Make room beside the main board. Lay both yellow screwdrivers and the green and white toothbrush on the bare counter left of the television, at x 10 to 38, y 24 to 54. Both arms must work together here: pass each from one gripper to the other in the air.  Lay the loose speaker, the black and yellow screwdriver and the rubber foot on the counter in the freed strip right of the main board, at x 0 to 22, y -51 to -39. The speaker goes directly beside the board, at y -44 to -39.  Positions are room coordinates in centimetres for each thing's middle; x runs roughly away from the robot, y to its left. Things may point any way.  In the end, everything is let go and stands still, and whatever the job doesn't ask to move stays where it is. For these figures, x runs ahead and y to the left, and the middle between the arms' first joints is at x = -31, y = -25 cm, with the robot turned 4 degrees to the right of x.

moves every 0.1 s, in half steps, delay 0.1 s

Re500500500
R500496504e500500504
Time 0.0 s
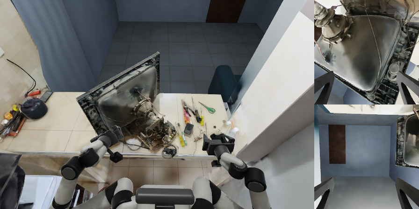C551 R569674343500537593400501499089e607711255 L447673346504562578415543470089e405705260

R503496510501498503500e503498510
R503496514499496504500e505496515
R504494519498496506500e508494518
R504490523500496506500e509492523
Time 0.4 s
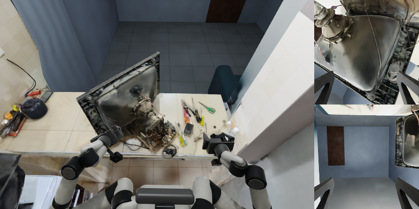C551 R570674345497539592400499497089e607711257 L447673346504562578415543470089e405705260

R505488527499496508500e511492528
R503490531497494507500e512488530
R504488536497494507500e513486533
R500488539497492507500e512484535
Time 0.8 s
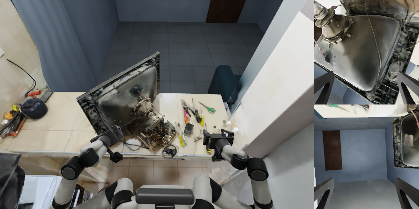C551 R570675350492542590400494494089e609710262 L447673346504562578415543470089e405705260

R497490542496492509500e513482539
R496490544495492509500e512480541
R494492545493492508500e512476541
R491492546493492506500e512472541
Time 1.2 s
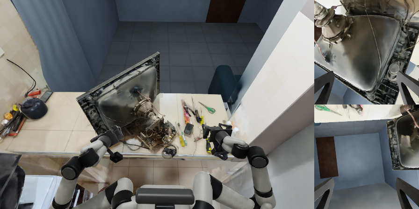C551 R570676359484546587402487488089e611707269 L447673346504562578415543470089e405705260

R488496549492492505500e510472540
R484500547492490505500e510470542
R482500547490490503500e508468540
R481504544489492502500e507464539
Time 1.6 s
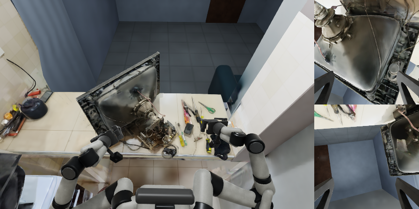C551 R567678368476553581403482483089e613702277 L447673346504562578415543470089e405705260

R480506542489492500500e505462536
R477510538489492500500e504462534
R476516536488494498500e502460533
R475520531487494495500e501456530
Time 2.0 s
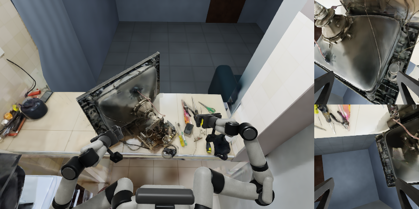C551 R562683376470561573405479478089e614695284 L447673346504562578415543470089e405705260

R479522528485494494500e500454528
R481524523485496494500e500454523
R483526517486496492500e497454518
R484530513486496491500e496456516
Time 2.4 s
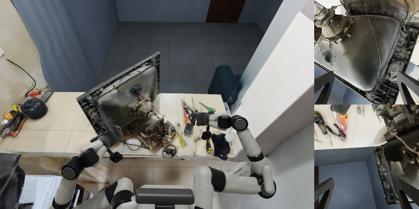C551 R556692381469572563405480476089e614688290 L447673346504562578415543470089e405705260

R490532509487498489500e495456513
R492532503487498489500e495456509
R496536499487498489500e493458506
R501536496487500489500e495460502
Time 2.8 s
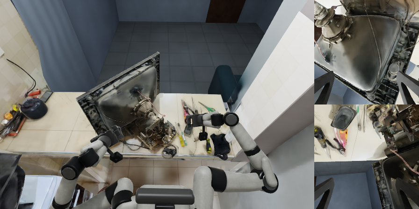C551 R553700381472580553405484475089e614681292 L447673346504562578415543470089e405705260

R503536493487500489500e494460500
R508534490490500488500e493462497
R511532487490500488500e493466495
R515530484492502488500e494468493
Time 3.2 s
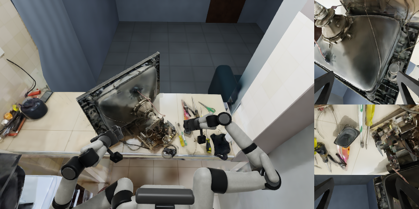C551 R552711378478587543404488474089e612674293 L447673346504562578415543470089e405705260

R517530483492502488500e495470492
R517528483492502488500e495472492
R515526482493500491500e494476493
R518520487495502492500e495478492
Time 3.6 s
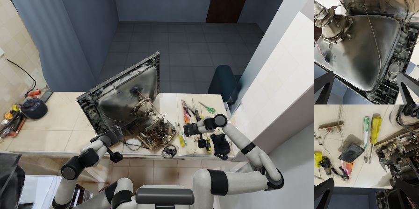C551 R555720372485593534404495474089e611668292 L447673346504562578415543470089e405705260

R518518486495502492500e495480492
R517512489497502492500e496484494
R515506495498502495500e497486492
R512506496e498490495
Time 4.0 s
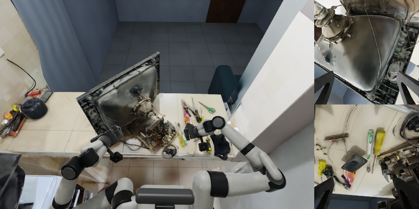C551 R557725369490595530403498474089e610665291 L447673346504562578415543470089e405705260

R511502500501502498500e500494496
R507498503e499496497
R503496503
R502498505
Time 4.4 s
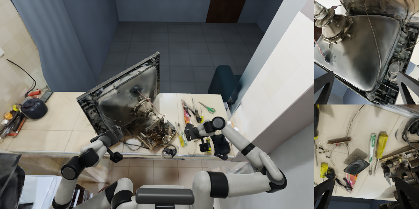C551 R558726368491595529403499475089e610665290 L447673346504562578415543470089e405705260

R502498505
R502496505
hold
hold
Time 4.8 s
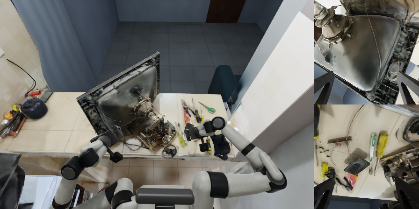C551 R558725368492595529403499475089e610664290 L447673346504562578415543470089e405705260

hold
hold
R490516505500502500460
R480530507500502500460
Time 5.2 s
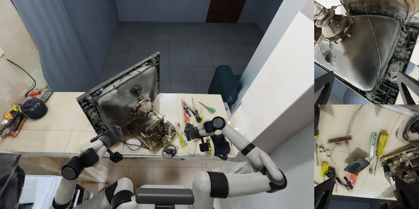C551 R558725368492595530403499475082e610665290 L447673346504562578415543470089e405705260

R468550511503502499460
R461558513502502501481
R463550507
R467540507
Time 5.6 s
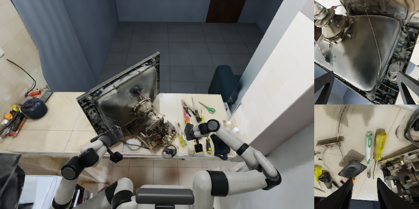C551 R553734371492595531403499478035e610670294 L447673346504562578415543470089e405705260

R476534508503502499500
R477532509
R483530504
R481522504
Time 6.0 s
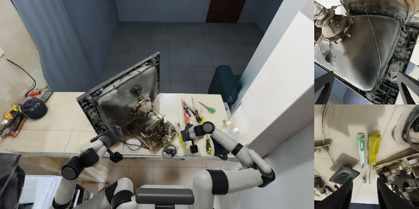C551 R548740373493594533402500478035e609676297 L447673346504562578415543470089e405705260

R493514502
R495512502
R496514505
R492516503500502500500
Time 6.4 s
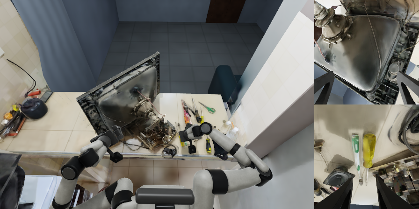C551 R546742373492594533402500478035e608678299 L447673346504562578415543470089e405705260

R490518503
R492516503
R493512502
R499508502
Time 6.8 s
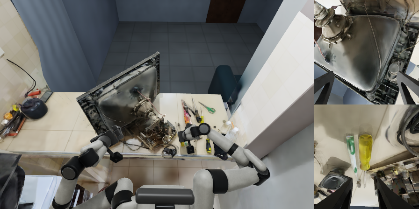C551 R545744374492594533402499478035e608680300 L447673346504562578415543470089e405705260

R502504501
R502504501e501494498
hold
hold
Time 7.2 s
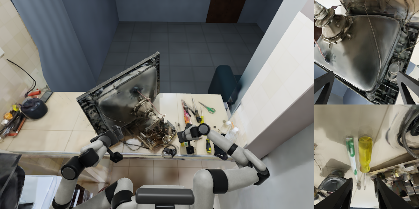C551 R545746373493594532402500479035e608680301 L447673346504562578415543470089e405705260

hold
hold
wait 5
R501518498502500501496
R501536498
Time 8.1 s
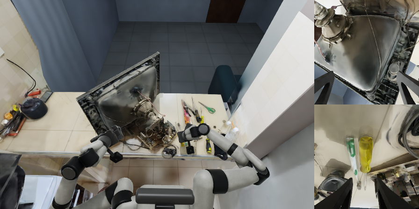C551 R545746374493594533402500479035e608681301 L447673346504562578415543470089e405705260

R499548491497502501500
R495542490
R494532493
R496526494
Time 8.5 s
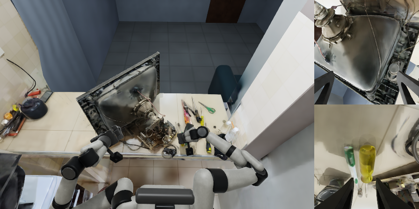C551 R545752374493594534402500480032e608684301 L447673346504562578415543470089e405705260

R498524495
R498520495
R498520493
R500520496
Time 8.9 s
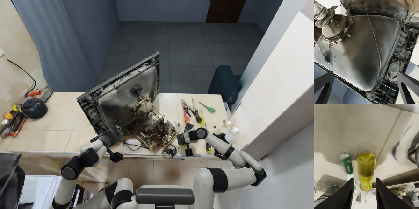C551 R545756374493594534402500480031e607687301 L447673346504562578415543470089e405705260

R500522494
R498516495
R498510495
R498508495
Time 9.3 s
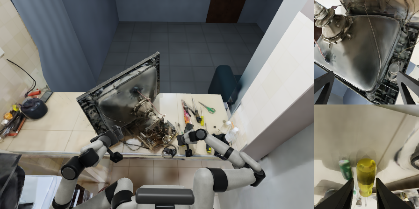C551 R545758374493594534402500480031e607688301 L447673346504562578415543470089e405705260

R500506494
R500506494
R500506494
R500506494
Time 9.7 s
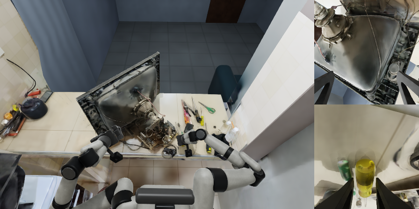C551 R545758374493594534402500480031e607688301 L447673346504562578415543470089e405705260

R500504496
R501504496
hold
hold
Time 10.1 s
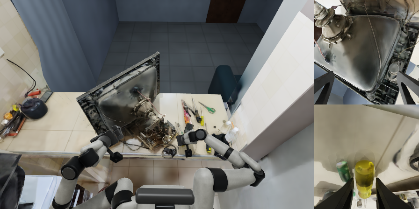C551 R545759374493594534402499480031e607688301 L447673346504562578415543470089e405705260

hold
hold
hold
hold
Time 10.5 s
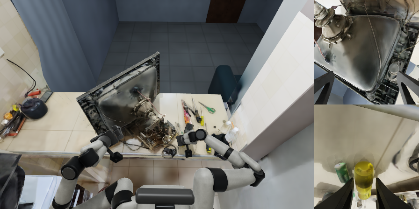C551 R544759374492594533402499480031e607688301 L447673346504562578415543470089e405705260

R502492507
R502492507
R502492507
R500494504
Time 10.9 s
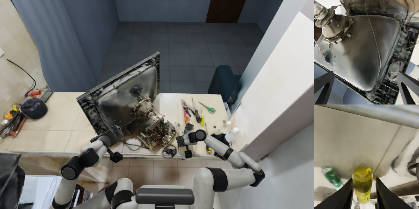C551 R544760373492594532402499480031e607689301 L447673346504562578415543470089e405705260

R500496504
R500500504503502499468 L500500500500500500460
R499504502500502500468 L500500500500500500460
R500504500500500500479 L500500500500500500465
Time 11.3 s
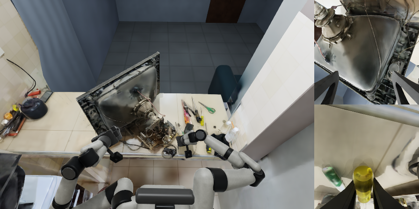C551 R544760373493594533402499480022e607689301 L447673346504562578415543470065e405705260

R500502500500500500479 L500500500500500500486
R500502500500500500479
hold
R498478499
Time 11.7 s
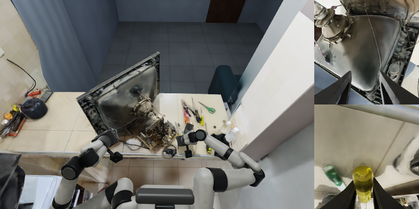C551 R545760374493594533402500480022e607688301 L447673346504562578415543470039e405705260

R498452499
R498430499501500503490 Le499506508
R500418500502498505490 Le499506508
R498418499503498508490
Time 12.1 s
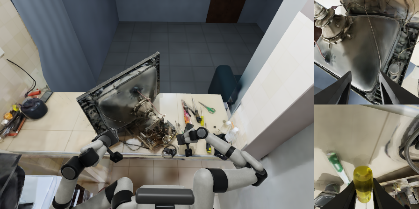C551 R544752373491594532402497481022e608684300 L447674346504562578415543470039e405706260

R500446500
R493448495502498507490
R489438489501496513490
R488418493504494517490
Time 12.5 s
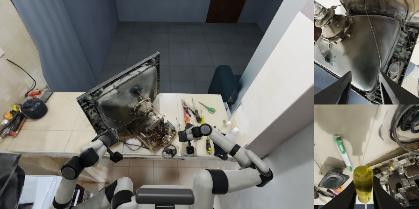C551 R543740372486593533402492480022e609677298 L447673346504562578415543470039e405706261

R494444498503498510490
R492452493501498513490
R483440487503496520490
R485422488504496523490
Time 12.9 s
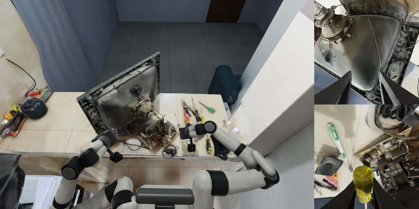C551 R541729371475591534404482478022e610670294 L447673346504562578415543470039e405706261

R492448493503496514490
R488450491502496516490
R478442485500494522490e496464477
R476424484503494525490e494458472
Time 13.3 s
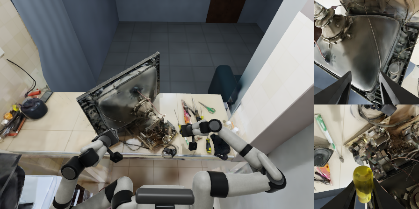C551 R538717370462586535408470475022e610665290 L447673346504562578415543470039e405706261

R489446494503496514490
R488454493501496513490
R472444485500494522490
R465428485501492526490
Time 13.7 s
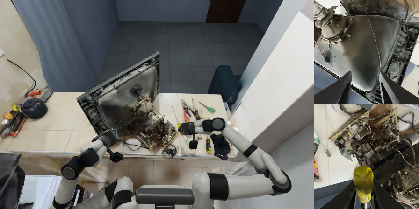C551 R534707367450580534414458471022e609660287 L447673346504562578415543470039e405706261

R465430485502492524490
R458436482501490526490
R460438482500490523490
R454440480500490523490 L498494499501502496500
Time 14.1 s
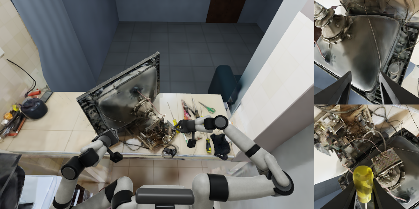C551 R528695365437571531423446467022e609658285 L447673346504562578415543470039e405706261

R448442478500488523490e493490506 L498488499504502495500
R445446477499486525490 L496482499505502493500
R441446480499486525490 L494472498509504488500
R439448481497488525490 L495466496510506485500
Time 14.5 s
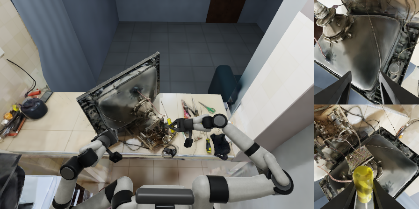C551 R517684360423559524436433462022e608656287 L446672346506561579416546471039e405706261

R438450478498486523490 L493466495510506485500
R436454478498484523490 L495466496509506486500
R432458476498484523490 L494468498509506486500
R430460476495484524490 L493466497512506485500
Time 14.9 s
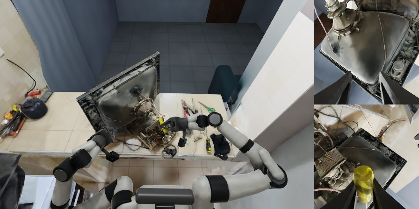C551 R506676356413548515451424458022e607659292 L445667345514556582420555476039e406707260

R455474483496490516490 L494476498508504490500
R453476482497488514490e487504527 L495476496508504490500
R444472479495486518490e482508536 L497472497509506488500
R427464472497482520490 L493466495510506485500
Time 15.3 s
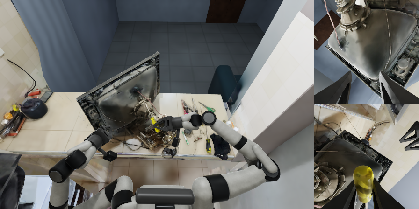C551 R496671352408538507463418457022e605662298 L444662345520551584424562481039e406708260

R451476481499490515490 L495476496506504489500
R453474482496490516490 L495476496508504490500
R444474479495486518490 L494472498509506488500
R429466469494480521490 L491466496509506486500
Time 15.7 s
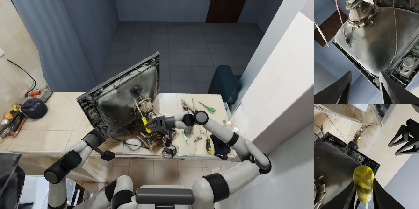C551 R486666349404529499475414455022e602665306 L444658344526546585428568485039e406709261

R453478482496488516490 L495476496508504490500
R454478485496490516490 L497476497508504490500
R444476483495488518490 L495472496509504488500e499508513
R430470471495482519490 L493464495509506486500e500508517
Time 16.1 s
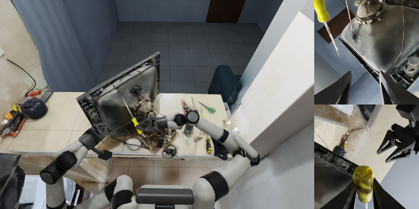C551 R475661345402518489489411456022e596669314 L443654344531541586432573490039e406709261

R454478480497488514490 L494472493508504490500
R453484484496492511490 L499476504508504490500
R443486487496494509490 L499476513509504486500
R435486480496492509490 L499474515509502486500
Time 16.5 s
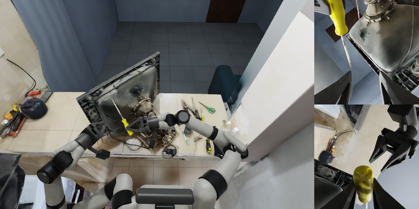C551 R465658341402509482500409458022e589674322 L443650344538534586437578496039e406710263

R455486483499494508490 L496480511508500490500
R468492490 L501492520505500493500
R474498494 L506500530
R474498494 L508502531
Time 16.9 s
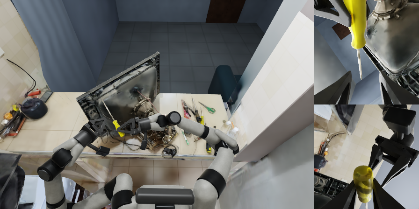C551 R457656338402504478505409459022e582676327 L443648346541529587442581500039e406710264

R478496496 L512502526
R482498497 L507500520
R490500498 L504498512
R494500500 L504498512
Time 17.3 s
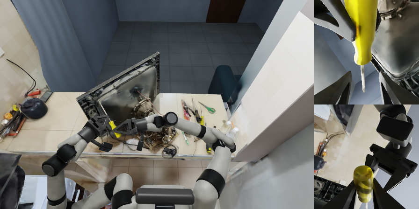C551 R453655337403503478506409459022e579676328 L445649350541529587442582500039e405709265

L505500515
L506502517
L506500517
L503500514
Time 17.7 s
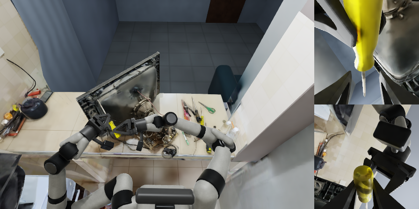C551 R453655337403504478506409459022e579676329 L446649353541529587442582500039e404708265

L502500507
L499498504
L499498504
L499496504
L499498504
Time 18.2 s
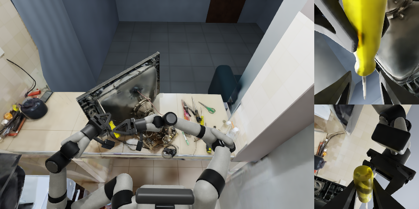C551 R453655337402504478506409459022e579676329 L446649354541529587442582500039e404708266

hold
hold
hold
L501498503501500498461
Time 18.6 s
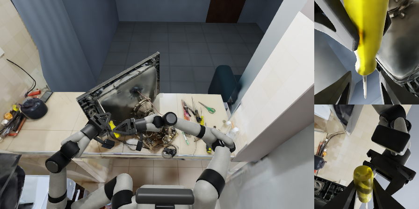C551 R453655337402504478506409459022e579676329 L446649354540528587442582500039e404707266

L502500505501500498460
L503502503500500500475
L504502501500500500495
hold
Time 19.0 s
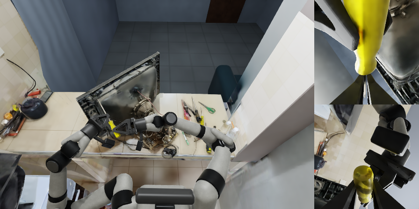C551 R453655338402504479506409459022e579676329 L446649354540527587443582501004e404707266

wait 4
R501500498499498502523
R501500498499498502523
R501500498500498500520
L496498500
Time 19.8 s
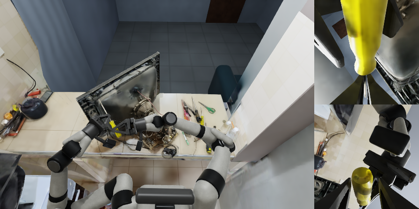C551 R452655338402504478506409459040e579676329 L447649355540528587442582501003e404707266

R527500508 L483492478
R552502515501502498500 L471488459
R570508524500510494500 L448500461500494506497
R574514526502512488500 L435518480498492510497
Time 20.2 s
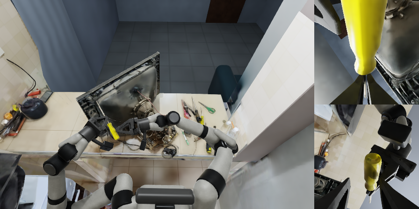C551 R458656339402506479504409459042e583676326 L444648350540528587442581500003e405709265

R574520526503512486500 L431528489496490509497
R550512519502510490500 L448520495498492506497
R545516517502510488500 L450530509497490507497
R551522517505512482500 L442542518495488513497
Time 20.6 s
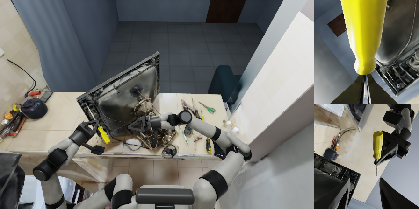C551 R470659343402513486494410457042e593671318 L434651348535530589438578497003e406712263

R563526526506518479500 L429550522493486512497
R543516516503512486500 L450532513495492507497
R542516514503510486500 L455532513497492507497
R549520517505514482500 L444538517498490512497
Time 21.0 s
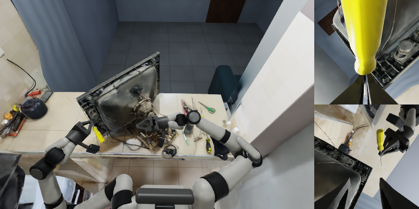C551 R479664347403524495481412457042e599667311 L425658352527535590433574491003e406713262

R564524524506518479500 L432546521496488511497
R544514515503512486500 L453530512497492507497
R542516514503512486500 L457530511497492507497
R549520517505514482500 L449538517496490509497
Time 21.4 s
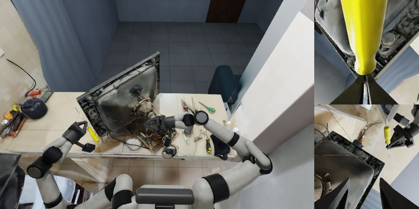C551 R488668351406534505467416457042e602662303 L415665355519539590429569485003e407714262

R562524523506516479500 L434548522494488511497
R543516516503510486500 L455530511497492507497
R540518518503512486500 L457530511497494507497
R551526524505516482500e505474464 L449538515495492509497
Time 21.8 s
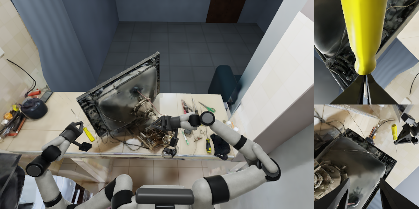C551 R497672354411544513455421459042e605659297 L406673359511542590426564479003e407715263

R564530529504518478500 L436550521492488510497
R543518516502510484500 L462530511495492507497
R542520520501512485500 L462530511495494507497
R547528522503516482500 L453540516492492510497
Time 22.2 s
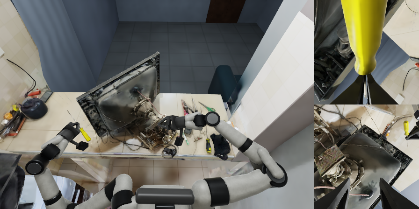C551 R506677359418553521443427462042e606655291 L397680362503546589424559472003e407715263

R560538529502520479500 L441556520488488510497
R540524519501512485500 L463534512492494505497
R537526521499512487500 L466532511492494505497
R548534527498516482500 L459542517486492508497
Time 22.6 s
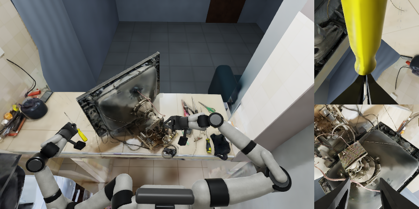C551 R514683363427561529432434467042e606654288 L388688366496552586424554464003e406715265

R558542533497520480500 L449558521482490508497
R541526522499514487500 L465536512490494505497
R535530522499512487500 L470534512488496504497
R543540527496516483500 L464546516483494506497
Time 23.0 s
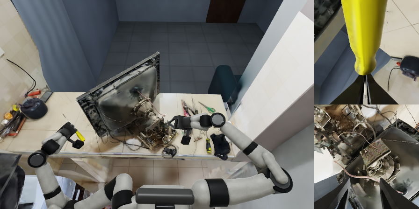C551 R521689367437570534422442475042e606654287 L381697369489559580424548455003e405714267

R551548534494520481500 L456562520478490507497
R534530524496514488500 L472540511485494505497
R530532522496512488500 L472536511484492502497
R536544529495516485500 L464548516480490503497
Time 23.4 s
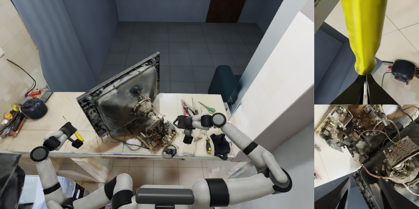C551 R529697372449577538414451485042e606655287 L375706372485567572425540447003e403711269

R545554534492520482500 L457566518473488503497
R541556533491520484500 L459560517473488503497
R537554533491520484500 L464552516475488503497
R535558532489520483500 L466550517475490503497
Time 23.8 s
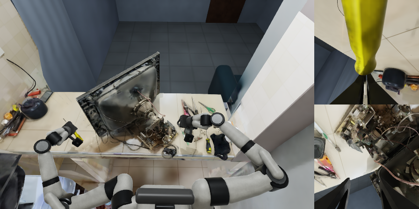C551 R538707378464584539408461498042e606657290 L369718376481578559429530437003e401705273

R535558532489518483500 L465552514473490503497
R537558533491518484500 L464550516473488503497
R537558533491520484500 L468544518477490504497
R535558532489520485500 L471546519480492503497
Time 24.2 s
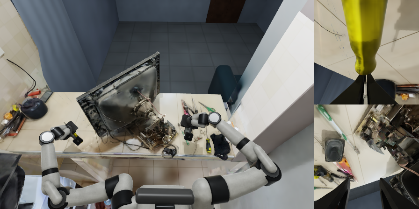C551 R545718384479590537405473513042e605661296 L363731378476588542434516427003e399695280

R533558532489518485500 L474552518478492500497
R533558532489518483500 L472556517478492502497
R530556528491518484500 L477548517483494504497
R525548524492516486500 L485548511487498506497
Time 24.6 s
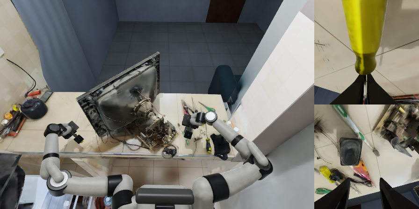C551 R552730391495594532405485527042e603666303 L358742382475593528438507422003e401681292

R520538520494512489500 L491554501490498503497e518508543
R519530518495510492500 L490552492491496501497e514516531
R514524514496508494500 L491540496494496500497
R508516507497506497500 L495518502
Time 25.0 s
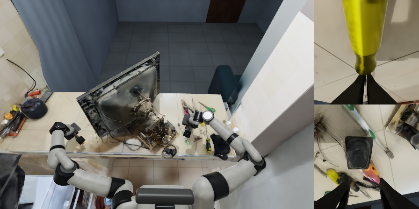C551 R556737394504596528406494535042e601670307 L356752383474594522439502421003e405679301

R508512507499504497500 L497512501
R510512508500504496500 L498514499
R512514509498506495500 L496516499e509494516
R508514507497506497500 L496518499e511494517
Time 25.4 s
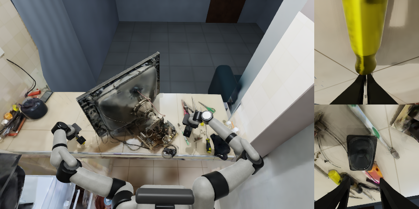C551 R558739396507596527407496537042e600672309 L356755383473594522439501420003e406680304

R508514507497506497500 L496514499
R509514505497504497500 L505508510
R507510505 L498506506
R503506503 L497504501
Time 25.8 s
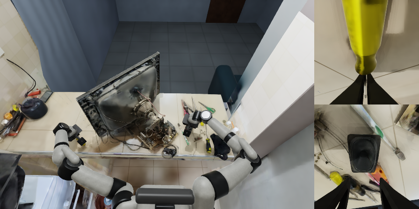C551 R559742397510596525408499540042e599673310 L356758383473594521439500420003e407680306

R504502501 Le505496508
L497496503e505494508
L497496501
L500494504
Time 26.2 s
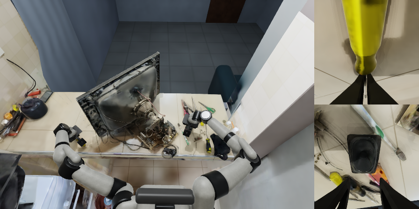C551 R559742397510596525408499540042e599673311 L355759382473594520440500420003e408680306

L500494504
L499496502
hold
hold
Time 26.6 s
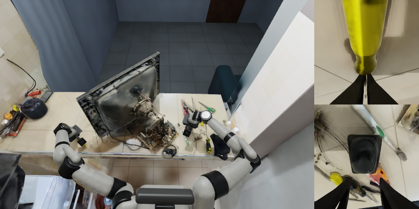C551 R560742397510596525408499540042e599673311 L355759383473594521440500420003e408680307

hold
hold
R497502492503494499493 L500500500497500501537
R493506485503486499493 L500500500497500501537
R482512468502474501495 L501492498497500501529
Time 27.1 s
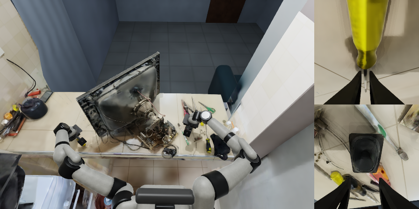C551 R560742397511596526408500538038e599673310 L356758383473594521440501420021e408679307

R480518458502466501500 L502488494498500499508
R479518454504462501500 L505478493
R480516456504464501500 L504472489
R482516457502464501500 L505470487e495464485
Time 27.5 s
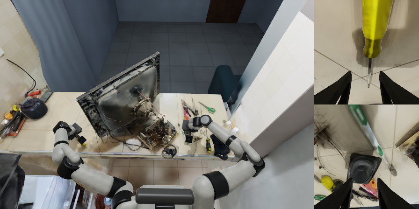C551 R556745390504595530401499516036e602673307 L356754384473594522440502420039e408677306

R480516456502464501500 L505470487e497464486
R479520454502462501500 L506468489
R478522451502462501500 L505466491
R484532464502476501500 L502474490
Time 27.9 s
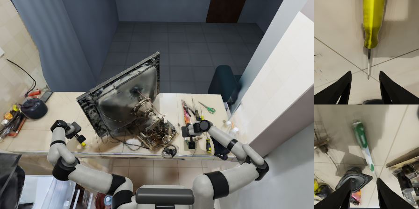C551 R553748382497594533400500491036e604673303 L358747383474594522440501420039e407671303

R490538477499488502500 L500484489
R492536486499492502500 L500492489
R491528490499494502500 L499496487
R490520492 L502498488
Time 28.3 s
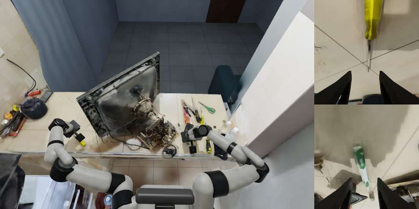C551 R552755378495594533402501482036e605675302 L358743383473594522440502420039e407668301

R489512494501496503500 L500500489
R488510498 L499498491
R489510496 L500496489
R491514496 L501494487
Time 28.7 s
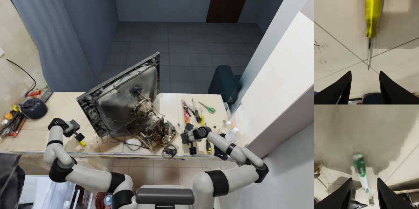C551 R552758378495594534402501481036e605677302 L359741382473594522440502420039e407666301

R491514496 L504492489
R488510498 L502494488
R490506498 L502500488
R490504498 L502506490
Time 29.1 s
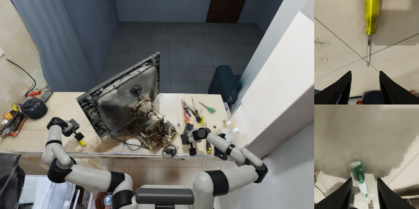C551 R552760377494594534402501480036e605678302 L359738382473594522440502420039e407665300

R490504498 L500510489
R490504498 L500510489
R490502498 L500508489
R490504498 L499508491
R490504498 L499510491
R490504498 L500504496
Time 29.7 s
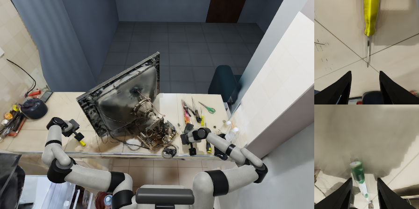C551 R552760377494594534402501480036e605678302 L359738381473594522440501420039e407664300

R490504498
R490502498
R492502499
R490504498
R490504498
R496502500499500504464 L506490496506502500500
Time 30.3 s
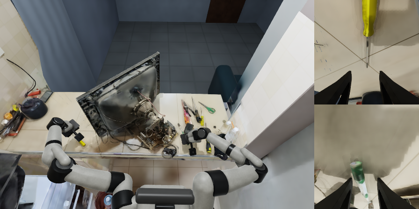C551 R552760377494594534402501480036e605678302 L359739381473594521440501420039e407664299

R500500500499500504464 L511478494511504500500
R506500500500500500479 L517452500523506500500
R501502498500500500490 L524426511532508499500
R500500500499500502490 L527414513536510501500
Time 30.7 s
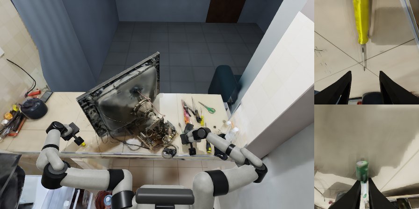C551 R551760378493594534402500480010e605678302 L361738376474593526438504422039e406658293

R499500497499500502490 L525412512536510501500
R481494495 L523418500531510503500
R461490490 L520420499531510503500
R463466490 L522422498531510503500
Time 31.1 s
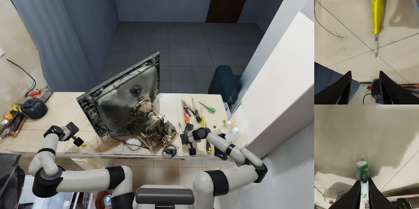C551 R551760377494594533402500481010e605677302 L367726375478586546433520429039e411645284

R472444494 L519424494531510503500
R489424502502498505490 L519432496527508502500
R496418500502498505490 L514440497523506502500
R494416498502498507490 L513446499521506502500
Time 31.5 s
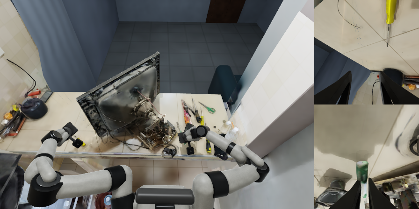C551 R547751376491594533402498480010e605673302 L372715373481577561429532437039e416637277

R493444497502496505490 L507462498514504503500
R488430493504496512490 L515452495518506503500
R479406483502494522490 L527438491526510499500
R473378481505494532490 L534424483529510498500
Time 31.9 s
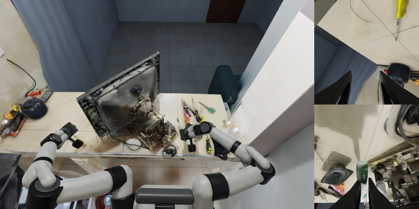C551 R546740375487593533402493479010e606668299 L375709372483572568427537443039e419634274

R472376483508494535490 L536414484528510500500e522482436
R468388473505492536490 L541418481526510499500e520490431
R463392473503492537490 L546418485527512495500
R453392471503490537490 L554422486524514492500
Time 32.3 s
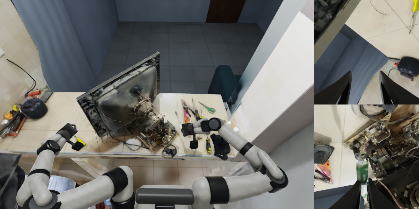C551 R539715371461585535409468475010e607658289 L384695366491559580424548456039e424630261

R447396469503488537490 L545428478519510494500
R447414469501486532490 L540434479517508496500e513508437
R452430473501488526490 L539446481514508492500e505518438
R454440476500488523490 L537452486511508494500
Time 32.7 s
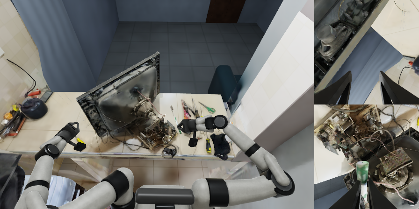C551 R530697367439573533421448468010e607654284 L393684362500549587424557468039e428629252

R448440474499488525490 L540450490510508495500
R442442473499486525490 L542456484509508493500
R440446473499486525490 L537454482510508491500e503522454
R433448473497484525490 L537456482510508491500e498528450
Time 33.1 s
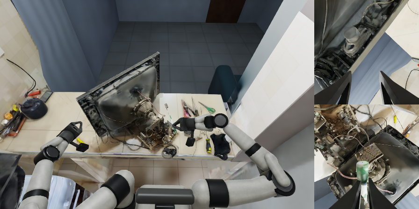C551 R522686362426562527432436464010e606653285 L401677359507545589425561475039e430630244

R433450473498484523490 L538456485509508493500
R432450472498484523490 L537454486508506495500
R432454472498484523490 L541460483505506491500
R427456468498482523490 L539458483505506491500e500528461
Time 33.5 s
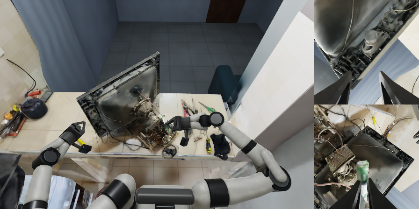C551 R512679359417552520444427461010e606654288 L408672356514542590427566481039e431633238

R425458467497480525490 L537456482505506493500e494534459
R425460467495480524490 L541456483506508489500
R424464469496480522490 L538454485508508490500
R426466470496480522490 L539460483505506491500
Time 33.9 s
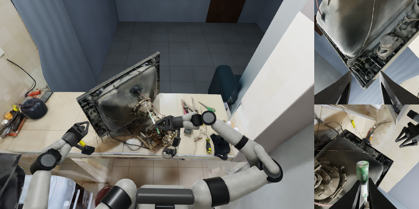C551 R497671353408539507462418457010e604657296 L417665352522539590431571486039e431638230

R452474480496488516490 L524468488504504495500e496524477
R454474480496488516490 L522470487504504495500e493528478
R444470479495486518490 L531466486505506491500
R428464470496482522490 L540456485505506491500
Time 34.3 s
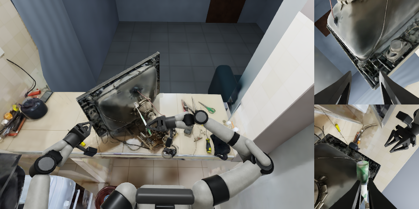C551 R486667349404529498475414456010e601661304 L423660349527537589433574489039e431641227

R453474478496488516490 L527470491504504495500
R456476481496488516490 L524470488504504495500
R445472481495488518490 L532468484505506491500e500520483
R428466470494482521490 L542460480505506491500e502522479
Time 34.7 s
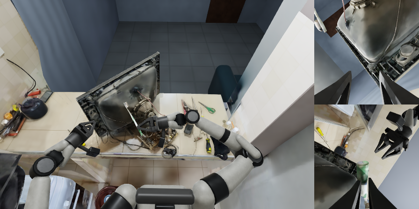C551 R476662345402518489488411457010e596665312 L429655347531534588436577493039e432643225

R453476478497488514490 L527470487505504493500
R453484482498492512490 L530476494505506493500
R443484482498492512490 L537472499505506493500
R433484474498488512490 L545470500505506493500
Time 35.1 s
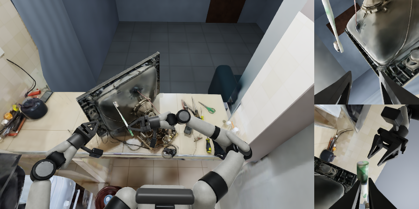C551 R466657342402509483499409458010e590669320 L435651345536531588440580497039e432645222

R456486481499492508490 L528474500504504495500
R470492489 L518488513
R474496490 L518494526
R474498490 L521496529e476506519
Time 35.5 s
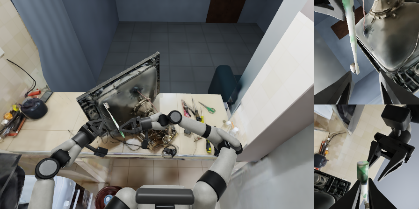C551 R458656339402504479505409459010e583671325 L441649346540530587441581499039e432645223

R478496491 L516496525503500497500e477508517
R482496495 L512492519
R489498496 L504490517
R493498495 L502494516
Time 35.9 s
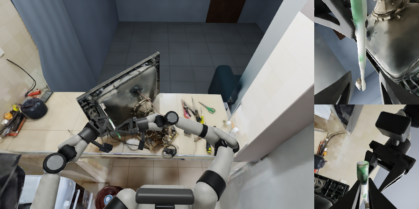C551 R455655338402504478506409459010e581672327 L445649350541529587442581500039e428646226

R496500499 L504498517
R496498499 L504498517
R496498499 L502500516e485508511
R497498497 L500498511e486510508
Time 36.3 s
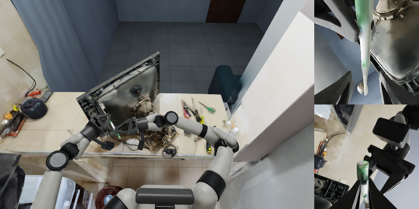C551 R454655338402504478506409459010e580672327 L447650353541529587442582500039e427646227

L496494505
L489486502
L489490502
L488488504
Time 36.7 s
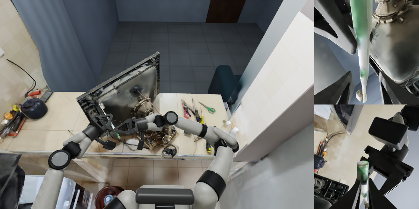C551 R454655338402504478506409459010e580671327 L448651353542529586442582500039e425647228

L488488504
L493492502
L498494499
L500496500
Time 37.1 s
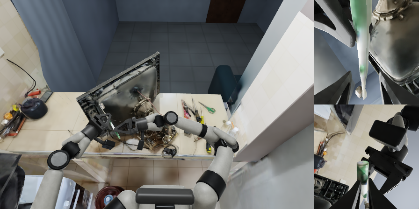C551 R454655338402504478506409459010e580671327 L446650354541528587443582500039e425647228

hold
hold
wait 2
L502498501500500500461
L502496501500500500461
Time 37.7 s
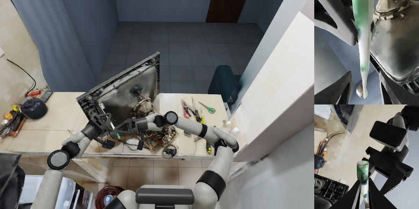C551 R454655338402504478506409459010e580671327 L446650354540528587442582500032e425647228

L502498501500500500475
L502500501498500499493
L500500500498500499493
L503500499499502497493e493508502
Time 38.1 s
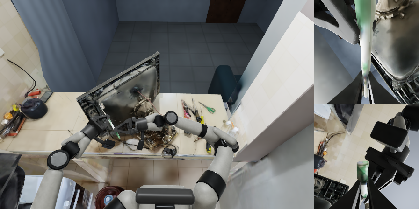C551 R454655338402504478506409459010e580671327 L446649354540528587442581500007e425647228

Le493508502
hold
hold
hold
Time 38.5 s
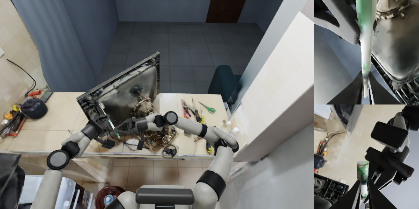C551 R454655338402504479506409459010e580671327 L446649354540528587443582500007e425647228

R500500500499498502526
R500500500499498502526
R500500500500500500522
R501502503500500500505
R527502508 L486498480499498502493
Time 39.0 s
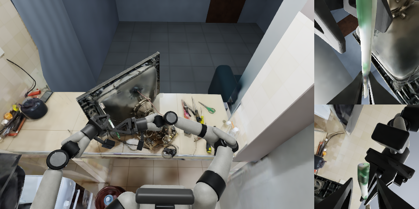C551 R454655338403504478506409459034e581671327 L447649354541528587443582501007e425648228

R551502513501502498500 L473492460
R569510526501510492500 L449502466500492506493e513520471
R572512523502512488500 L434518483499488508493e508514484
R572518523503512486500 L433532490496490511493
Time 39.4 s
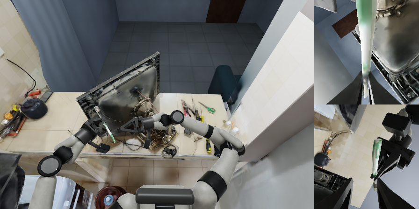C551 R463657341402507481501409458035e586670322 L441648348539529588441581499007e427650224

R549512517502508490500 L455520494497494507493
R545514517503510486500 L453530506497492507493
R549520517505514482500 L449540517496490511493
R562524523506518479500 L435550524496488511493
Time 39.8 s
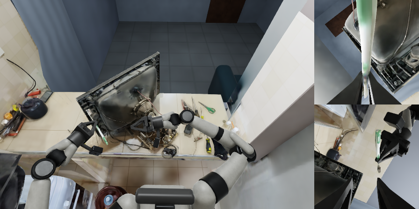C551 R473661345402516488491410457035e594666315 L431653348532533589436577495007e427650224

R541516516503512486500 L461530519497492507493
R540514513503512486500 L459532519497492507493
R548520514504514484500 L448536523498490512493
R562526522506516479500 L434546526498486512493
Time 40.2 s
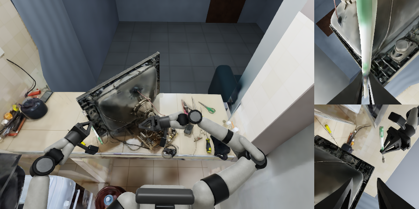C551 R482665349404527498477413457035e599662307 L422660351525536590432573490007e425649227

R541518516503512486500 L459532517497492507493
R539516515503512486500 L459530517497492507493
R549522519505514482500 L449536521498490512493
R562526523506518479500 L437548525495488513493
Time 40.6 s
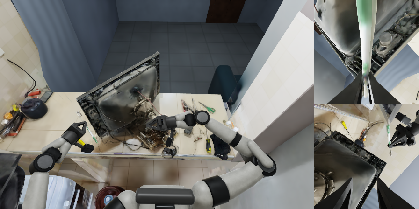C551 R491669352407537507464417457035e602658300 L413666355517539590429568484007e424648230

R541518516504512484500 L461536517497494507493
R537520514504510484500 L463532518497494507493
R547528518503514482500 L453540523494490511493
R561534525502518479500 L441552527491488512493
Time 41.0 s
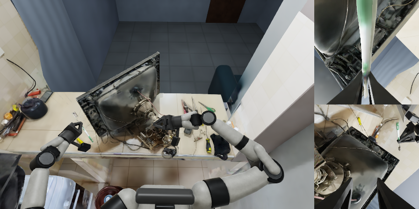C551 R500673356413546516451423459035e604655294 L404673359510543590426563478007e421646235

R542520518501512485500 L461538517495492509493
R537524516501512485500 L463540518493492508493
R547532522501516481500 L455546522490490509493
R558538528502518479500 L444558528487488512493
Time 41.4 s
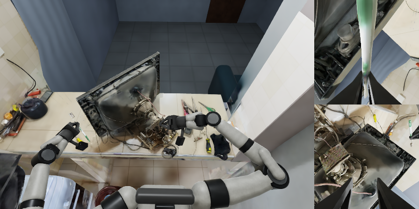C551 R508678360420556524439429463035e605653290 L396681363503547588424559471007e419646240

R538522519501512487500 L465540519493492508493
R540526519499512487500 L467540519491492507493
R545536523498516482500 L459548523486490508493e487492544
R554544531497520480500 L451560528483488511493e483494556
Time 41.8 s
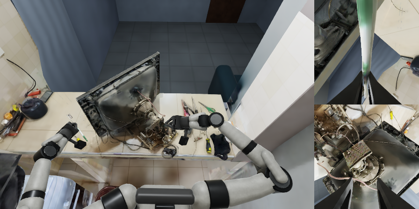C551 R515683363428563530431435468035e605653287 L390688366497552585424554464007e417645246

R537528521499514487500 L469546518487494506493
R536526524498514489500 L471554515483492504493
R542536529496518483500 L464554523483490506493
R549546534494520481500 L466558532480492507493
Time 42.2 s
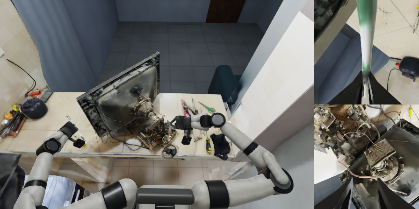C551 R524691368440572535420444478035e606653286 L381698371488561578425546453007e413645255

R531530520498512489500 L480548520483496504493
R528534521496512488500 L484546520481494504493
R536546529493518485500 L476556523477492504493
R541554533491520484500 L473560531476490502493
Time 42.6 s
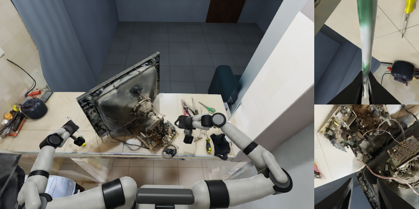C551 R532699373452579539412453488035e606653287 L376707376482570569426537444007e410647264

R537556531491520484500 L485572528475492499493
R537556533492520482500 L486568527475492499493
R535556531491520484500 L486562527475492499493
R534558530489520483500 L486562527475492499493
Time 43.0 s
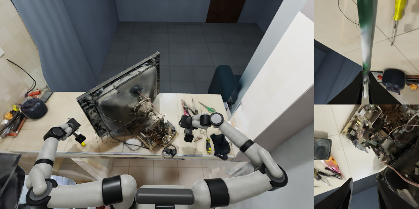C551 R540710379468586539407464503035e605656291 L371719381477580555430526433007e407653276

R535560532489520483500 L487564527474492501493
R533558532489518485500 L490564526475492499493
R532556529490518486500 L490570526475492499493
R534558530491520484500 L489576524477492500493e498570568
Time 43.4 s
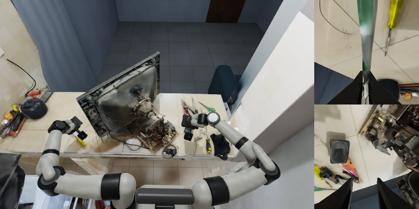C551 R547721385483592536405476518035e604661297 L367730386475588539435515425007e406661290

R532560529489520483500 L490580522476494502493e502578567
R530556528489518485500 L492588510478494500493
R525546524492514486500 L492586499483496500493
R520538520494512489500 L499566502489498500493
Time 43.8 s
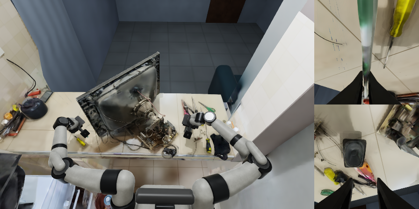C551 R554732391498595531406488531035e602665303 L365743390473593526439505421007e407673301

R516530515495510492500 L496544505493498502493
R512526513496510494500 L496530505
R506516507497506497500 L496520500
R506514507497504497500 L496520499
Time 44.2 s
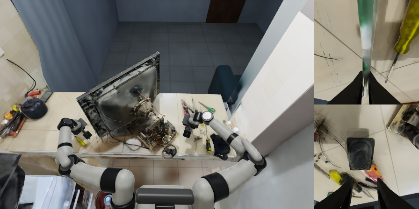C551 R557737394505596528408494538035e600668307 L365751391473594522440502420007e409679306

R508512507498504495500 L494520498
R508514507498506495500 L496520499
R506512507499506497500 L498518499
R509514505499504497500 L496516500
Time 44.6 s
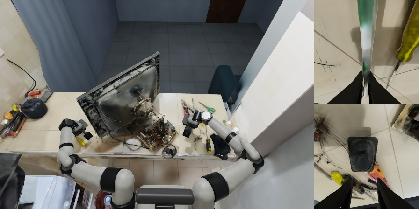C551 R558739395508596526408497540035e599669309 L365755391473594522439501420007e410680307

R511514506498504495500 L494516500
R507512505498504495500 L496514500
R501508503 L496510500
R500504500 L495504502
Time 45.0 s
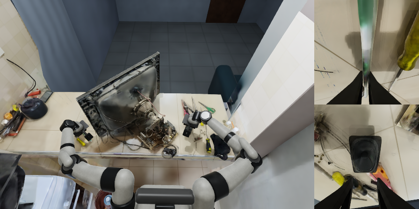C551 R559741396511596525409499542035e599671310 L365757391474594521439501421007e410682308

R504502501 L493500502
L494500500
L494500500
L496500500
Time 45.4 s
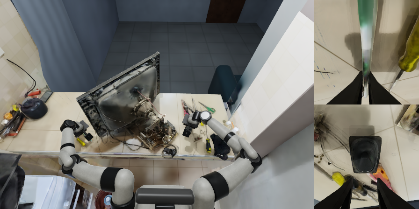C551 R559741396511596525409500542035e599671310 L365757391474594521439501421007e410682308

hold
hold
hold
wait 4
R498518499500500500540 L500500500498500499533
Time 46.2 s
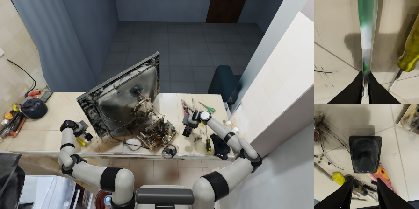C551 R559741396511596525409500542035e599671310 L364758391473594521440501420007e410682308

R499536497500500500540 L500500500498500499533
R496560494499500502527 L505484498498500499527
R496568494499500504508 L511472494498502499507
R495550496 L509450493
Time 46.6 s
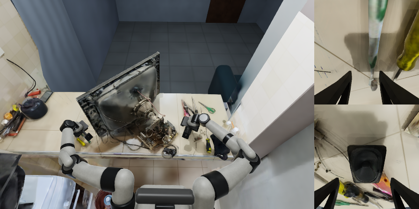C551 R560749396512596525410501543074e599674311 L365757391473594521439500420039e410681307

R494530498 L502436494
R495514502 L500440494
R497504503 L500466496
R496502500 L500476496
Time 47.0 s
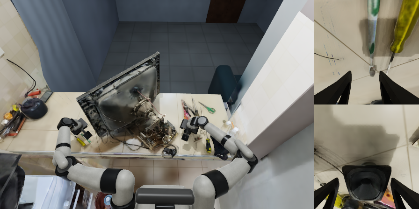C551 R560755395512596524410500543075e598677312 L367747390473594521439501421039e408675303

L503476497
L503474497
R496498500 L503472499
L501478496
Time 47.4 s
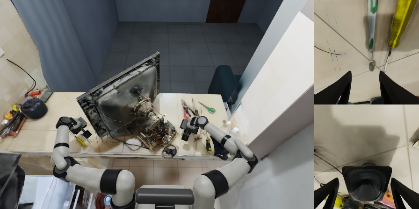C551 R560755395512596524410500543075e598677312 L367744389473594521439501421039e408673302

L501484496
L501482498
L503482499
L503486497
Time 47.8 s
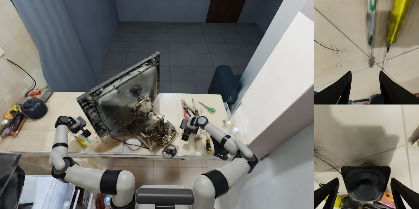C551 R559755395511596524410500543075e598677312 L368741389473594521439500421039e407671301

L503494497
L501498498e495506496
hold
hold
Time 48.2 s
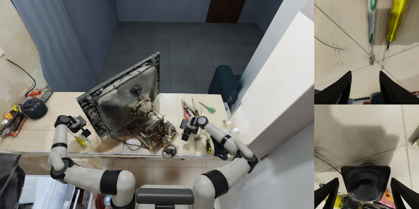C551 R559755395511596524410500543075e598677312 L368739389473594522439501421039e407671300

L498504495
hold
hold
hold
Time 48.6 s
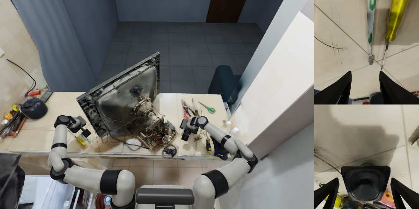C551 R559755395511596524410500543075e598677312 L368739388472594521439500421039e407671300

hold
hold
hold
hold
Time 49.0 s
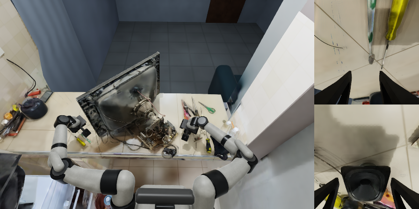C551 R559755395511596524410500543075e598677312 L368739389472594521439500420039e407671300

R500500500500498500460
R500500500500498500460
R502500501501500498460
R500500500501500498460
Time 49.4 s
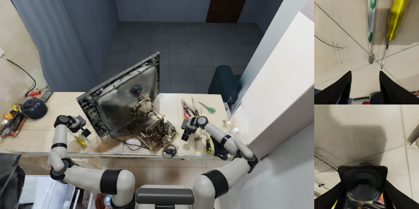C551 R559755396511596525410499543049e598677312 L368739389472594521439500420039e407671300

R502502501501500498460
R500502500500500500460
R501478498
R501454498
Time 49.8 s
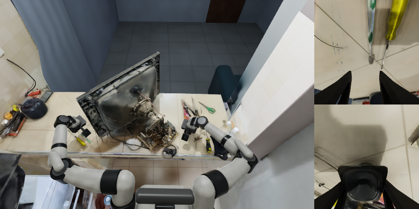C551 R559755396511596525410500543049e599677311 L368739389472594521439500420039e407671300

R489432489500488500490
R486420482503478499490
R480444473503470499490
R479474466502466501490
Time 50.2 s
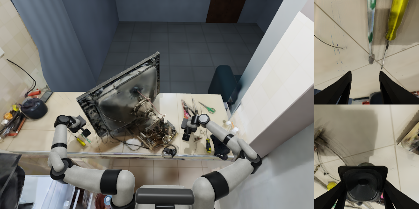C551 R556745391509597525405501532049e599672309 L368739389472594521439500420039e407671300

R476494461502464501490
R476496461502466501490
R476498461500466500490
R476496463500464500490
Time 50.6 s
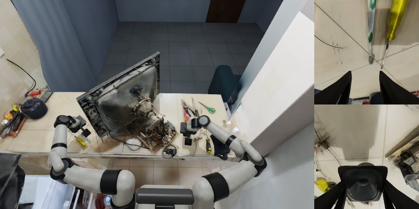C551 R551743384502596527400500508049e601669306 L368739389472594521439500420039e407671300

R474496460500464500490
R473496460502464501490
R474502460502466501490
R475510458499466502490
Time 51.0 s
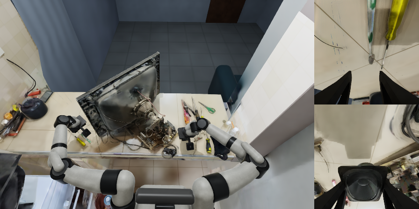C551 R546743376495596527402500483049e602668304 L368739389472594521439500420039e407671300

R485526471497476501490
R492534486500488500490
R498534495
R492526493499496502490
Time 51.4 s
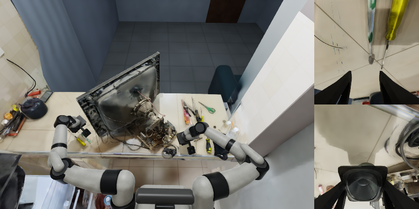C551 R544748371492596526405501469049e603671304 L368739389472594521439500420039e407671300

R493520497
R492514499
R491512501
R493512502
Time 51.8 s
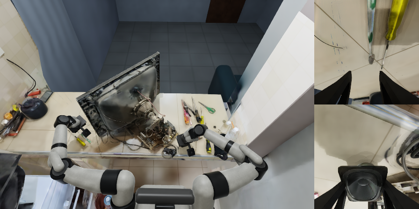C551 R544752370492596526405501468049e603673304 L368739389472594521439500420039e407671300

R493512502
R495514502
R494508504
R495502502
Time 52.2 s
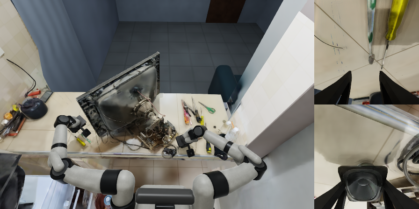C551 R543755370492596526405501467049e603674304 L368739389472594521439500420039e407671300

R495498502
R497498503
R497498503
R497498503
R497498503
hold
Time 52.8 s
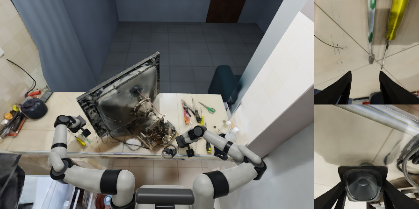C551 R543755370491596526405500468049e603675304 L368739389472594521439500420039e407671300

hold
hold
hold
R500500500500498500518
R500500500500498500518
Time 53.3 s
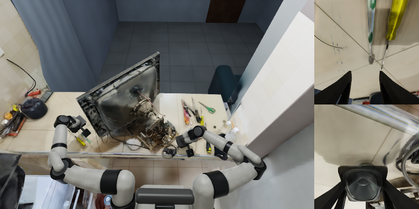C551 R543755370491596526405500467049e603675304 L368739389472594521439500420039e407671300

R502482501500500500516
R504462500
R532440495501506498500
R563428496501512496500
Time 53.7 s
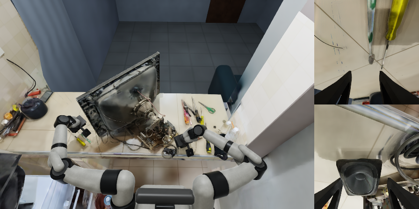C551 R542751370489596525405498468064e604673303 L368739389472594521439500420039e407671300

R585452496501518496500
R586482494501520498500
R580502486498520499500
R554504488498514499500
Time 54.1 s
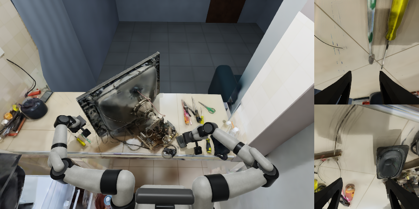C551 R557743370494596527402500479064e606665295 L368739389472594521439500420039e407671300

R556504489498512499500
R564506490500516500500
R583506489501520498500
R566504491499516497500
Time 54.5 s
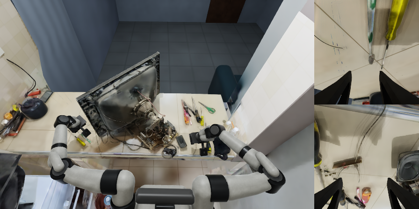C551 R565743369495596527401499487064e608663290 L368739389472594521439500420039e407671300

R559504490498514499500
R557504492500514500500
R561504491500514500500
R554504493499512497500
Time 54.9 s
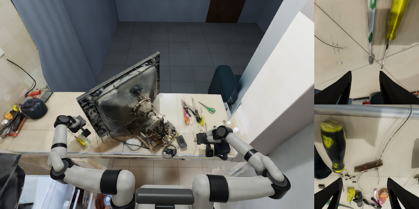C551 R576744367498596528400499497064e609661285 L368739389473594521439500420039e407671300

R541504494499510497500
R523502496498506499500
R523502496500506500500
R522502493
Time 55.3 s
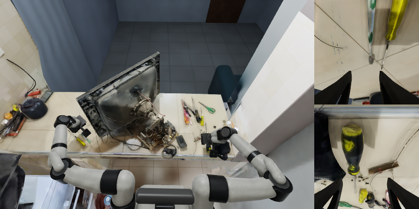C551 R584744367500596527400500503064e609660283 L368739389473594521439500421039e407671300

R524500494500506500500
R525500497499506497500
R523502496498506499500
R521502495500506500500
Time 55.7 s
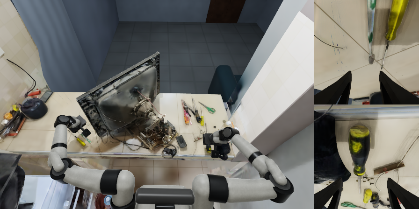C551 R587745366501596527400500506064e609659282 L368739389473594521439500421039e407671300

R519502494
R514500497
R508502497
R508502497
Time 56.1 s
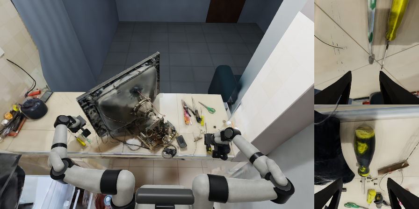C551 R589745366501596527400499508064e609659281 L368739389473594521439500421039e407671300

R508500497
R505500498
hold
hold
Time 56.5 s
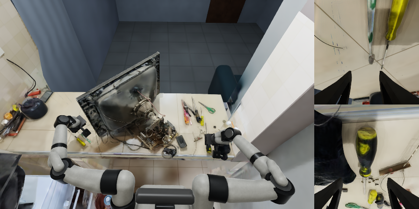C551 R590745366502596527400499508064e609659281 L368739389473594521439500421039e407671300

hold
R499518497500502500489
R498536495498504499489
R495544492498504499494
R494540493
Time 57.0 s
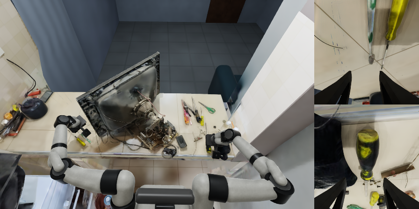C551 R591748366502596528401499511053e609660282 L368739389473594521439500421039e407671300

R494532500
R491526501
R490522498
R492518499
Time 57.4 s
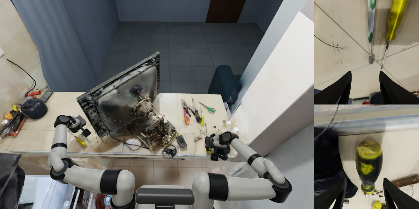C551 R591754365503596527401500511053e610662283 L368739389473594521439500421039e407671300

R493516502
R493516502
R494518500
R494514500
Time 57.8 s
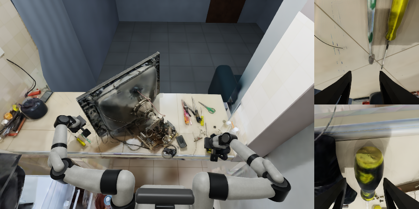C551 R591757365504596527401500511053e610663284 L368739389473594521439500421039e407671300

R494508500
R496504500
R496502500
R494502500
R496502500
R497502501
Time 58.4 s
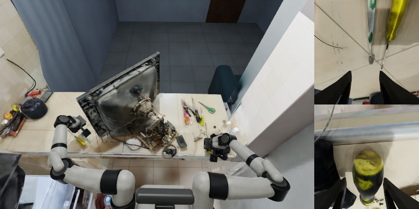C551 R590758365503596527401500511053e610664284 L368739389473594521439500421039e407671300

hold
hold
hold
R497500501500500500460
R496498500500500500460
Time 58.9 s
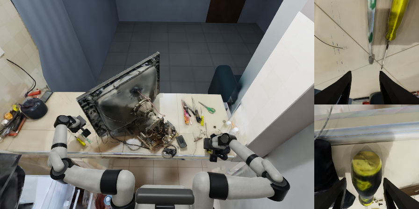C551 R590758365503596527401500511047e610664284 L368739389473594521439500421039e407671300

R496500500500500500460
R497500501500500500469
R497500501500500500469
R497500501500500500468
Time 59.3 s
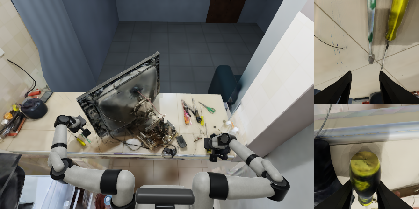C551 R590758365503596527401500511032e610664284 L368739389473594521439500421039e407671300

R496474500
R495448502
R467430519500488500490
R442424540503478499490
R425450551503474499490
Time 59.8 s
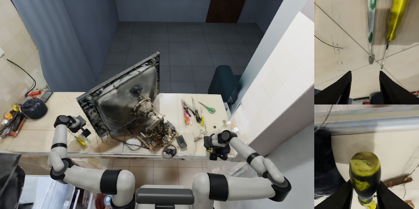C551 R586751366502597526400500507032e609662285 L368739389473594521439500421039e407671300

R423482544502474501490
R435500537500476500490
R457500524498484499490
R455500528500484500490
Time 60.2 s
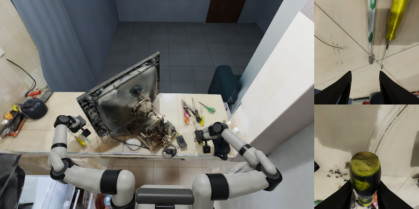C551 R571747374496596527401499490032e607666294 L368739389473594521439500421039e407671300

R449502532500480500490
R438502539500478500490
R448502525500484500490
R468518516500490500490
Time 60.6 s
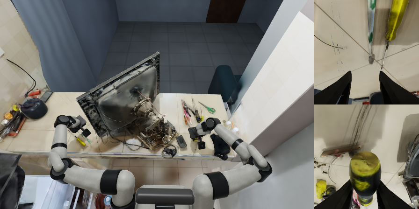C551 R561747380493596526402499478032e605671302 L368739389473594521439500421039e407671300

R487528512501492498490
R493534508
R483526504499494502490
R489518506
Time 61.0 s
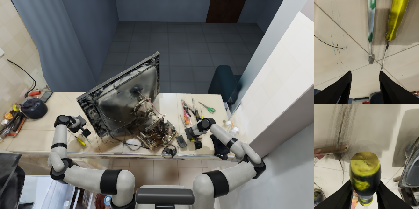C551 R558753382493596526404500474032e603676306 L368739389473594521439500421039e407671300

R495512507
R498510506
R500510506
R502510505
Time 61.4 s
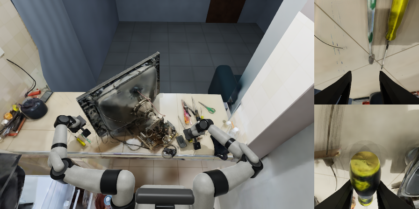C551 R557757383492596525404500472032e603678307 L368739389473594521439500421039e407671300

R501510503
R501508503
R501504503
hold
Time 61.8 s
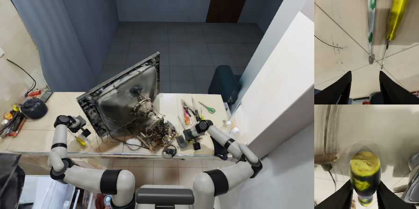C551 R557758383492596526404500472032e603679307 L368739389473594521439500421039e407671300

hold
hold
R501500503500498500516
R501500503500498500516
R502482501498500499515
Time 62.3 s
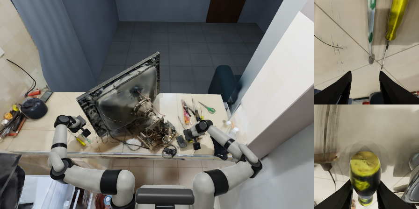C551 R557759383492596526404500472038e602679307 L368739389473594521439500421039e407671300

R501462498
R521436519503508499500
R541420537505514498500
R562446549503520497500
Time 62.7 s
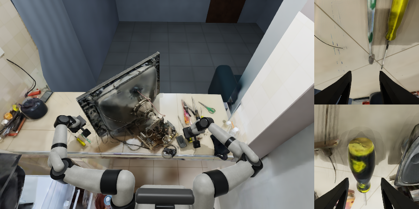C551 R557751385491596526403498475046e602677308 L368739389473594521439500421039e407671300

R566476551503522497500
R559500546501524498500
R529504524500512500500
R530500528500512500500
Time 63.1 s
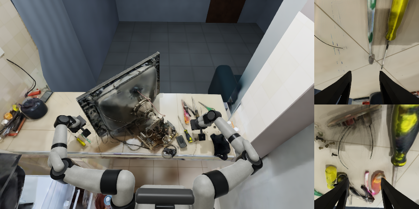C551 R570746395497595530400500490046e601675310 L368739389473594521439500421039e407671300

R542496542503518499500
R555496551503522499500
R534500530501514498500
R527502525500512500500
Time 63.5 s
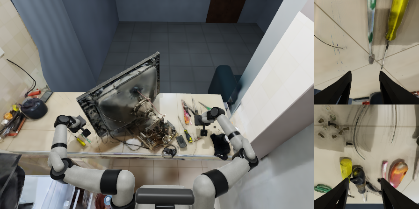C551 R578746404501595532400500503046e599677313 L368739389473594521439500421039e407671300

R531498531502512501500
R537498531503514499500
R528500523500510500500
R516502519500506500500
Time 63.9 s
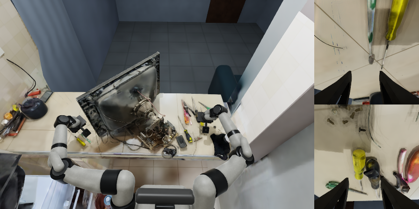C551 R585746410504594533401500512046e596679316 L368739389473594521439500421039e407671300

R509500510
R506500507498502499500
R510498508498504499500
R511496511500504500500
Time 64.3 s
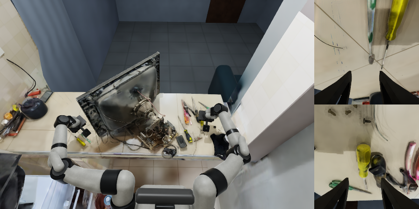C551 R587747412506594533401500516046e594680318 L368739389473594521439500421039e407671300

R510496508500504500500
R510498508
R510498508500504500500
R506496507
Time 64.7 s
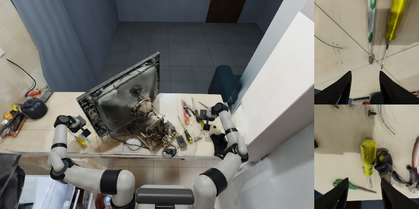C551 R590747414507594533402500520046e592680320 L368739389473594521439500421039e407671300

R503496503
hold
R498496499
R499496497
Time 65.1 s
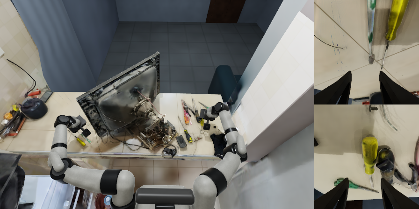C551 R590747415507594533402500521046e592681321 L368739389473594521439500421039e407671300

hold
hold
hold
hold
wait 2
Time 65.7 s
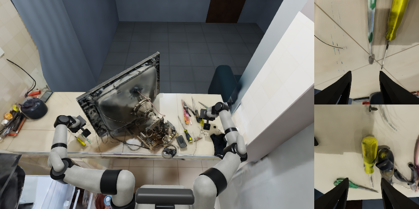C551 R590746415507594533402500520046e592680320 L368739389473594521439500421039e407671300

hold
R494508487502498501495
R490516475504496500495
R499532470
R512546468501500496500
R510534480
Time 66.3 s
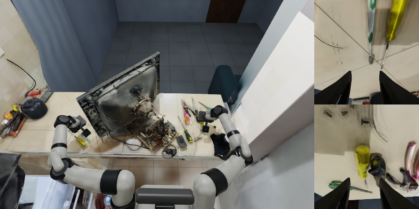C551 R587749411505593536401499517042e596680316 L368739389473594521439500421039e407671300

R505526493
R502524501
R501524503
R500526500
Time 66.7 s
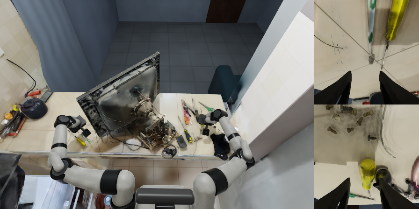C551 R588753409506593536401500517042e598682314 L368739389473594521439500421039e407671300

R500522500
R499520504
R499522502
R497522503
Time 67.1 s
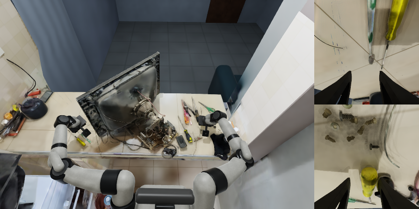C551 R588757409506593536401500517042e598684314 L368739389473594521439500421039e407671300

R501516503
R501510503
R501506503
R501504503
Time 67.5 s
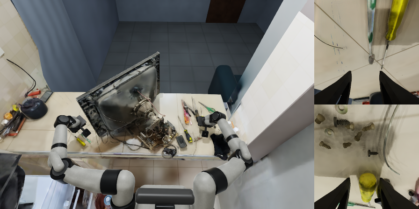C551 R588759409506593536401500517042e598685315 L368739389473594521439500421039e407671300

R501504503
R502504501
hold
hold
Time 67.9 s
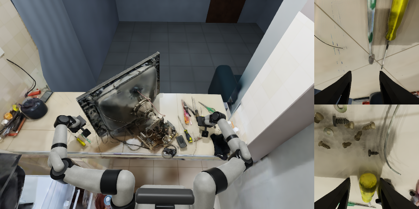C551 R588759409506593536402500517042e598685315 L368739389473594521439500421039e407671300

hold
hold
R500500500500500500460 L502490494504500500500
R500500500500500500460 L505480491509502499500
R500500500500500500472 L506462483517506500500
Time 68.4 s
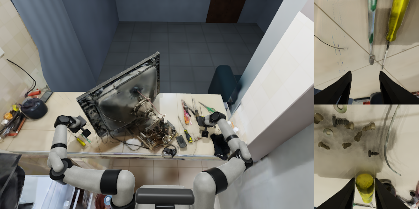C551 R588759409506593536402500517026e598685315 L369738388473594523439502421039e406670298

R500500500500500500477 L503448480523506502500
R500500500500500500477 L505440476525506501500
R500500500500500500477 L502436477525506501500
R500476500 L505440476525506501500
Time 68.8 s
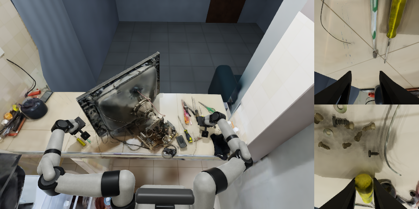C551 R588759409506593536402500517024e598685314 L371731384475590537434513426039e405661287

R498452499 L507444477525506501500
R491428495501498503490 L507450481521506502500
R490414492504496501490 L502456484518506503500
R489414489503496503490 L503460486516506502500
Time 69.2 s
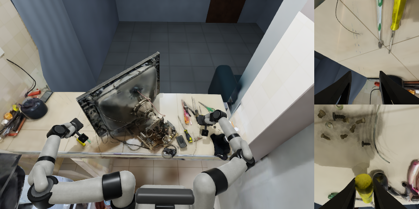C551 R586752409504593536401497517024e599681313 L374721381478583551431524432039e406654277

R495446492 L501476487510502502500
R486456482501496503490 L502472490512502502500
R468452471502492507490 L506468489515504501500
R462436471505490510490 L506462485516506502500
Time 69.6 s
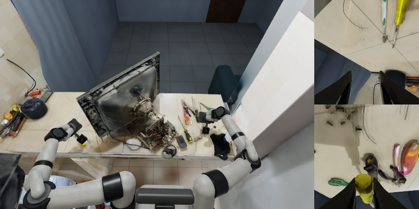C551 R582742406499593537401494514024e601675310 L375716378480579558429530436039e408650272

R483448487504496506490 L499470491512502502500
R479456481504496506490 L504472489510504502500
R459458472505492510490 L509468486513506501500
R452450463504490512490 L511462483516506502500
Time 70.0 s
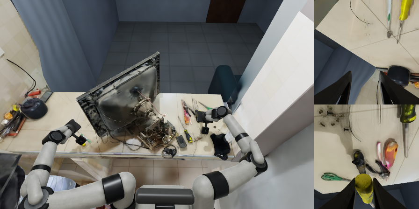C551 R577733403494592539401489510024e603671306 L376712377481575564428534439039e409648268

R473460481505494508490 L502468490512502502500
R475460482505494508490 L506470489510504502500
R462458471504492512490 L514466486513506499500
R450450464503488514490 L516458480517506500500e520474469
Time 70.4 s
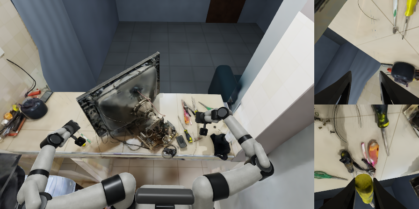C551 R568726396483590540402481503024e605666301 L379706374485569571426539446039e411645262

R469460480503494508490 L505468487512502502500e516478480
R472462479503494508490 L508472486508502501500
R460458470504492512490 L517474483510504495500
R450448464505488515490 L524462481515508495500
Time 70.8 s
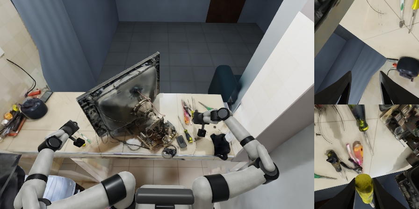C551 R561719391474588541404473497024e606663297 L381700371487563576424543451039e414641258

R470462478505494508490 L511468487511504498500
R472464477503494508490 L513468488511502500500
R460458470504492512490 L523468485511504498500
R446446462505488515490 L528458483514508497500
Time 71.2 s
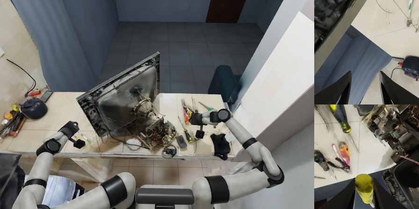C551 R553712386465584541406466491024e606659293 L385695369491558581424548457039e417640254

R468462477503494508490 L513466488511504498500
R470466478503494508490 L518472487508504497500
R460460470504492512490 L527472485508506495500
R447450460505488515490 L532462482511506494500
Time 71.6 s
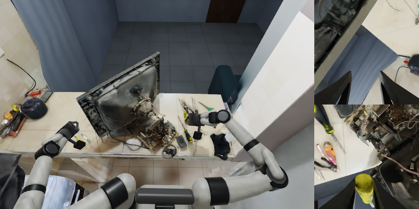C551 R545705381457581541410459485024e606657290 L389689366495553585423552463039e419639249

R466464476503492510490 L521474484506504496500
R468466477503492510490 L523476485506506496500
R456462468501490513490 L532472484507508494500
R444452462502488516490 L536466479509508493500
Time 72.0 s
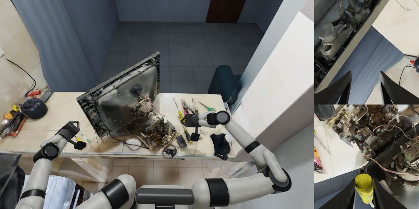C551 R539699376449577539414453480024e606655287 L392684364498549587423555467039e421638246

R464466476503492510490 L523476485506504496500
R466470476502492511490 L525480486504504495500
R454462470501490515490 L534476485505506493500e506512472
R440454460502486518490 L538468480505508491500e508514467
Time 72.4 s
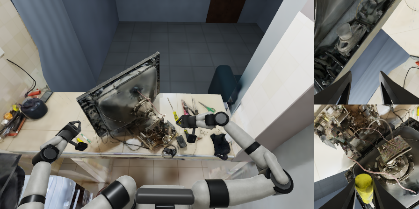C551 R529692370439571535421445474024e606653286 L398678361504545589424559473039e424638241

R462466475505492510490 L524476488504504495500
R462468477502490511490 L525476490504504495500
R451464471500488517490 L533474487504506495500
R438456461501484520490 L537468482505508493500
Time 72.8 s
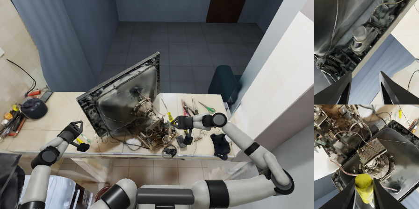C551 R522687366431565532427439469024e606653285 L402675359508543590426563477039e425640237

R456470470499488513490 L524476488504504495500
R457470473499490513490 L528474487504504495500
R446466469500486517490 L535472486503506493500e505516476
R432460459500482522490 L541466481503508493500e504518474
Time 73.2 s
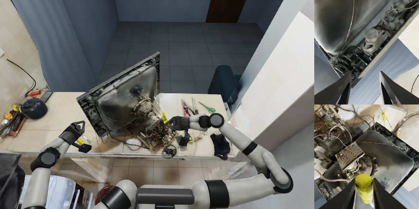C551 R512681360422556526438430464024e605653287 L409670356514541590428566481039e427640234

R432462459498480523490 L541466481505508493500
R434464460496482522490 L541468483503508493500
R437468463497482520490 L541472483501508492500
R436470461496482522490 L539468483503506493500
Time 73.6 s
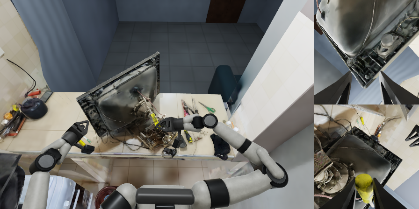C551 R499674353412544516453422459024e605655292 L416664353521538590431571486039e428643230

R435470462495482524490 L544468480503506493500
R441472463497482520490 L541470481502508494500
R440472462497480520490 L539468481504508495500
R436468461495480524490 L539470481503506493500e503518480
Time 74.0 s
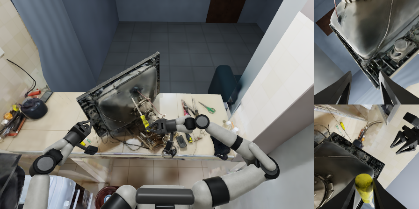C551 R488669348405532504470415457024e603658299 L424658350527535589434575491039e430644226

R441472463496482522490e478512541 L539472481503506493500e503518482
R441472463497482520490e474510539 L541470481503508493500
R439470464497482520490 L545474483503510493500
R442470467497484520490 L541474483502508494500
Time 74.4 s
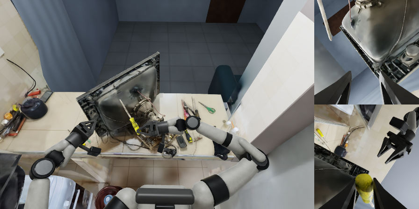C551 R476663341402517492488410457024e598662308 L431653347533532589438578495039e430646224

R441480469498486516490 L540476492502506494500
R437484474497490514490 L543480499502506494500
R439486475498490512490 L542484503502506494500
R458488480499492508490 L528486504
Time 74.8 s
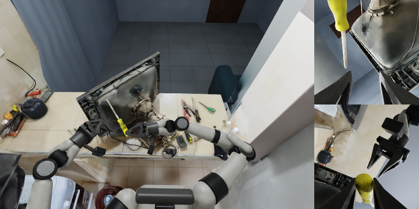C551 R466659336401506485501409458024e592666316 L438649345538530587441581498039e431646223

R469494490 L521494517
R475498493 L520502525
R477500493 L522504527e478506519
R481498495e485514516 L517506522501502498500e478508517
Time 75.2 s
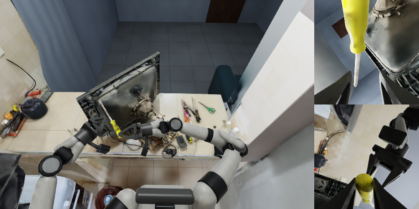C551 R458658334402502481506409459024e587669322 L443648349540529587442581500039e429646224

R482500495e486512514 L515504516
R491500496 L503496510
L501500509
L502502511
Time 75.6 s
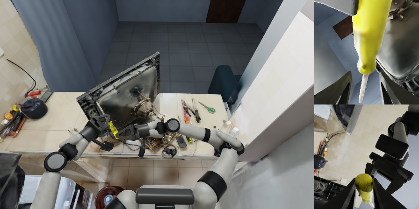C551 R456658333402502481506409460024e585671323 L446649351541528587443582501039e427647227

L505504515
L505506515
L504506512e486510510
L503504508e487512506
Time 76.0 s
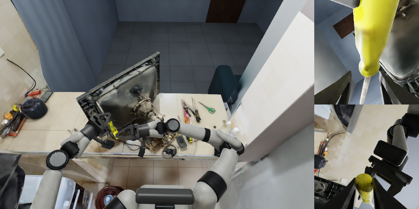C551 R456658333402502481506409460024e585671323 L446648353541527587443582501039e426646228

hold
L493492502
L493496502
L496498500
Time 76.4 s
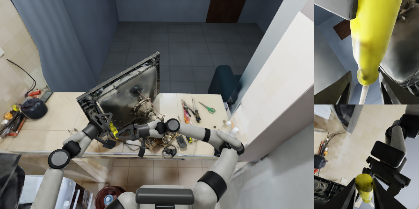C551 R456658333402502481505409460024e585671323 L448650354542528586444583501039e424648229

L497498501
hold
hold
hold
L498498495500500500461
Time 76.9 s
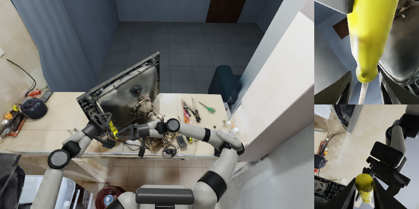C551 R456658333402502481505409459024e585670323 L447650354541528587443582501039e424648229

L497498492500500500461
L498498493500500500475
L500498496498500499492
L501498496499502497493
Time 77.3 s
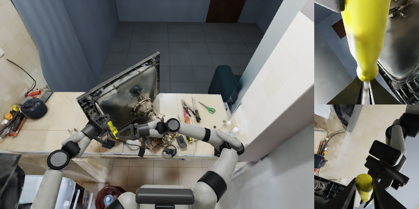C551 R456658333402502481506409459023e585670324 L446650354540528587442581500007e424648228

L503498497501502498493
L503496497
L503498497
L503498497
L503498497
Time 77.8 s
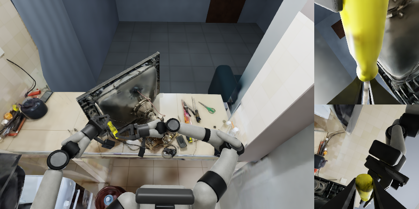C551 R456658333402502481506409459023e585670324 L446650354540529587442581500007e424648228

L503498499
hold
hold
hold
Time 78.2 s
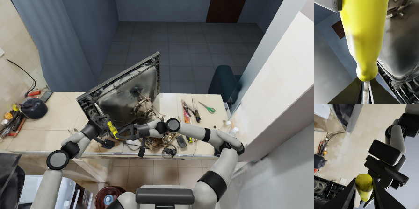C551 R456658333402502481506409459023e585670324 L446650354540528587442581500007e424648228

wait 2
R499500502500500500522
R500500500500498500522 L503498499
R499500502500500500520
L495504502
R525500501 L487502489
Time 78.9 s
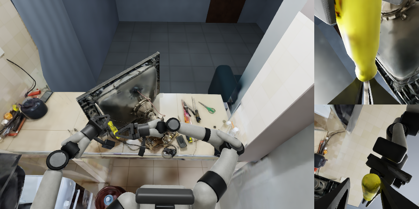C551 R456658334402502482506409459043e585670323 L447649353542527587444583501006e425648228

R550502508501500498500 L480496473
R569510520501506492500 L465498468499496504494
R573516532501512487500 L452500473499492504494e509520476
R574518530501514485500 L449506476498492506494e507518481
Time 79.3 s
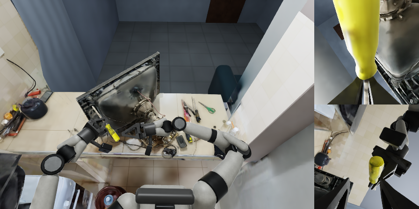C551 R465659336402506484501409458043e591668318 L444648349541528587443582501006e426649225

R549510517502508490500 L468506483498494506494
R546514520501512487500 L465514497499492508495
R553520524503514482500 L454526508498492510495
R563524531504518478500 L448530512496490509495
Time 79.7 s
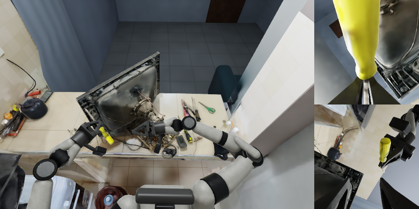C551 R475663340402515491490410457043e598664310 L437650346537530588439579498006e427651223

R563522532504518478500 L452532514497490507495
R563524531504518478500 L457536518496492509495
R561522530506516479500 L452534520496490509495
R563522531506518479500e509466448 L451530522497490507495
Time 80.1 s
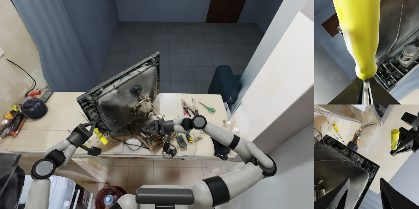C551 R487669346405530503471414457043e602658299 L428656349530534589435576493006e426651224

R564524533504518478500e506466451 L452532520497490507495
R564524535504518478500 L452534520496490509495
R564524535504520478500 L454532519496492509495
R564528533504520478500 L454532521497492507495
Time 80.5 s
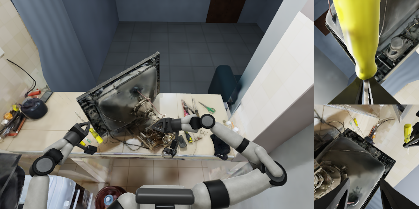C551 R498673353411544515454421459043e604653291 L420661352524537590431572488006e425649227

R565528531502520479500 L454534521497490507495
R565528531499522480500 L454534519498490510495
R565530531498522482500 L452534518498490510495
R563528531500522483500 L452532518496490509495
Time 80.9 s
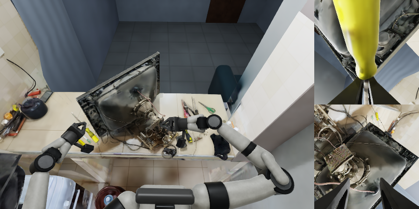C551 R510679359421555527438429465043e605651285 L412667355517540590428568484006e423648231

R565530531498524484500 L452534518495492509495e493484525
R567530532495526485500 L452536518495492509495
R561528530494526487500 L452534518496490509495
R560528529494526489500 L452534518496490509495
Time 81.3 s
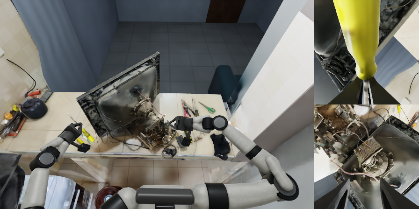C551 R522686365433565537426437477043e605650280 L404674358510543590426563477006e422646235

R560530529494528489500 L452540518495492509495
R556526528493526491500 L458538516493492508495
R555528525491528495500 L458542516491492507495
R558532528489532494500 L450544519490490509495
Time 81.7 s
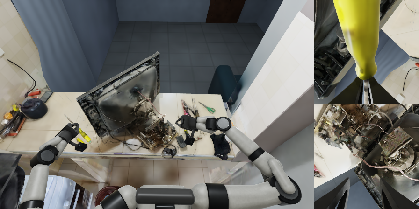C551 R533692370446571544419442493043e605649278 L396680361504547588424559472006e420645239

R548528520491526496500 L454538515493490508495
R548530520490528498500 L458542514490490509495
R555536523486534497500 L449550515486490510495
R543530516489526496500 L456540513489492506495
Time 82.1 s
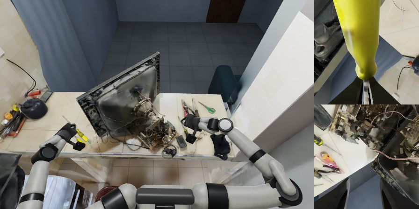C551 R542698374457576549417446513043e606650276 L388688364497552586424554465006e417645245

R542526518491524496500 L461540513489492506495
R552534522488530498500 L455544517486490508495
R543528516490526498500 L459536512488490508495
R541532516490526498500 L463542512486492508495
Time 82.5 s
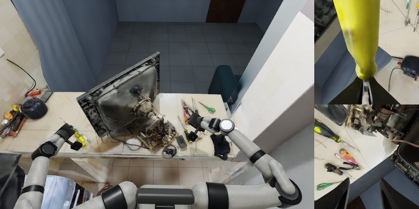C551 R552704378469581550420450532043e606650277 L381696366491559580424548456006e415645251

R548534520488530498500 L456546515485492507495
R537528516490524498500 L461536513487492506495
R537532516488524498500 L469548509481492504495
R546536520487530495500 L464554510477492504495
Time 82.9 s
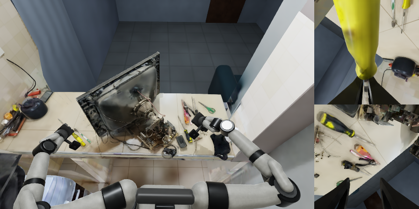C551 R560709382480585549426455549043e606651278 L374704369485565575425542448006e412646258

R537530516491524496500 L468538511485494505495
R536532514490524498500 L474546505482494502495
R544536519488530498500 L466552506478492502495
R537532516490524498500 L472540506484492502495
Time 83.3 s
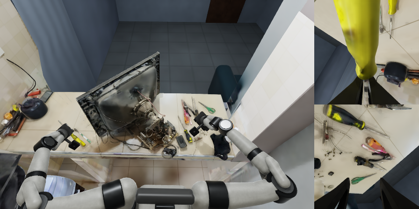C551 R568715386492589546435461565043e606653281 L368711370481573566427534441006e410648265

R536534514488522498500 L478546507483494500495
R544538519487530495500 L472550506478492500495
R539530517491524496500 L476538508485494501495
R532530517491522496500 L483544506483494500495
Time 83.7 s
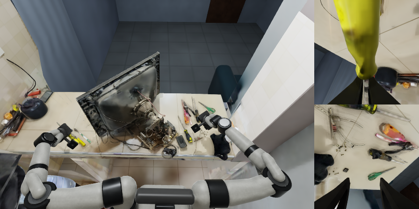C551 R578722389503592539447468579043e606656286 L362719372477580556430526434006e408651273

R543534521487530495500 L472550506478492500495
R537530516491524496500 L476538506485494501495
R532532517491522496500 L483546506483496500495
R545534522489530494500 L473552505477492500495
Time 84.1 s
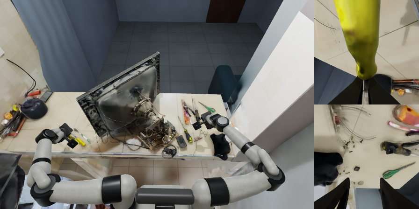C551 R585729392512595530460477589043e605659292 L358727373476586546433520429006e407656281

R535526520491524495500 L474540505482492502495e487536534
R533532515491522496500 L483552504482496502495e487544534
R543534523489528494500 L475570493476494502495
R538524519491524495500 L470562484480492503495
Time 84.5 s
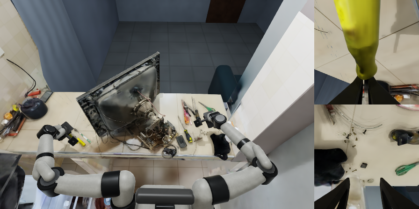C551 R592734395519596522473483595043e604663297 L356731377476589538435514425006e405662288

R531532514489522496500 L487562499485496501495
R535532520489526494500 L487558506487498499495
R537526521493524495500 L485550501489496502495
R523528513493518497500 L496554494489498500495
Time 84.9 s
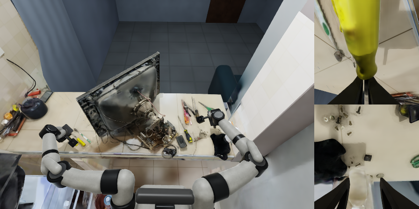C551 R602740399528595510493492599043e601668306 L350744376473593526439505421006e406671297

R523522513493516497500 L495548496493498502495
R523518513494516498500 L491538496
R518518509494514498500 L493532497
R512514507494512498500 L491524501497498501495
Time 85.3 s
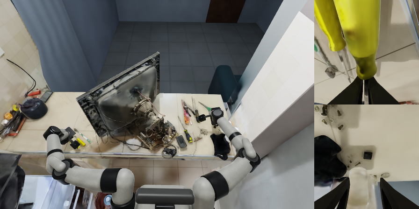C551 R607744401531595502503497600043e598672311 L350752375474594522439501421006e406676301

R504508506498506499500 L493512502
R504506506500504500500 L499514497e496514499
R511508506499506497500 L500518496e494514493
R512508507499508497500 L497522492
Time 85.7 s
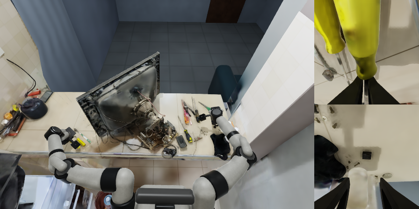C551 R609745402533594499508499600043e596674314 L349754376473594522440502420006e406679302

R509510505496508499500e480500518 L495520492
R507508505498508499500e480496518 L495514496
R502500505 L496510499
R495496507 L494504498
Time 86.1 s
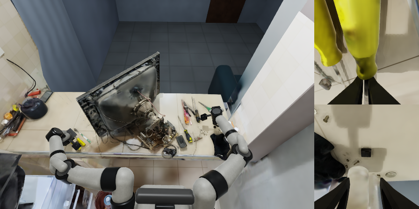C551 R612747402534594495513501599043e593675317 L350758375474594521439501420006e406680302

R498498506 L493502497
L495504496
L494502498
L494504498
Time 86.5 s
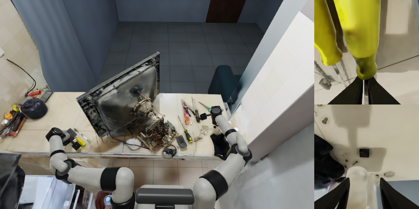C551 R612747403534594495513500599043e593675317 L349758375473594521439501420006e406681302

L497502497
hold
hold
L497498501
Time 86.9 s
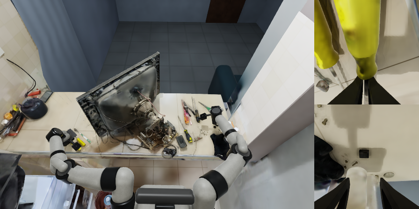C551 R612747403534594495513500599043e593675317 L349758375473594520440500420006e406681302

hold
R498518499500500500494 L499498502500500500534
R498536499500500500494 L499498502500500500534
R497558497 L503484499500500500528
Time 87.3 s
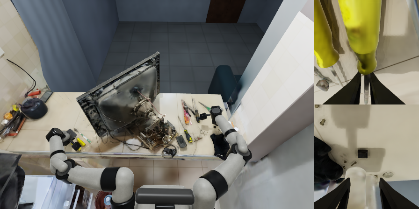C551 R611748404534594496513499599040e593675318 L349758375473594521440500420022e406680302

R498574493 L507472494500500500507
R500556494 L508450490
R500534496 L502434494
R500516500 L498440493
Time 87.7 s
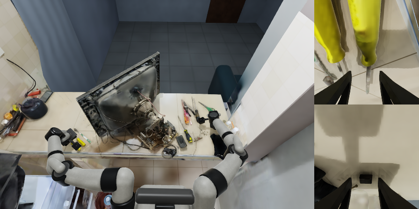C551 R611760402533594495513501599038e592680319 L351753374474594521439501420039e405677299

R501508503 L498466495
R503506499 L501478496
R501506498 L506480496
R501506498 L507480494
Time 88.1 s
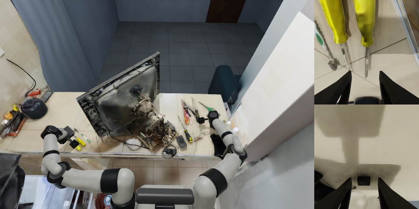C551 R611760403534594496513500599038e591681319 L351746373473594521440501420039e405671296

R501506498 L503476497
R501506498 L501480496
R501506498 L504486495
R501506498 L504486495
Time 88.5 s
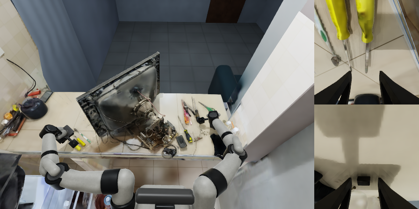C551 R611760403534594496513500599038e591681319 L352742373473594522440501420039e405669294

R501506498 L504484495
R501504498 L501488496
R501504498 L503494497
R501504498 L503500497
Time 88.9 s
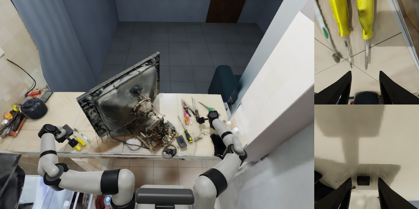C551 R611760403534594496513500599038e591681319 L352740373473594522440501420039e405668293

R501504498 L503500497
R501504498 L503500497
R501504498 L503500497
R501504498
R501504498
R501504498
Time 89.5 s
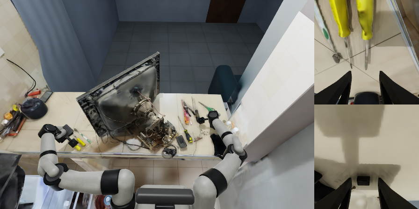C551 R611760403534594496513500599038e591681319 L352740372473594521440501420039e405668293

R501504498
R501504498
R501504498
R501504498
R501504498
R501502498498500499462
R501500498497500501462
R499496497499500502476
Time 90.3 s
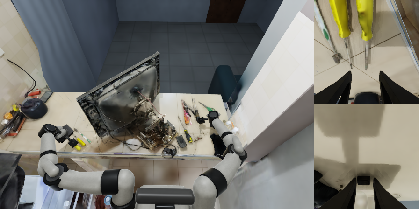C551 R611760403534594495513500599021e591681319 L352740372473594521440501420039e405668293

R500496496500500500484
R500496496500500500484
R501494498500500500484
R501468498
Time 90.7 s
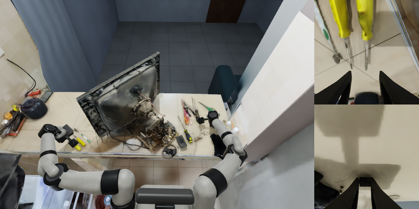C551 R610760403534594496513500599017e592681319 L352740372473594521440501420039e405668293

R501444498
R489422489500488500490
R479414481502474501490
R468444471500464500490
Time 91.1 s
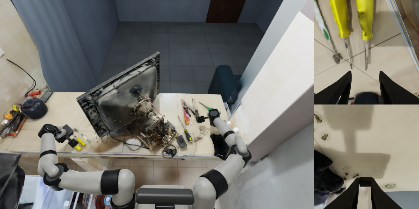C551 R608751402534594498506500600017e594676316 L352740372473594521440501420039e405668293

R470474465500462500490
R467494464500460500490
R465496463500460500490
R465488468500460500490
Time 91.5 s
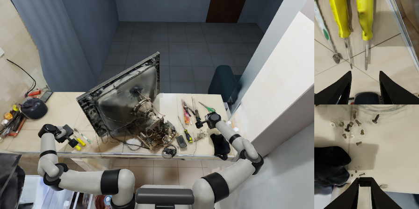C551 R600748395533594507479501598017e599669307 L352740372473594521440501420039e405668293

R466484470501460498490
R465488468503460499490
R463490467500460500490
R466490466500460500490
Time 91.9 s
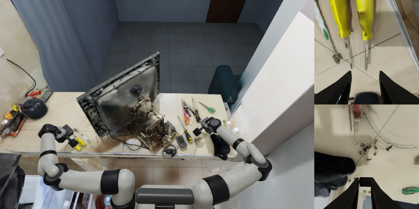C551 R592748389529594516452500588017e602664300 L352740372473594521440501420039e405668293

R465488468503460499490
R463490467501460498490
R463492467500460500490
R461490468500460500490
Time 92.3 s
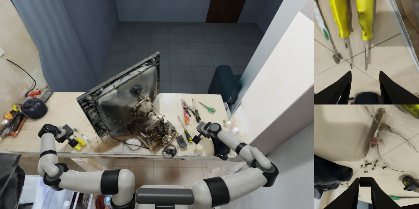C551 R585747383524594523431500573017e604661295 L352740372473594521440501420039e405668293

R462492466501460498490
R462492466501460498490
R462492466500460500490
R462492466500460500490
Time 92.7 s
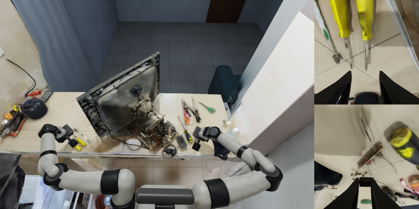C551 R575747376515594529412500547017e604659291 L352740372473594521440501420039e405668293

R462492466502460501490
R460492465500460500490
R462494464501460498490
R462496466501460498490
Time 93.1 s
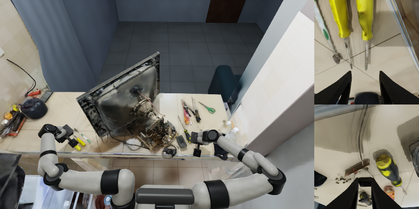C551 R567747369506594533402499520018e605657288 L352740372473594521440501420039e405668293

R460500464500460500490
R474516477500472500490
R486530486501484498490
R494534489500492500490
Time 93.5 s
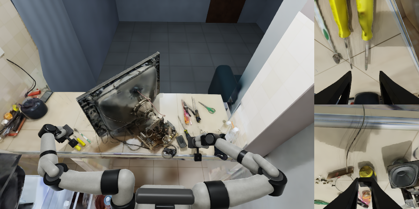C551 R561749364499594534400500497018e605657287 L352740372473594521440501420039e405668293

R490530492499494502490
R493520497
R494514498501498498490
R498512499
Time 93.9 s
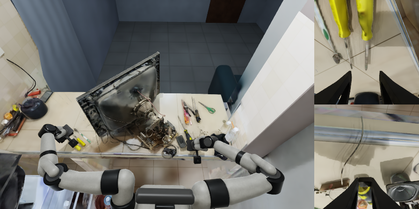C551 R559755363497594534400499493018e605660289 L352740372473594521440501420039e405668293

R499510502
R501514503
R504516501
R504512501
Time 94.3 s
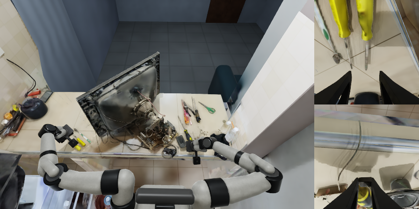C551 R559757362497594534400500492018e605661290 L352740372473594521440501420039e405668293

R502504501
hold
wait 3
R502498501500500500514
R502498501500500500514
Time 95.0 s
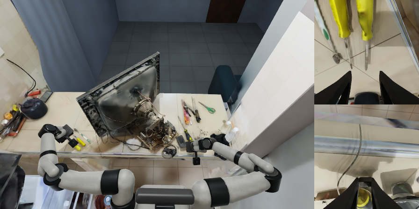C551 R559759362497594533400500493018e605662291 L352740372473594521440501420039e405668293

R502480501500500500513
R500462500
R500428489
R502404477
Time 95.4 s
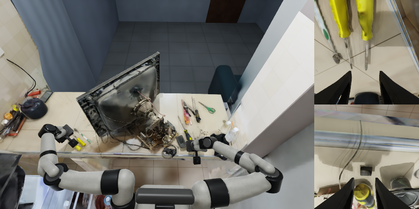C551 R559755362497594533400499492030e605659288 L352740372473594521440501420039e405668293

R506392474
R510400469
R507444477
R505478493
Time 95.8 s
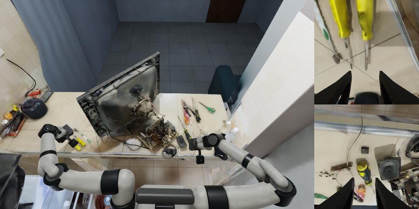C551 R559737357497594533400499492030e604652278 L352740372473594521440501420039e405668293

R501500496
hold
R500500496
R500500496
R498500495
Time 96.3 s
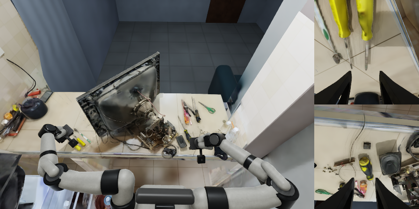C551 R560735357497594534400500493030e604651276 L352740372473594521440501420039e405668293

R497500497
hold
hold
hold
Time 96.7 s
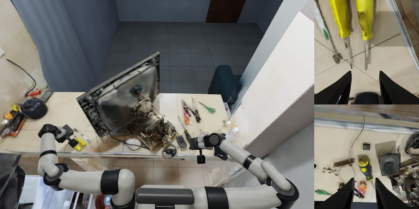C551 R560735357497594534400500493030e604651276 L352740372473594521440501420039e405668293

hold
hold
hold
hold
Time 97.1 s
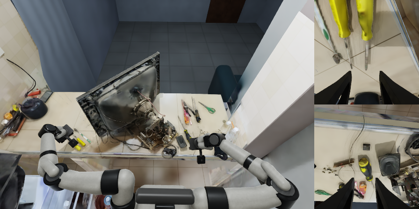C551 R560735356497594534400500493030e604651276 L352740372473594521440501420039e405668293

hold
hold
hold
hold
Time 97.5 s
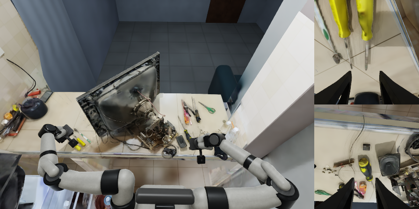C551 R560735356497594534400500493030e604651276 L352740372473594521440501420039e405668293

hold
hold
hold
hold
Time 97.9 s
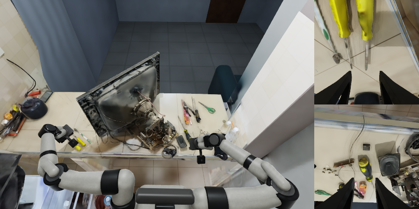C551 R560735356497594534400500493030e604651276 L352740372473594521440501420039e405668293

done
